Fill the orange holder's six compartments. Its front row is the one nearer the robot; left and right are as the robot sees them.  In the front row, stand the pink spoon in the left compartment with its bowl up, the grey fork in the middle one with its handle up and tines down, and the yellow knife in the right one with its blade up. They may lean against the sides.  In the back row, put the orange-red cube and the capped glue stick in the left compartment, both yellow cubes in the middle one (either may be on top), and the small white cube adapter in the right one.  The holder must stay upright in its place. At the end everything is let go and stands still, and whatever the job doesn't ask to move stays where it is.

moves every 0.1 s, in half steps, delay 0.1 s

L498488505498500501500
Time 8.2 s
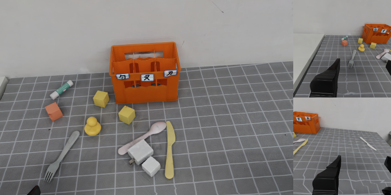C549 R585608293502535594600491501100 L434608292500533595600501500100

L495476512497500504500
L495450534495500507500
L494424555494502510500
L507416581495508512484
L515420598495512512484
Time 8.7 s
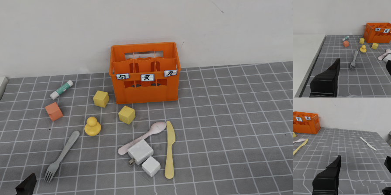C549 R585608293502535594600491501100 L433601297498538592600505500096

L533442616492518511475
L546458625492522511482
L564482634491526509476
L576502636489528505483
L587528631486530503492
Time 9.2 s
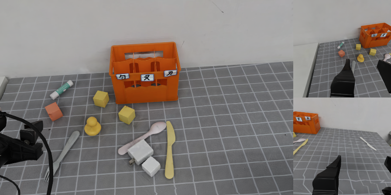C549 R585608293502535594600491501100 L440593320508547588598511485057

L593546624485532501500
L595566607484532499500
L567546567487524497500
L572554560486526494500
L581576560481528494500
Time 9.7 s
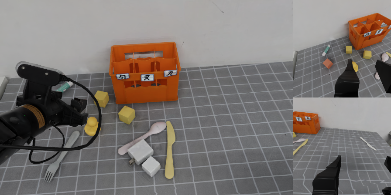C549 R585608293502535594600491501100 L456605342522558578593511466052

L596602564477530494500
L592610555479526495500
L583606546481522494500
L557574534488514495500
L537546526496508496500
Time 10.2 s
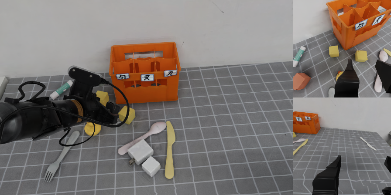C549 R585608293502535594600491501100 L471626353536568564587502450052

L523518515
L516504510
L512500505
L509498505
L509500505
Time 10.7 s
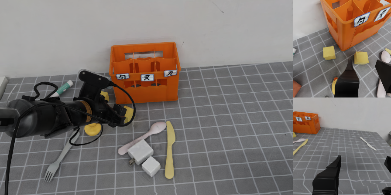C549 R585608293502535594600491501100 L474630355538569562585500448052

L509500505
L508500503
L508498503
L508498503
L508500503
L509498505
L509498505
L508498503
L508500503
L508500503
L508500503
L508500503
L508500503
L508500503
L508500503
L508500503
L508500503
L505498502
hold
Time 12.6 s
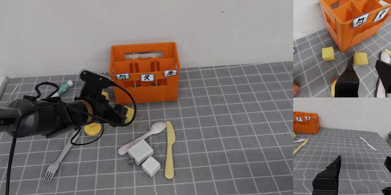C549 R585608293502535594600491501100 L475630355538569562585500448052

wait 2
L510508502
L520516504
L529536514
L536550527
L529550532
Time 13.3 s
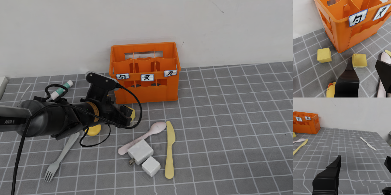C549 R585608293502535594600491501100 L479634357539569562585499447052

L522544531
L513528522
L510516515
L506506508
L502502504
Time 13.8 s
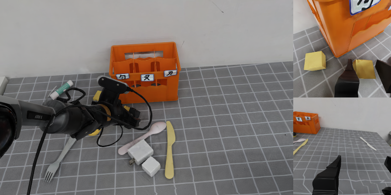C549 R585608293502535594600491501100 L482642361538569562585499448052

L501500502500500500470
L500500500500500500470
L500500500500500500484
L500502500501500502495
L500502500500500500495
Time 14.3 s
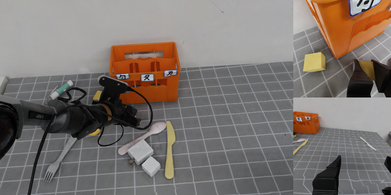C549 R585608293502535594600491501100 L483642362538569562585500448028

L500502500500500500495
L500500500500500500505
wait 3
L498486496
L497472495
L495420489503500496500
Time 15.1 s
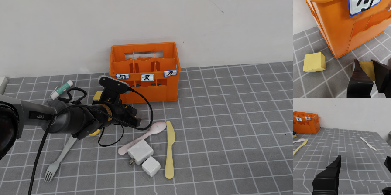C549 R585608293502535594600491501100 L483641362538569562585500448028

L492372484508502494500
L486338480515500490500
L482326478519498488500
L472330494524488490500
L464332513527480491500
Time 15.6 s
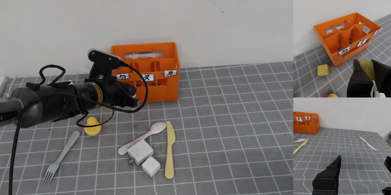C549 R585608293502535594600491501100 L484613359545559567584499445028

L463354565530468497500
L466372608529458499500
L473422643518448505500
L484472657505444506500
L500522640487448506500
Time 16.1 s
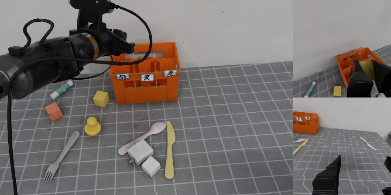C549 R585608293502535594600491501100 L480585379528542586594506466028

L514546618478456504500
L535546583471470501500
L547540559471480496500
L559540533470492493500
L565540515470500493500
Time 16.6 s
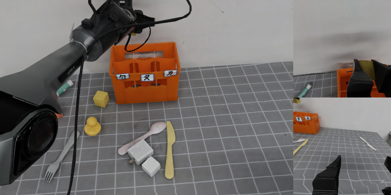C549 R585608293502535594600491501100 L487593402506554584599503490028

L546542502475504495500
L526544494482504500500
L506530495489500501500
L496512497
L496500497
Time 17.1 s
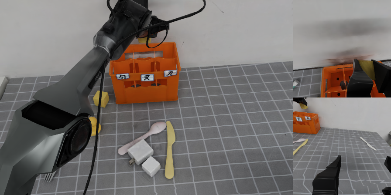C549 R585608293502535594600491501100 L495601403509564576599499488028

L496496497
L496496497
L496498497
L496498497
L496498497
L496498497
L496498497
L496496497
L497496499
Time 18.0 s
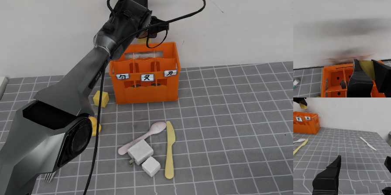C549 R585608293502535594600491501100 L495601403509565576599499489028

hold
L500496500
hold
hold
hold
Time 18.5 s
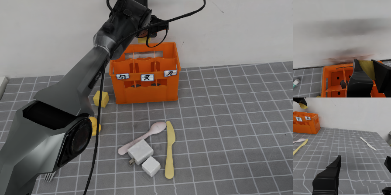C549 R585608293502535594600491501100 L495601403509565576599499489028

L494508501496500502500
L487514502495498503500
L481536503494496505500
L478554504492496506500
L482568504494498505500
L487568506
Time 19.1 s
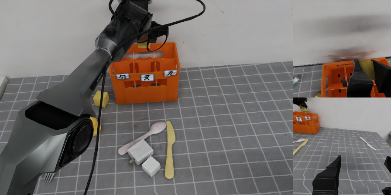C549 R585608293502535594600491501100 L494607402507569572599501489028

L488562508
L490546507
L491522509506498499500
L493506508506498499500
L497494504505500497500
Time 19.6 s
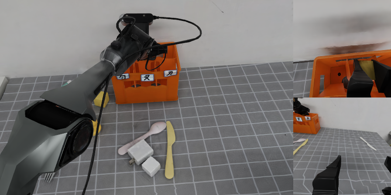C549 R585608293502535594600491501100 L494620402506570571599502490028

L502494499
L502494499
L498494501
L496496502
L496494502
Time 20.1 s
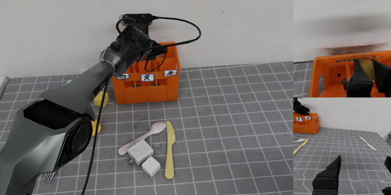C549 R585608293502535594600491501100 L494620402507569572599501490028

L496494502
L496494502
L495494503
L496494502
L496496502
L496496502
L496496502
L496494502
L496496502
L496496502
L496496502
L496496502
L496496502
L498496501
L500496500
hold
L498496501
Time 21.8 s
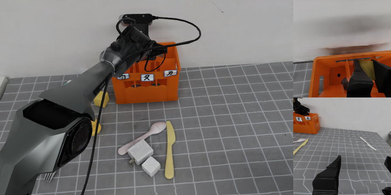C549 R585608293502535594600491501099 L494620402507569572599501490028

L498496501
hold
hold
L500498500499500498514
L502498499499500498510
L502498499498502501505
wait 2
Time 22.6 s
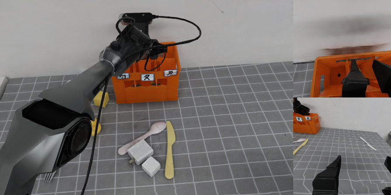C549 R585608293502535594600491501099 L494619402507568573599501490038

L499504498
L499504498
L499504498
L499492494
L498480487
L480448468500502500500
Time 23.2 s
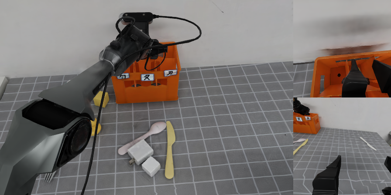C549 R585608293502535594600491501099 L494619402507569572599501489038

L462420450501504502500
L427418442510506502504
L396428447517504503500
L370438449527504505505
L358442448533502504500
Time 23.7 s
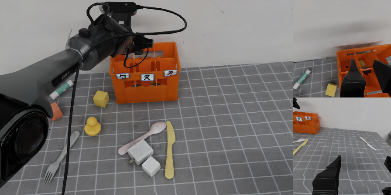C549 R585608293502535594600491501099 L481605391508566575599504486042

L385470425526514498500
L414498404516526492500
L461556399498536487500
L491600402488538484500
L505626433486528485500
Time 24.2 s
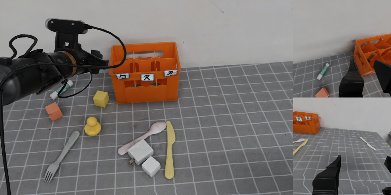C549 R585608293502535594600491501099 L460604373519556581597504474044

L503630461491520487500
L488620504501504497500
L472618529504492503500
L475588535504490507500
L483560529502490504500
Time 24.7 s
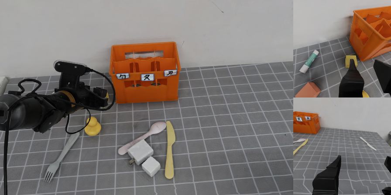C549 R585608293502535594600491501099 L460628368529559576594499465044

L491528522503494501500
L496510515
L497506508
L498506505
L498508505
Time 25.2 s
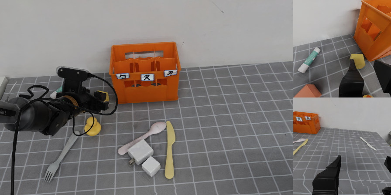C549 R585608293502535594600491501099 L459633371527558577594500467044

L498508505
L498508505
L498508505
L497508504
L499506503
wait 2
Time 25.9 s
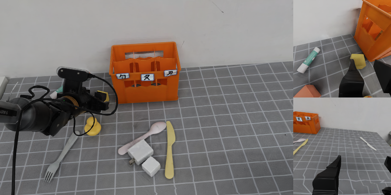C549 R585608293502535594600491501099 L459634371526558577595500468044

hold
L502512513
L504522522
L507534532
L512540539
L511530530
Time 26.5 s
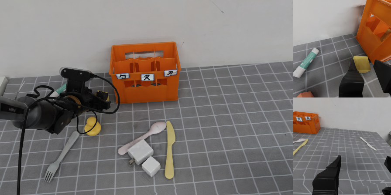C549 R585608293502535594600491501099 L459638375526558577595500468044

L508520521
L509508509
L508502503
L506500499500500500479
L506500499500500500479
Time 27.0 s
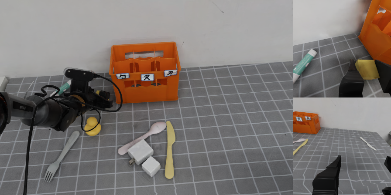C549 R585608293502535594600491501099 L459641379525558577595500469039

L506500499500500500489
L506500499500500500494
L505502497500500500495
L505500497500502500495
L505502497500502500504
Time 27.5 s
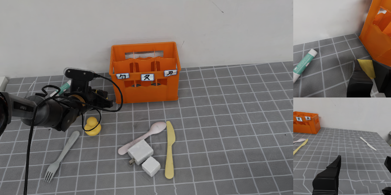C549 R585608293502535594600491501099 L459641379525558578595500470029

L505502497
L505502497
L505502497
L505502497
L505502497
L505502497
L505502497
L504502498
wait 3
L500486496
L501472493
L501428479
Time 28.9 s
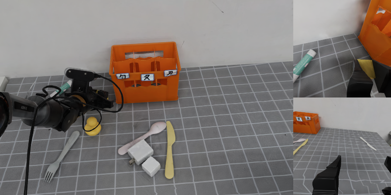C549 R585608293502535594600491501099 L460641379525558578595500469029

L501384466497502499500
L496352484499496503500
L491342509504488507500
L487348546508478512500
L487352573512472514500
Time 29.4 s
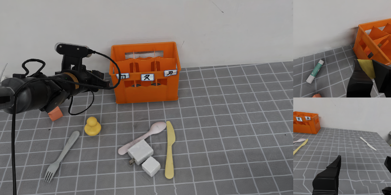C549 R585608293502535594600491501099 L460617378523557579595503470029

L499356583510468511500
L510360584508468507500
L536384567500472500500
L552406550494476496500
L580440527485486492500
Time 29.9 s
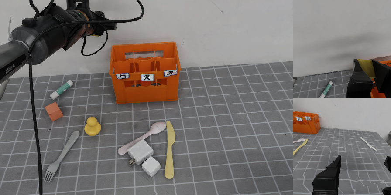C549 R585608293502535594600491501099 L464586397504550587599510489029

L601466510479496488500
L617522502473504486500
L624570499469508486500
L597610501471506492500
L566632503474504497500
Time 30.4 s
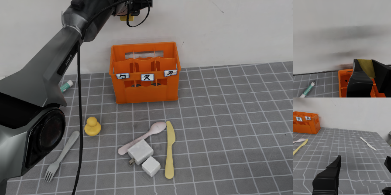C549 R585608293502535594600491501099 L487585401508559580599501489029

L533602504482500500500
L513562503488498499500
L500520500494496496500
L496496497
L496490497
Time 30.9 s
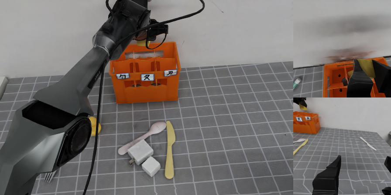C549 R585608293502535594600491501099 L495603402509568573599501487029

L495492498
L495494498
L494496496
L496500496
L496500496
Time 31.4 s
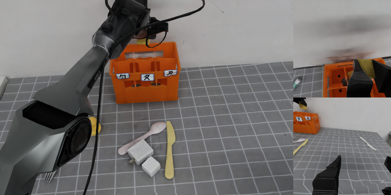C549 R585608293502535594600491501099 L495602402509567574599501487029

L494500496
L494498496
L494498496
L495496498
L495496498
L496494497
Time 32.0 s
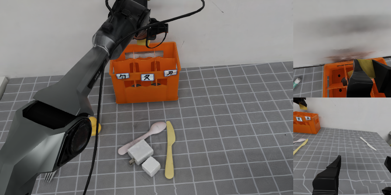C549 R585608293502535594600491501099 L495602402509567573599501487029

L496496496
L494496496
L494498496
L496498496
L496496496
L495492498
L495490498
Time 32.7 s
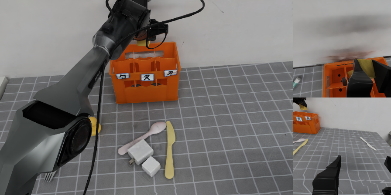C549 R585608293502535594600491501099 L495603402509568573599501487029

L495490498
L495492498
L495492498
L496492497
L496494497
L491502500
L488508504496496497500
L489526505494494496500
L487542506492494497500
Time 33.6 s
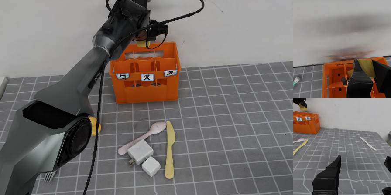C549 R585608293502535594600491501099 L494604402509568572599500488028

L487560504492494502500
L487570504495496503500
L489566505
L491554504
L492526506
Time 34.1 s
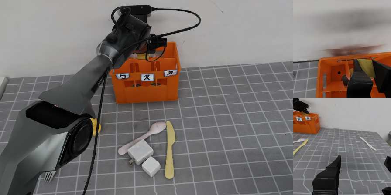C549 R585608293502535594600491501099 L494617401507572569599500490028

L492508506
L497494504
L502494499502502499500
L501494497
L499494498
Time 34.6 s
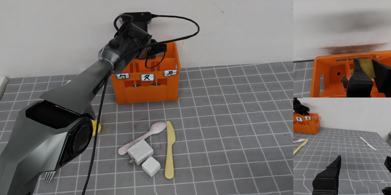C549 R585608293502535594600491501099 L494620402508571570599499490028

L499494498
L499494498
L499494498
L499494498
L499494498
L499494498
L497494499
L499494498
L499494498
L499494498
L497494499
L499494498
L499494498
L497494499
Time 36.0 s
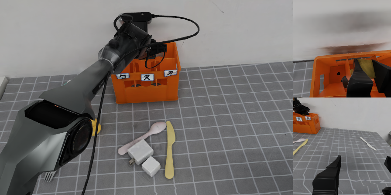C549 R585608293502535594600491501099 L494620402508571570599499490028

L499494498
L499494498
L497494499
L499494498
L497494499
L497494499
L499494498
L497494499
L497494499
L497494499501500502514
L499494498501500502510
L497494499500500500505
L496498500
L497498499
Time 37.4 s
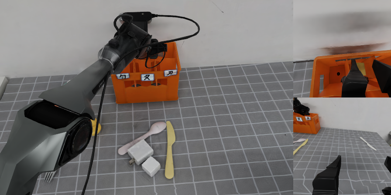C549 R585608293502535594600491501099 L494620402508571570599499489038

L497496499
L497496499
L497496499
L497484495
L495472489
L471442472498492501500
L446416460496484502500
L401426453494468501509
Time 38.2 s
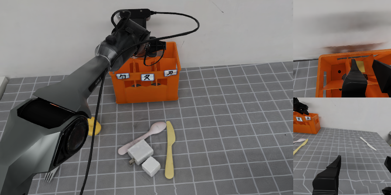C549 R585608293502535594600491501099 L492615399507572569600499491038

L360446456492454502509
L335478450489446501510
L328496445489446501506
L337510431492448502500
L345514425495450503500
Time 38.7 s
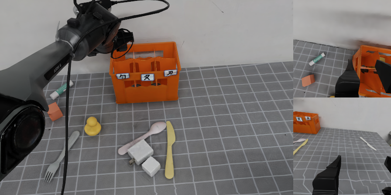C549 R585608293502535594600491501099 L465607388487576563598500521051

L358532421499452503500
L368544418502456504500
L384568419504462503500
L397586422503468501500
L419598440502478499500
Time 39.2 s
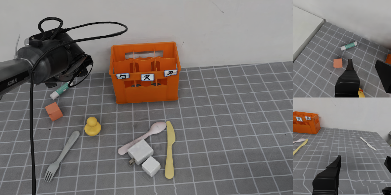C549 R585608293502535594600491501099 L438617370466578553586503550052

L435602454501484497500
L459574480503492496500
L473556495
L487532502
L494518501
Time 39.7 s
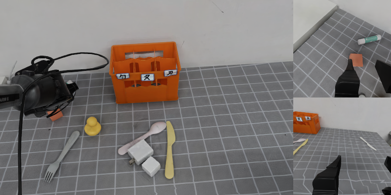C549 R585608293502535594600491501099 L427632363463577552582500558052

L492512497
L494512496
L494512496
L493512495
L493512495
L494512496
L494512496
L494512496
L494512496
L494512496
L494510496
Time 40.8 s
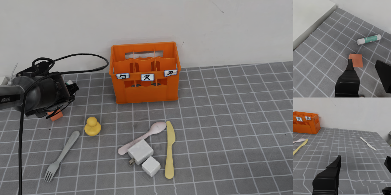C549 R585608293502535594600491501099 L427633363464577552582500558052

L494506496
L496502497
hold
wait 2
L490510503498502501500
L481522507498506501500
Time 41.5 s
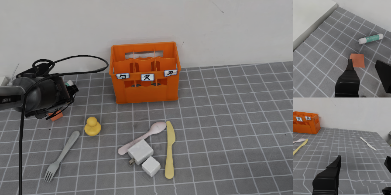C549 R585608293502535594600491501099 L427634363463578551582501558052

L477536516500506500500
L478544522
L486536521
L494520519
L499502516
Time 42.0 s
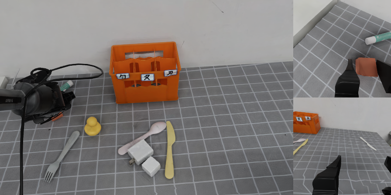C549 R585608293502535594600491501099 L422642365464578551583502556052

L502494513
L501494511502502499471
L503494510502502499471
L502494508503502501484
L502494508502500499494
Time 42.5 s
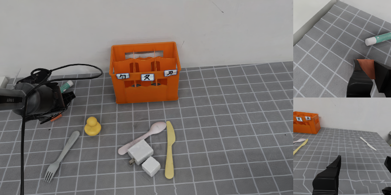C549 R585608293502535594600491501099 L422642366464578551583501555029

L501494506502500499494
L501494506502500499494
L501494506502500499505
L503494505
L503494505
L501494506
L501494506
L503494505
L503494505
L501494506
L501494506
L503494505
L503494505
L503496505
L503494505
L503494505
L503494505
L503494505
L503494505
L503494505
L501494506
L503496505
L503496505
L502496504
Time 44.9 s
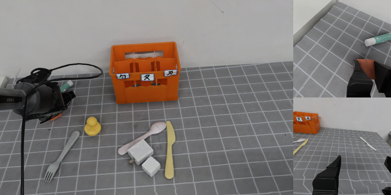C549 R585608293502535594600491501099 L422642366464578552583501555029

L502496504
L502498504
L502498504
L503482501
L504468500
L518428522504502503500
L530388548509506505500
L552372582511510508500
L572376600511514508500
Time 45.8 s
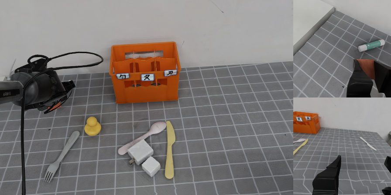C549 R585608293502535594600491501099 L424632371464576554584501554029

L590386605508518507500
L597402597504520504500
L611408579501526502500
L620408568500530500500
L640418549499538498500
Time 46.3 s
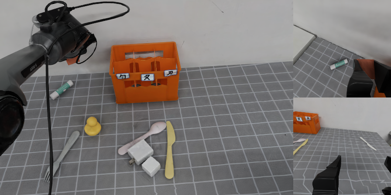C549 R585608293502535594600491501099 L442608394469571564590500543029

L658430535501546497500
L661468518498548496500
L656500510496548497500
L606524501493532499500
L560534499492518502500
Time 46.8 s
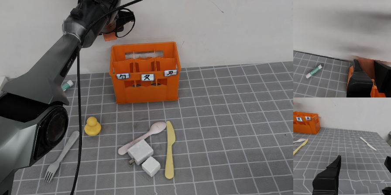C549 R585608293502535594600491501099 L472599402491571570599497515029

L525522497494508501500
L510506497
L506496499
L506492499
L506492499
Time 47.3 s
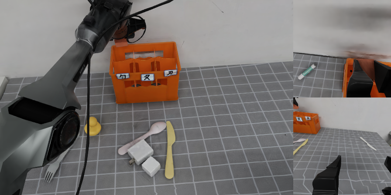C549 R585608293502535594600491501099 L477603401495573568600498510029

L504494500
L504494500
L504494500
L504496498
L505496497
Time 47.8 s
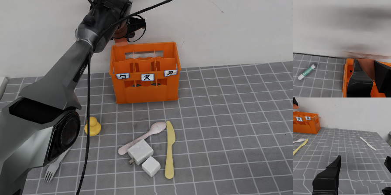C549 R585608293502535594600491501099 L477603401495573568600498510029

L505496497
L504494500
L504492500
L504492500
L504492500
L504492500
L504492500
L504492500
L504492500
L504494498
L504494498
L504496498
L504494500
L504494500
L504494498
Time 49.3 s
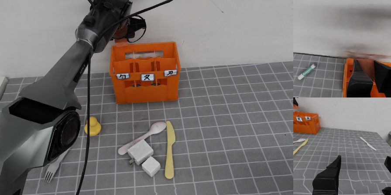C549 R585608293502535594600491501099 L477603401495573568600498509029

L504496498
L504498498
L500502500501500502500
L498510501500498504500
L498526501496498506500
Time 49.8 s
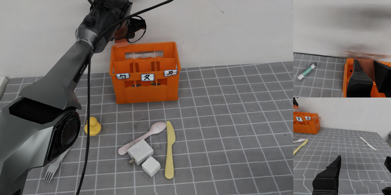C549 R585608293502535594600491501099 L477604401495574567600499509029

L498540501495498507500
L498552501494498505500
L500556500
L501552502
L504544503
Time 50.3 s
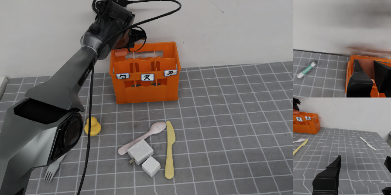C549 R585608293502535594600491501099 L476614401491577564599503511029

L504520504
L502506504
L502496499
L505494497501500497500
L504492498
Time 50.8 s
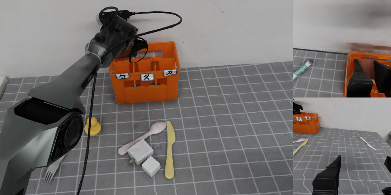C549 R585608293502535594600491501099 L477620401491577564599503510029

L502490499
L502490499
L502490499
L502490499
L502490499
L502490499
L502490499
L502490499
L502490499
L502490499
L502492499
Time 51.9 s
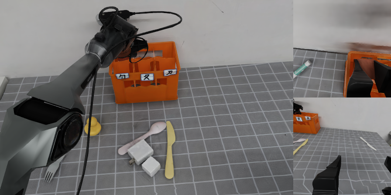C549 R585608293502535594600491501099 L477620401492577564599502510029

L500496500
hold
hold
hold
hold
L502500499500500500514
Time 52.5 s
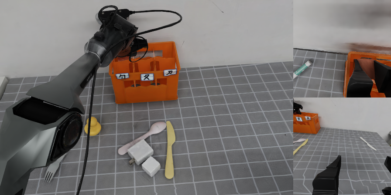C549 R585608293502535594600491501099 L477619401492576564599502510029

L502500499500500500510
L502502499500500500505
L500502500
hold
hold
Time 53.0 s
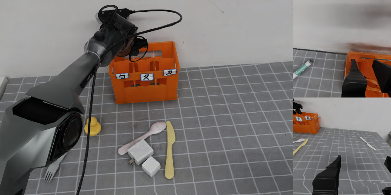C549 R585608293502535594600491501099 L477619401492576564599502510039

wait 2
L500488496
L502476490
L473452478495484485500
L448436468488466468500
L415462468480442445500
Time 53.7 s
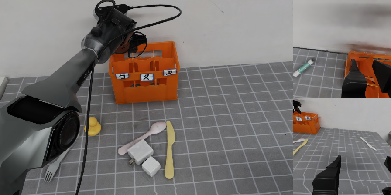C549 R585608293502535594600491501099 L476614399492577563599498514039

L389494475475426432500
L380528479472418425500
L386546476471416423500
L396558471471414423500
L406562468472412425500
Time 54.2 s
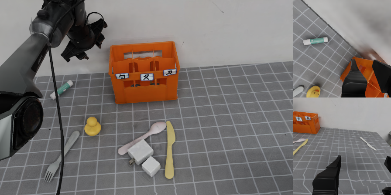C549 R585608293502535594600491501099 L454614394502588547568464564039

L412558467474412426500
L415552468478410428500
L416542470479408430500
L417532472480406432500
L421526470480406432500
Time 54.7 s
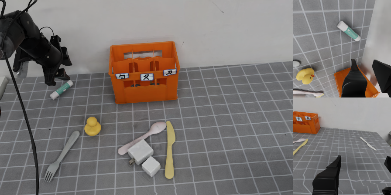C549 R585608293502535594600491501099 L435625386520591537495463593039

L421522472480406432500
L429526477480408432500
L434532484481412434500
L460534495488438453500
L482534504492462470500
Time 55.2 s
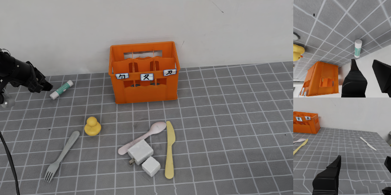C549 R585608293502535594600491501099 L419630380534584542429493570039

L496528506496484487500
L505526502496494493500
L505522497496496496500
L504518498
L504518498
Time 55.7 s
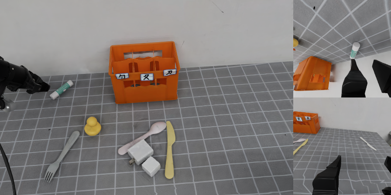C549 R585608293502535594600491501099 L417632381536582546421500562039

L504516498
L504516498
L504516498
L504516498
L504516498
L504512498
L503506501
hold
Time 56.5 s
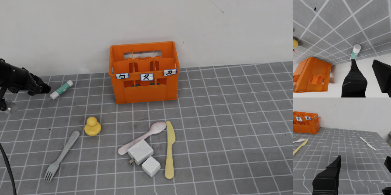C549 R585608293502535594600491501099 L417634381536582545421501561039

hold
hold
hold
hold
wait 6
L506510499
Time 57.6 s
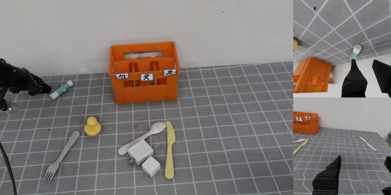C549 R585608293502535594600491501099 L417634381536582545421502561039

L512520501
L519540506
L523558511
L520562513
L514554511
L508536507
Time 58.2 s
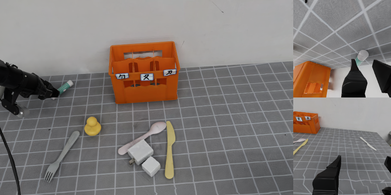C549 R585608293502535594600491501099 L421642383536582544420503560039

L502520508
L499506507
L497500504
L498502501501502502461
L498502501501502502461
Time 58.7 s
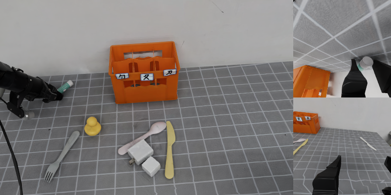C549 R585608293502535594600491501099 L422646384536582544420503560031

L498500501501502502476
L498500501501502502482
L497502499501502502482
L499500498501502502482
L499502498
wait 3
L498488496
L496474496
L510434488505518515490
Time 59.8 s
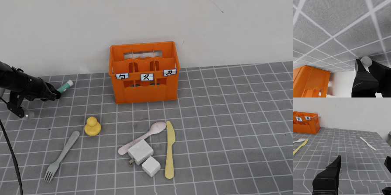C549 R585608293502535594600491501099 L422646384536582544420503560019

L522394482512534530490
L544382480519558548490
L558390482523576560490
L566406490525584568490
L564414498524586571490
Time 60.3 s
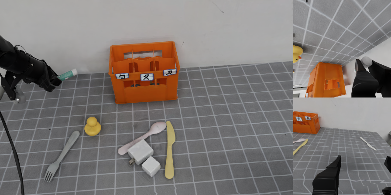C549 R585608293502535594600491501099 L430628382529585543446478581019

L561406510529586573490
L557396521532584573490
L557386525533582575490
L558380527534580577490
L563374527535576581490
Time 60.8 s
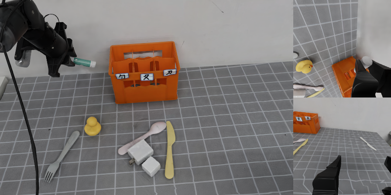C549 R585608293502535594600491501099 L445611386515587547517451586019

L565370528538574582490
L569368526537568584490
L572370524538564586490
L581404529536558591490
L588438534534554595490
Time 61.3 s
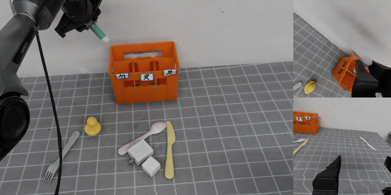C549 R585608293502535594600491501099 L462586393498575566580462546019

L578508540525542581490
L565558541517530565490
L536562531511516539490
L510548520506508521490
L495518512506502508490
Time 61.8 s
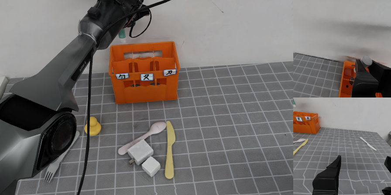C549 R585608293502535594600491501099 L479592398486563576598500518019

L491492509507498501490
L490480507507498501490
L489478505507498501490
L489478505507498501490
L491480504507498501490
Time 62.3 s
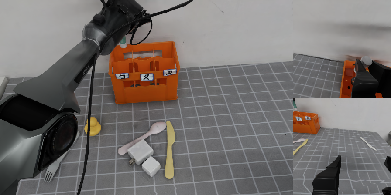C549 R585608293502535594600491501099 L479595399486563576599502517019

L491480504506498499490
L491480504
L491480504
L491480504
L491480504
L491480504
L491480504
L493480504
L493484504
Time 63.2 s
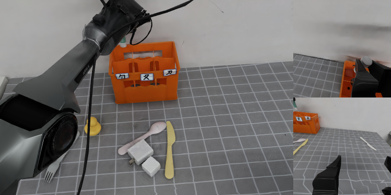C549 R585608293502535594600491501099 L478595399486562577598501517019

L492486502
L494486501
L495488503
L495490503
L494490501
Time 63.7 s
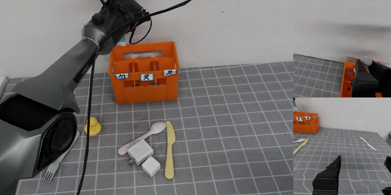C549 R585608293502535594600491501099 L478594399485562577598501518019

L494490501
L495490503
L495492503
L494492501
L494490501
L490504503
L486518503501498502490
L484550504
L487576504
L493586504
L496586502503500501490
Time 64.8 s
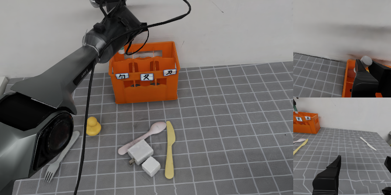C549 R585608293502535594600491501099 L476603399484562577598502518019

L496570502
L499560503
L499544503
L498532501
L504522498
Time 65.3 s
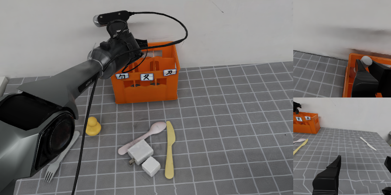C549 R585608293502535594600491501099 L476614400485560578598501518019

L507516496498500501490
L507516496
L504516498
L501516497
L503516496
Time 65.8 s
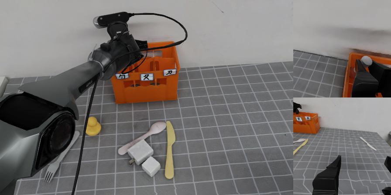C549 R585608293502535594600491501099 L476615400485560579598500519019

L503516496
L504514498
L504514498
L504514498
L504514498
L504512498
L504512498
L504510498
L504508498
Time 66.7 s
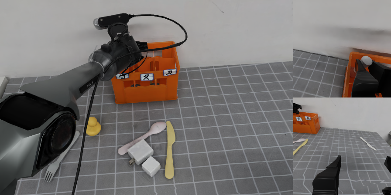C549 R585608293502535594600491501099 L476616400484560578598501519019

L504506498
L504506498
L504506498
L504506498
L504506498
L502506499
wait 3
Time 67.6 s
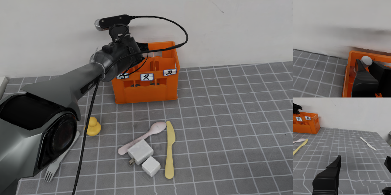C549 R585608293502535594600491501099 L476617399484561578598501519019

hold
L499500498500500500514
L499500498500500500511
L499500498500500500507
hold
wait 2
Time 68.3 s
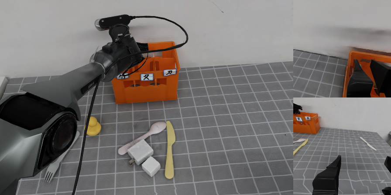C549 R585608293502535594600491501099 L476617399484560578598502519029

hold
hold
L502484495
L503472487
L503436456493506508508
L502406428487512518508
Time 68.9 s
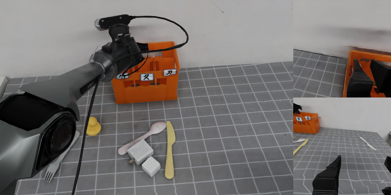C549 R585608293502535594600491501099 L477615398485561578598502518030

L500416393469532537513
L498440369454548552509
L502496365444566559513
L509536369440576559509
L517566376440584554505
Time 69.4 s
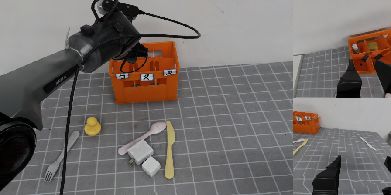C549 R585608293502535594600491501099 L477602376486574565594531485050

L521578380440588550500
L525580385443592544500
L526578387447596537500
L530572389449600528500
L533566390449602523500
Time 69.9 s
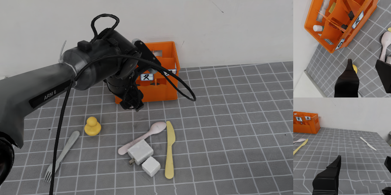C549 R585608293502535594600491501099 L481618352492592538550536422053

L538554392452604515500
L542544395453606510500
L548534398457608499500
L551530401458610492500
L556536405462606486500
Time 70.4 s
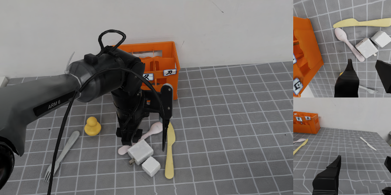C549 R585608293502535594600491501099 L489627332502599510479510403053

L558542411466602481500
L543546434474572484500
L527544455482542491500
L512530474488516495500
L506518486492506497500
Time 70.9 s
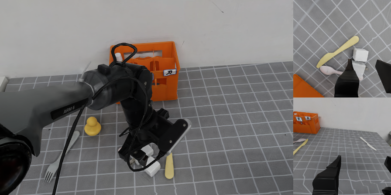C549 R585608293502535594600491501099 L497633319511599490433500426053

L506510490495502498500
L505508493
L505508493
L504508494
L504508494
L504508494
L504508494
L504508494
L504508496
L503504496
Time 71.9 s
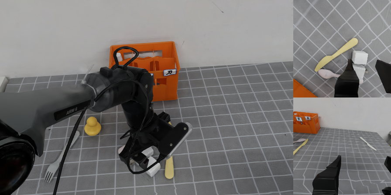C549 R585608293502535594600491501099 L498635318511599488432499427053

hold
hold
hold
L502514495499504498500
L503528492500506500500
L503546492
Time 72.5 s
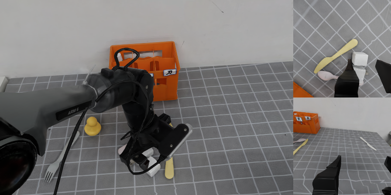C549 R585608293502535594600491501099 L498636318512598487431499428053

L505556493
L504544496
L504530498
L504514498
L503506501
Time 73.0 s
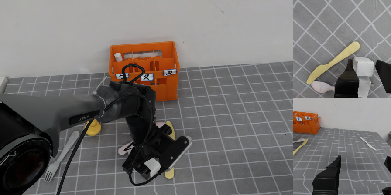C549 R585608293502535594600491501099 L499644317511598487430498429053

L502504499499502498460
L500504500500502500460
L500502500500500500461
L500502500500500500465
L500502500500500500465
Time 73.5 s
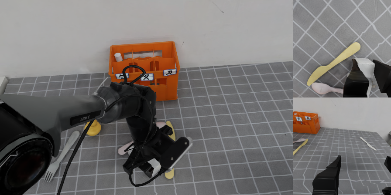C549 R585608293502535594600491501099 L499644316512598487429499429035

L500502500500500500465
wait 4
L498488501
L499474503
L497434526507478501490
L495394549515458504490
L496378587528428502490
L493382613536408500490
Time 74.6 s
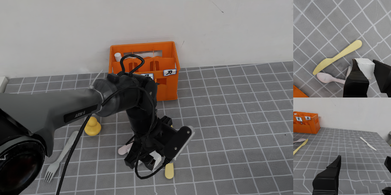C549 R585608293502535594600491501099 L500636320512599492439501421035

L496394631538394492490
L498398640539390485490
L503394646541392475490
L506394651542394468490
L507400650541396457490
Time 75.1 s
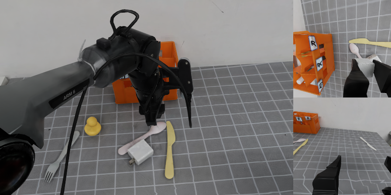C549 R585608293502535594600491501099 L502616346513596525504525403035

L507400649540398451490
L507402649541402444490
L506404647543406438490
L507418646541412430490
L507430646543416425490
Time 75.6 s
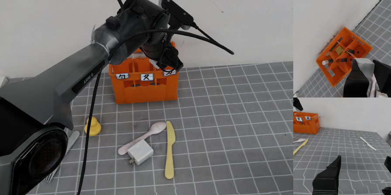C549 R585608293502535594600491501099 L506600375514580559572532439035

L505466636539426425490
L504496625536434429490
L498510586523456453490
L494512550514474473490
L491492522508490489490
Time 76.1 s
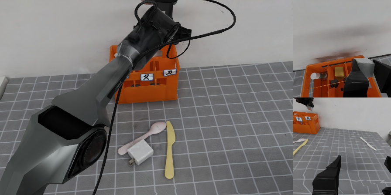C549 R585608293502535594600491501099 L509603398511562578599503484035

L491472513510494493490
L491464513511496495490
L490464512511498495490
L492466511510498497490
L491468509508498498490
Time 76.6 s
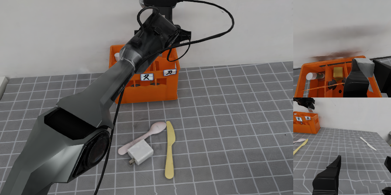C549 R585608293502535594600491501099 L509605399511561579599501486035

L489464510508498498490
L488468508508498498490
L488472508506496499490
L488474508506496499490
L488470508506498499490
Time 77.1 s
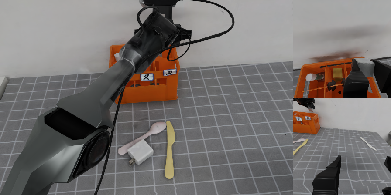C549 R585608293502535594600491501099 L509604399511560579599500486035

L487474506506498499490
L489474505506498499490
L490474507506498499490
L490468507508498498490
L490466507508498498490
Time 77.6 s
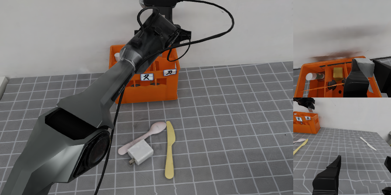C549 R585608293502535594600491501099 L509605399510561579599501486035

L488468508508498498490
L490466507508498498490
L490466507508498498490
L491466509508498498490
L491466509508498498490
L490466507508498498490
L487472506506498499490
L487474506506498499490
L490470507506498499490
L490468507508498498490
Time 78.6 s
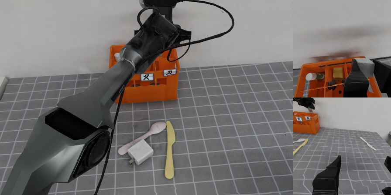C549 R585608293502535594600491501099 L509605399510561579599501486035

L488466508508498498490
L485476510506496499490
L482478513508494498490
L478494518506490499490
L475512521505488502490
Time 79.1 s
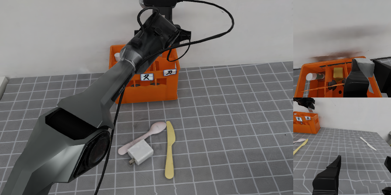C549 R585608293502535594600491501099 L509605400510560579599501487035

L481528516504490503490
L487534511501492502490
L491530509503494501490
L495524509506498499490
L497510508508498498490
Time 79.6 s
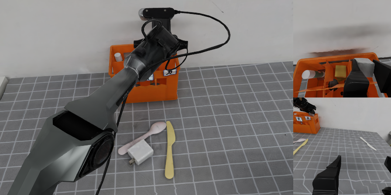C549 R585608293502535594600491501099 L507615401504562578600503492035

L497496508507500496490
L500482504506500495490
L503482501
L503482501
L498482501
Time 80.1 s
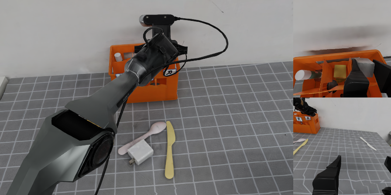C549 R585608293502535594600491501099 L507618401505561579600503491035

L496482502
L495482503
L495482503
L495482503
L496482502
L495482503
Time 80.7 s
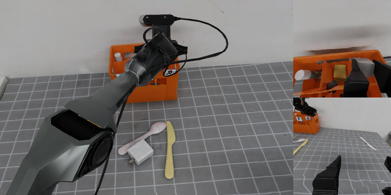C549 R585608293502535594600491501099 L507618401506561579600502491035

L497484504
L497484504
L497484504
L497484504
L497484504
L497484504
L497484504
L496484504
L497484504
L497484504
L497484504
L497484504
L499484503
L499486503
L498488501
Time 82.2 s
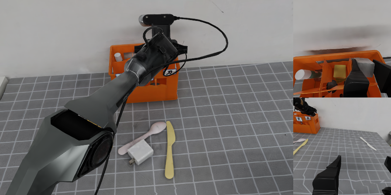C549 R585608293502535594600491501099 L507617401506561579600502492035

L498490501
L498490501
L498490501501500502514
L500490500503500501510
L500488500503500501507
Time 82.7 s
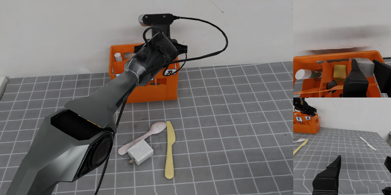C549 R585608293502535594600491501099 L507617401505561579600501492040

L500492500
L498492501
L498492501
L498492501
L500492500
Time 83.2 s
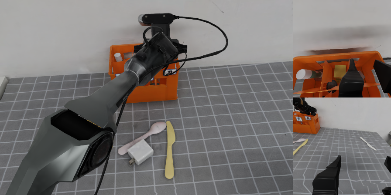C549 R585608293502535594600491501099 L507617401505561579600501493044

L500480496
L499468489
L477432467497500504500
L458402447493500508500
L420402428483498515495
L391420420474498520495
L368464414463498525495
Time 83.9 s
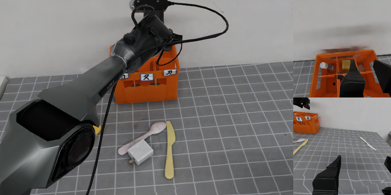C549 R585608293502535594600491501099 L499603392502565576600506493041

L352496413455498527500
L353524406450502525500
L361538399448506521500
L373550393448508517500
L382556389446510513500
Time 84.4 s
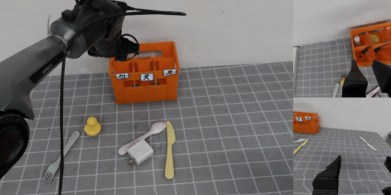C549 R585608293502535594600491501099 L470603373489585552598519489038

L394568385444512508500
L403576381439516503500
L418592384437516495500
L429606388437516491500
L448616409443514488500
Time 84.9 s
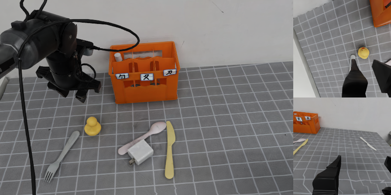C549 R585608293502535594600491501099 L449617350489598515595515474038

L464622428447512488500
L481600453460508491500
L491572469472504494500
L497536481485502496500
L500518487492502497500
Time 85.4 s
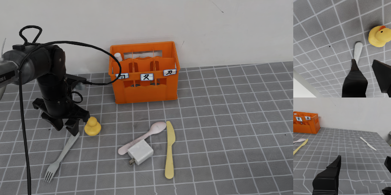C549 R585608293502535594600491501099 L443636340495599489594501467038

L499510489495502498500
L499510489495500498500
L499510489
L499510489495500498500
L499510489
L499510489
L499510489
L499510489
L500508491
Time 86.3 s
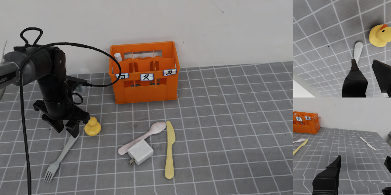C549 R585608293502535594600491501099 L443637339495599488594500467038

L500506496
hold
hold
hold
hold
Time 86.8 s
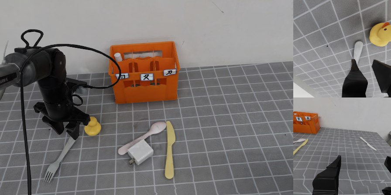C549 R585608293502535594600491501099 L443638338496599486594499466038

L497502499
L496504500498502501500
L495510503
L495514503500504500500
L493514504
L494514505
L496516504
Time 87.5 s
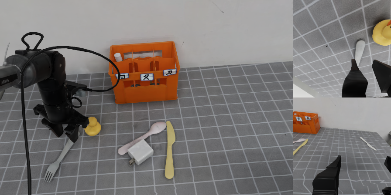C549 R585608293502535594600491501099 L442640337495599484594499465038

L496518506503502501500
L496518506
L496518504
L496518504
L497518504
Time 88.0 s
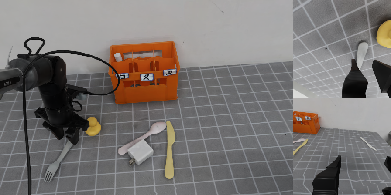C549 R585608293502535594600491501099 L441643337496599484594498465038

L497518504
L497518504
L497518504
L497520504
L496518504
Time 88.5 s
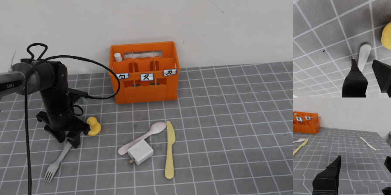C549 R585608293502535594600491501099 L441646337496599484594498465038

L496518504
L500500500500500500500
hold
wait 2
L499502503500500500462
L499502503502500499462
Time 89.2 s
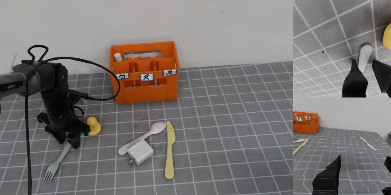C549 R585608293502535594600491501099 L441647337496599484594498465030

L501502502502500499477
L501502502500500500482
L501502502500500500482
L501502502500500500482
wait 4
L502488504
L502472504
L501424497510500502490
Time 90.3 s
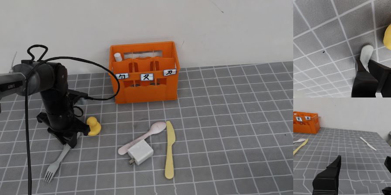C549 R585608293502535594600491501099 L441647337496598483594498465019

L502378490519500502490
L508340507537496511490
L512330523549490518490
L527344560559484524490
L539358592564478526490
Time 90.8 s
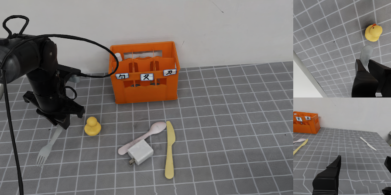C549 R585608293502535594600491501099 L443623340491600502594509468019

L552366610568476520490
L561370615570474515490
L572376609571474507490
L582382607572474500490
L594386601574476492490
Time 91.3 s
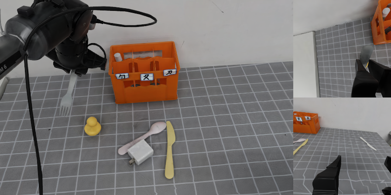C549 R585608293502535594600491501099 L455598362475587542595530493019

L604384598576480487490
L619390591579484479490
L629396585580488472490
L631428576573494468490
L631458567568498466490
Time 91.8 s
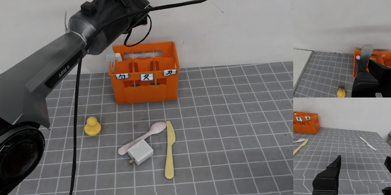C549 R585608293502535594600491501099 L478581382475560576597517519019

L590486542547500477490
L554500523528502484490
L523492506516502492490
L510482502511502495490
L504480500508502498490
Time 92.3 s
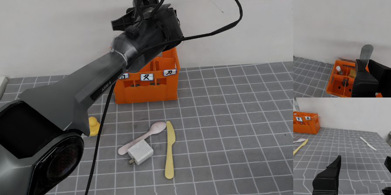C549 R585608293502535594600491501099 L492582389480544588598501522019

L504478500506502499490
L505478497506502499490
L505478497506502499490
L504480498
L504478498
L504478498
L504478498506502499490
L504478498506502499490
L505478497506502499490
L505478497506502499490
L505478497506502499490
L504478498505502497490
L504478498
L502480499
L504480498
L504480498
L504480498
L504480498
L504480498
L502482499
L501482497
L499486498
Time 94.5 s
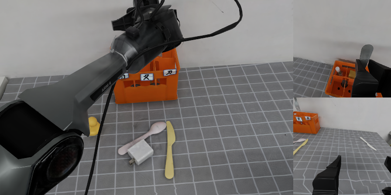C549 R585608293502535594600491501099 L492582389481542589598500521019

L499488498
L499492498
L496506502
L493520504
L493552504501500502490
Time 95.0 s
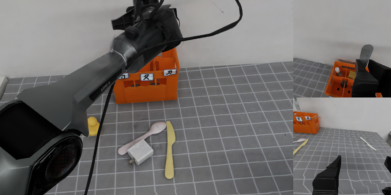C549 R585608293502535594600491501099 L492582389481542589598499521019

L495576503
L495592503
L496600502
L498604501
L498606501
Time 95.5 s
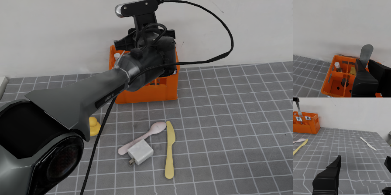C549 R585608293502535594600491501099 L492596389482541590598499520019

L500588500
L500570500
L498546501
L498532501
L499522498
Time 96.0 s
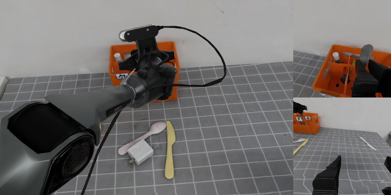C549 R585608293502535594600491501099 L492610389482541590598499520019

L501516497
L501514497
L497514499
L497514499
L496512497
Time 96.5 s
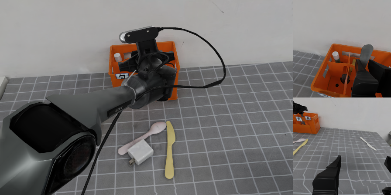C549 R585608293502535594600491501099 L492611389482541590598498520019

L497512499
L497512499
L496510497
L497510499
L497512499
L497510499
L496510497
L497510499
L497510499
L497510499
L497510499
L497510499
L497508499
L497506499
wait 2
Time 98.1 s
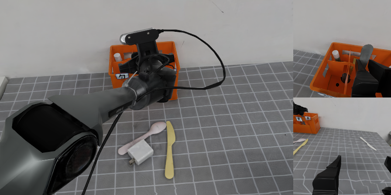C549 R585608293502535594600491501099 L492613389482541589598499520019

hold
hold
hold
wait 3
L500498500499500498514
L500500500499500498513
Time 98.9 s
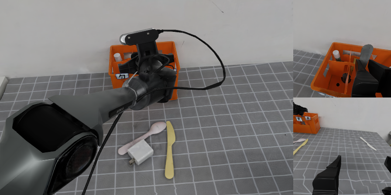C549 R585608293502535594600491501099 L492613389481541589598500521020

L500500500499500498509
hold
hold
hold
hold
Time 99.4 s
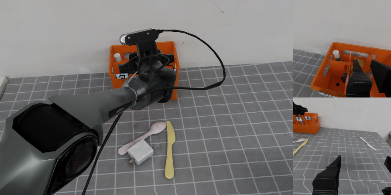C549 R585608293502535594600491501099 L492613389481541589598499521030

hold
L503490487
L506480477
L488462435488500512500
L469446397476498523500
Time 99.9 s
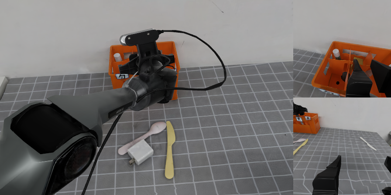C549 R585608293502535594600491501099 L492612387481542589598500521030

L441476375451504540500
L423512371429510551500
L433564379412526552500
L448596385403536548500
L476604402403550535500
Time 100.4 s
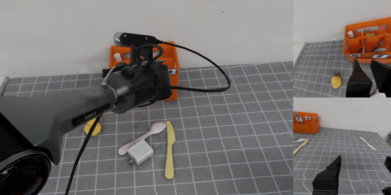C549 R585608293502535594600491501099 L483612363473568568594533504030

L497600412406558522500
L530580429414568507500
L554568442420576495500
L573562457428582485500
L582560464435584476500
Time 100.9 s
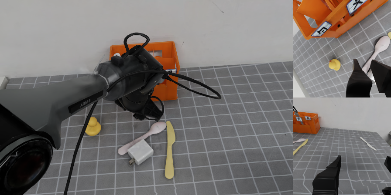C549 R585608293502535594600491501099 L487628347486596525578527443030

L559554475454558480500
L532546484471534487500
L509528491487512495500
L499514498493502499500
L496506500
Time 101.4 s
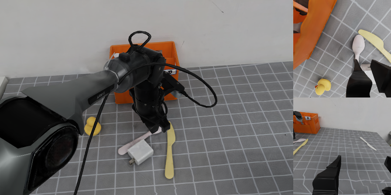C549 R585608293502535594600491501099 L497637343500600502556502417030

L496504502
L496506500
L496506500
L496506500
L496506500
L494506501
L496506500
L496504500
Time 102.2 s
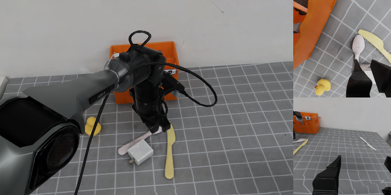C549 R585608293502535594600491501099 L497637343500600502556501417030

L496504500
L496504500
L497504499
L497504499
L497504499
L497504499
L497504499
L497504499
L496502500
L496502500
L497502499
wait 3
L498506501
L496508502
L497512504498498501500
L498516505498496501500
L499516507
L499514507498496501500
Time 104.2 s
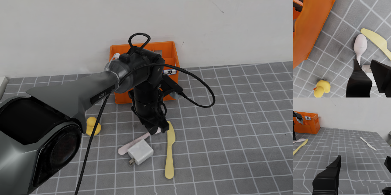C549 R585608293502535594600491501099 L496640344499600500557500418030

L500514509
L500512509
L500514504
L500514504502496499500
L500514504
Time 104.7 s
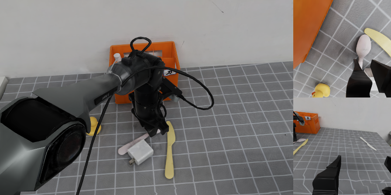C549 R585608293502535594600491501099 L496643344498600498557499418030

L500516504
L499520503
L499520503
L499520503
L499520503
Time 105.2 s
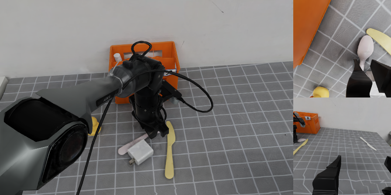C549 R585608293502535594600491501099 L496646344499600498558500418030

L499520503
L499520503
L501522502
L500500500500500500500
hold
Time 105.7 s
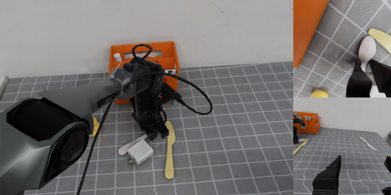C549 R585608293502535594600491501099 L496647344499600499558500418030

hold
hold
L501502502500500500470
L501502502500500500470
L500502500500500500480
L500502500500500500480
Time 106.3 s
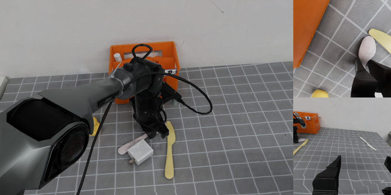C549 R585608293502535594600491501099 L496647344499600499558500418020

L500502500500500500480
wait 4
L495500513
L491498527
L505450533510502488490
L520404530520504477490
L565372532533508455490
L606354539545512433490
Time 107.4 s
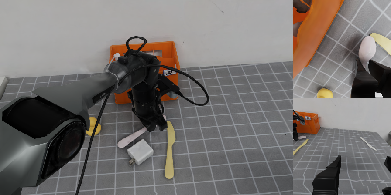C549 R585608293502535594600491501099 L497641348505600503557499418020

L622348549554510424490
L618346553558506424490
L597336561562498431490
L583326568564490435490
L556316573565482441490
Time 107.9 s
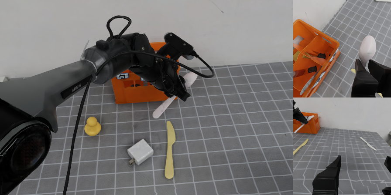C549 R585608293502535594600491501099 L519614359551579534555501416019

L535310576565474446490
L504310576563464451490
L479310575562454454490
L437326576555438462490
L405342574548426465490
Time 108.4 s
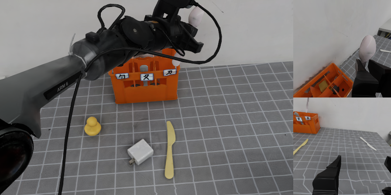C549 R585608293502535594600491501099 L522581377558536573575512435019

L366386564531412473490
L341426554517404480490
L332484534501402488490
L334530520489404492490
L364578505483418497490
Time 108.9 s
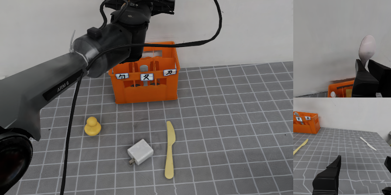C549 R585608293502535594600491501099 L493567390505517598600506494018

L391604496481432503490
L436580492487458502490
L470548493496478500490
L492514493502490499490
L500498496
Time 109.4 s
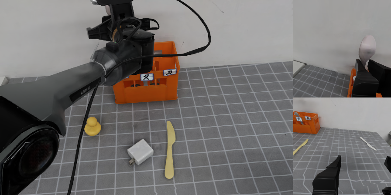C549 R585608293502535594600491501099 L475585390469528591595509530018

L503490496
L505488497
L505486497
L505488497
L507488496
L505488497
L505488497
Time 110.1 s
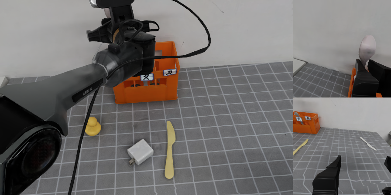C549 R585608293502535594600491501099 L475586390467528590594509532018

L504488498
L504488498
L504488498
L504488498
L504488498
L504490498
L504492498
L502494499
L500494500
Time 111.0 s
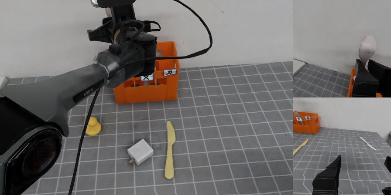C549 R585608293502535594600491501099 L475585390467527591594509531018

L500494500
L500496500
L500496500
L498494501
L500494500
L500496500
L500496500
L496510500
L492524502
L490558503
L493586504
L497604504
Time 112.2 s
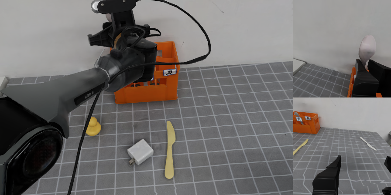C549 R585608293502535594600491501099 L475589389467526591594508532018

L501612502
L499592503
L498570501
L496542500
L494526501
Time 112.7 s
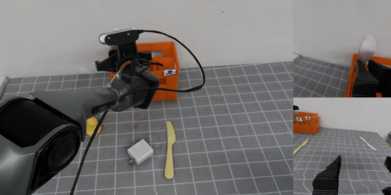C549 R585608293502535594600491501099 L475608389468527591595509531018

L496514500
L497512499
L497512499
L497512499
L497512499
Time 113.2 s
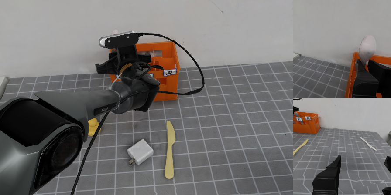C549 R585608293502535594600491501099 L475609389468526591595508531018

L499512498
L499512498
L499512498
L499512498
L497510499
L500510500
L500510500
L500510500
L500510500
L500510500
L500510500
L500508500
L500508500
L500508500
L500508500
L500508500
L500508500
L500506500
L500506500
L500506500
L500506500
L500506500
L499506498497502499525
L499506498497502499525
L499506498497500499519
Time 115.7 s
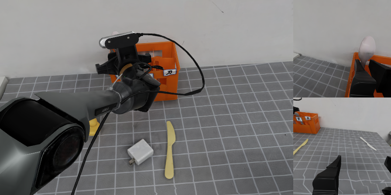C549 R585608293502535594600491501099 L475609390467525591594508532030

L499506498
L500506500
L500506500
L499504498
L500504500
L500506500
L505498487
L510488475
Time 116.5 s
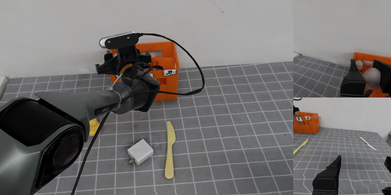C549 R585608293502535594600491501099 L475609390467526591594508532041

L549464455502516490500
L587428441507532479500
L634410447507554461500
L665406459506570450500
L675428451494578447500
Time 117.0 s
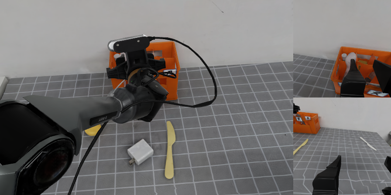C549 R585608293502535594600491501099 L490605381488530595599498513041

L675452438482580451500
L661490416465576461500
L652516400454574471500
L622546386439566485500
L600560377429558497500
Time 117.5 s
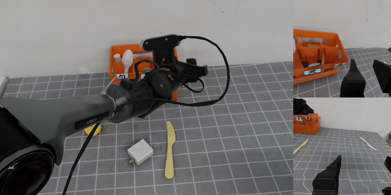C549 R585608293502535594600491501099 L524608366546547576588466467041

L555572381423542516500
L517586389418526534500
L458588416425502555500
L420578437434484569500
L386560472451464578500
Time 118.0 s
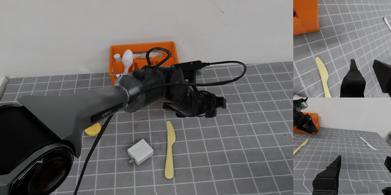C549 R585608293502535594600491501099 L531628343546585526587463469041

L368546499467450581500
L401530511485460559500
L439518512495474536500
L476500510501488515500
L495486507504494503500
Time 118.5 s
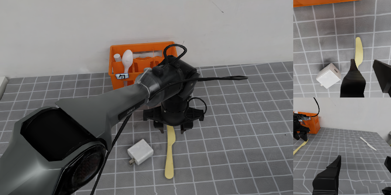C549 R585608293502535594600491501099 L511640341500599510600501494041

L500478509504496500500
L502476508
L502476508
L501478506
L503480505
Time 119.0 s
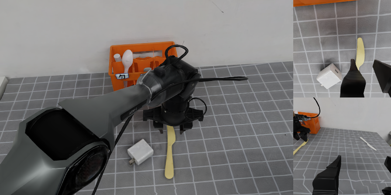C549 R585608293502535594600491501099 L511640341498599510600502496041

L503482505
L503482505
L503482505
L503482505
L501482506
L502484504
L502484504
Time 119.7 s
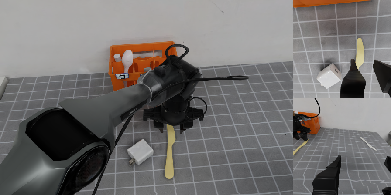C549 R585608293502535594600491501099 L511640342498599511600502496041

L502484504
L502484504
L502484504
L502486504
L502486504
L501488502
L501488502
L501490502
L501490502
L501490502
L501490502
L501494502
L502498504
L502504504
L502510504
L500512504
L500518504
L500524504501500497500
L500526504
L499530503
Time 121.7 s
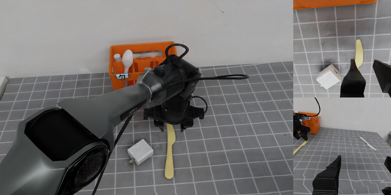C549 R585608293502535594600491501099 L511640342499599512600501496041

L499530503
L498530501
L496532502
L496532502
L496530502
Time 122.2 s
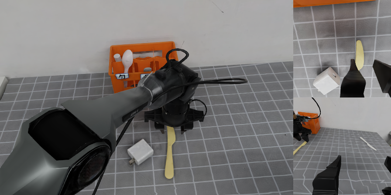C549 R585608293502535594600491501099 L512643343500599512600501496041

L496532502
L496532502
L496532500
L496532500
L496532502
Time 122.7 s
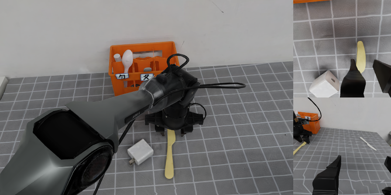C549 R585608293502535594600491501099 L512646343500599512600501496041

L496528502
L496526502
L496524500
L500500500
hold
hold
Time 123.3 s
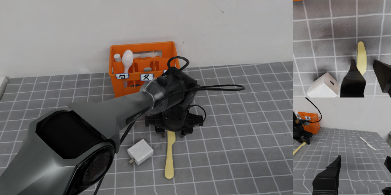C549 R585608293502535594600491501099 L512647343500599513600500496041

L497506499
L496506500500500500460
L497506499500500500460
L497506499500500500473
L495506498498500501481
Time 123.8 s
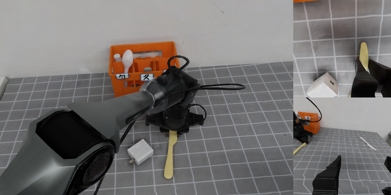C549 R585608293502535594600491501099 L512647343500599513600500496020

L495506498498500501481
L495506498498500501481
L497506499
L496506497
L499506498
L497506499
L497506499
L499506498
L499506498
L497506499
L497506499
L499506498
L499506498
L497506499
L497506499
L499506498
L499506498
L499506498
L499506498
L497506499
L497506499
L497506499
L498506496
L498506496
L497506499
L496506497
L498506496
L499492498
L499478498
L535448494503516483490
L572418493507530465490
L615400499518544442490
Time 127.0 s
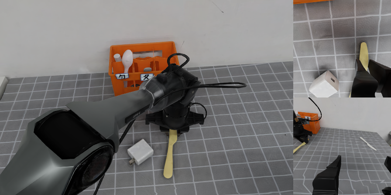C549 R585608293502535594600491501099 L514644343503599512600498493020

L642396503527552429490
L640390522544548427490
L631380535556538428490
L601364559569520437490
L578350577578506441490
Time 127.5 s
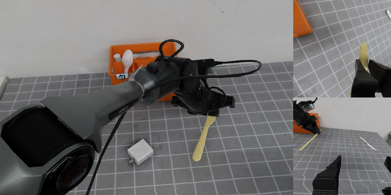C549 R585608293502535594600491501099 L539624346551582526582462459020

L543340590582490453490
L518336598583478461490
L492336597580466467490
L477334594578462473490
L457336588573454477490
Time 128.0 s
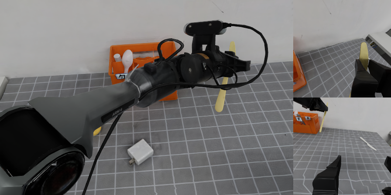C549 R585608293502535594600491501099 L547596365565540565576466444020

L442332587571448481490
L414352583562434490490
L391378581552422497490
L363440570528410511490
L344488559505400520490
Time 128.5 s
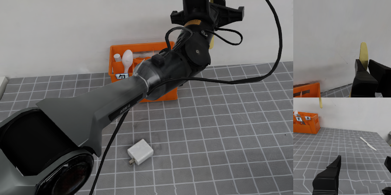C549 R585608293502535594600491501099 L533566383534498594592481467020

L359548534480412528490
L382590514463428529490
L428586500468456520490
L464566495479476512490
L487532495491490504490
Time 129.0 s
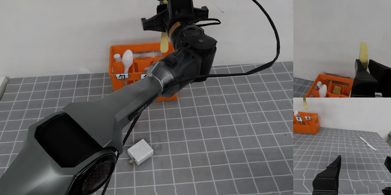C549 R585608293502535594600491501099 L509575389484510598599497517020

L496512496
L498504496
L498504496
L498504496
L498504496
L496504497
L496504497
L498504496
L496504497
L496504497
L496504497
L496504497
L496504497
L499504498
hold
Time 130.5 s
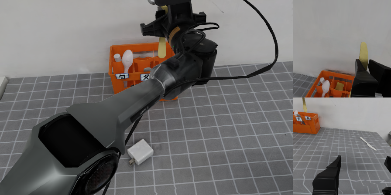C549 R585608293502535594600491501099 L508578389481512597598498519020

hold
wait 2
L501512497501500502490
L501526497502500504490
L502556495
L501574493
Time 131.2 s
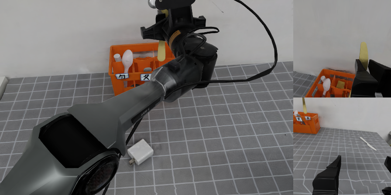C549 R585608293502535594600491501099 L508581388480513597598500520020

L500588496
L502594499
L500590500
L500582500
L500564500
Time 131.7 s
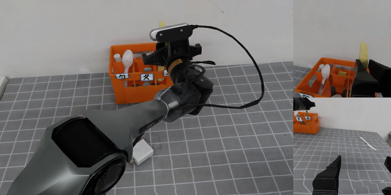C549 R585608293502535594600491501099 L508600387480513597598501520020

L500550500
L500530500
L500516500
L499508498
L497506499501500497490
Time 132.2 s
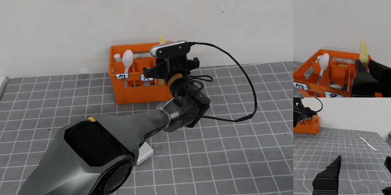C549 R585608293502535594600491501099 L508609387480513597598501520020

L497504499
hold
hold
hold
L498500501502500499514
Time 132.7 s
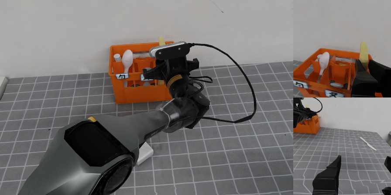C549 R585608293502535594600491501099 L507609387480513597598500520020

L498498501502500499512
L500498500501500502508
hold
hold
hold
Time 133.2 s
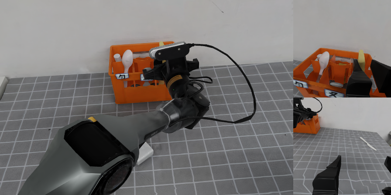C549 R585608293502535594600491501099 L507609387480513597598499520030

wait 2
L502494490
L504490480
L513472445
L521448416
L524434399502500495539
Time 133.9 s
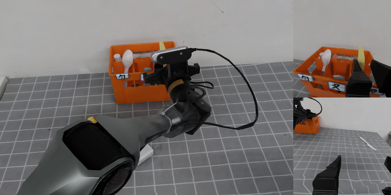C549 R585608293502535594600491501099 L508609382480513597598503520030

L520434396503500492539
L509454424501500493525
L500470451501498493507
L497486477499498494500
L491492491499496494500
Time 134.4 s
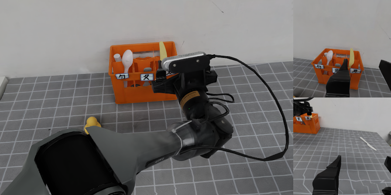C549 R585608293502535594600491501099 L513599365482512598598502517069

L494494496499496494500
L495492498499498494500
L493492499
L493492499
L496492500
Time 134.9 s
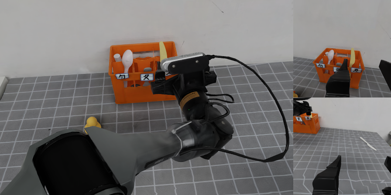C549 R585608293502535594600491501099 L513599365481512598598502518069

L497492499
L497492499
L496492500
L496492500
L496492500
L497492499
L497492499
L497494499
L497496499
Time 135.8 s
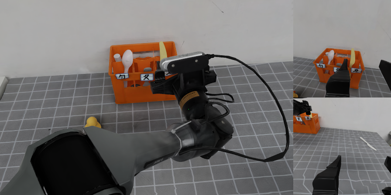C549 R585608293502535594600491501099 L513599365481512597598501519069

L497496499
L497496499
L497496499
L498498501
hold
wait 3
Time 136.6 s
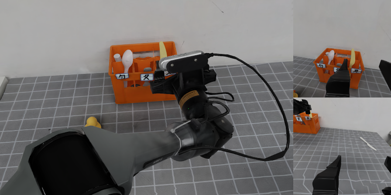C549 R585608293502535594600491501099 L512598364481512597598500519069

hold
hold
hold
hold
hold
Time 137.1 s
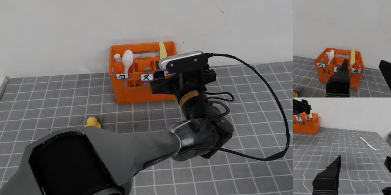C549 R585608293502535594600491501099 L512598364481513597598500519069

hold
hold
hold
hold
hold
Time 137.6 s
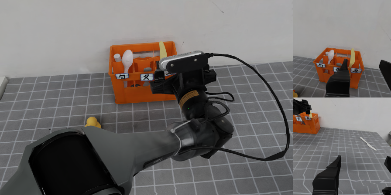C549 R585608293502535594600491501099 L512598364481513597598500519069

done
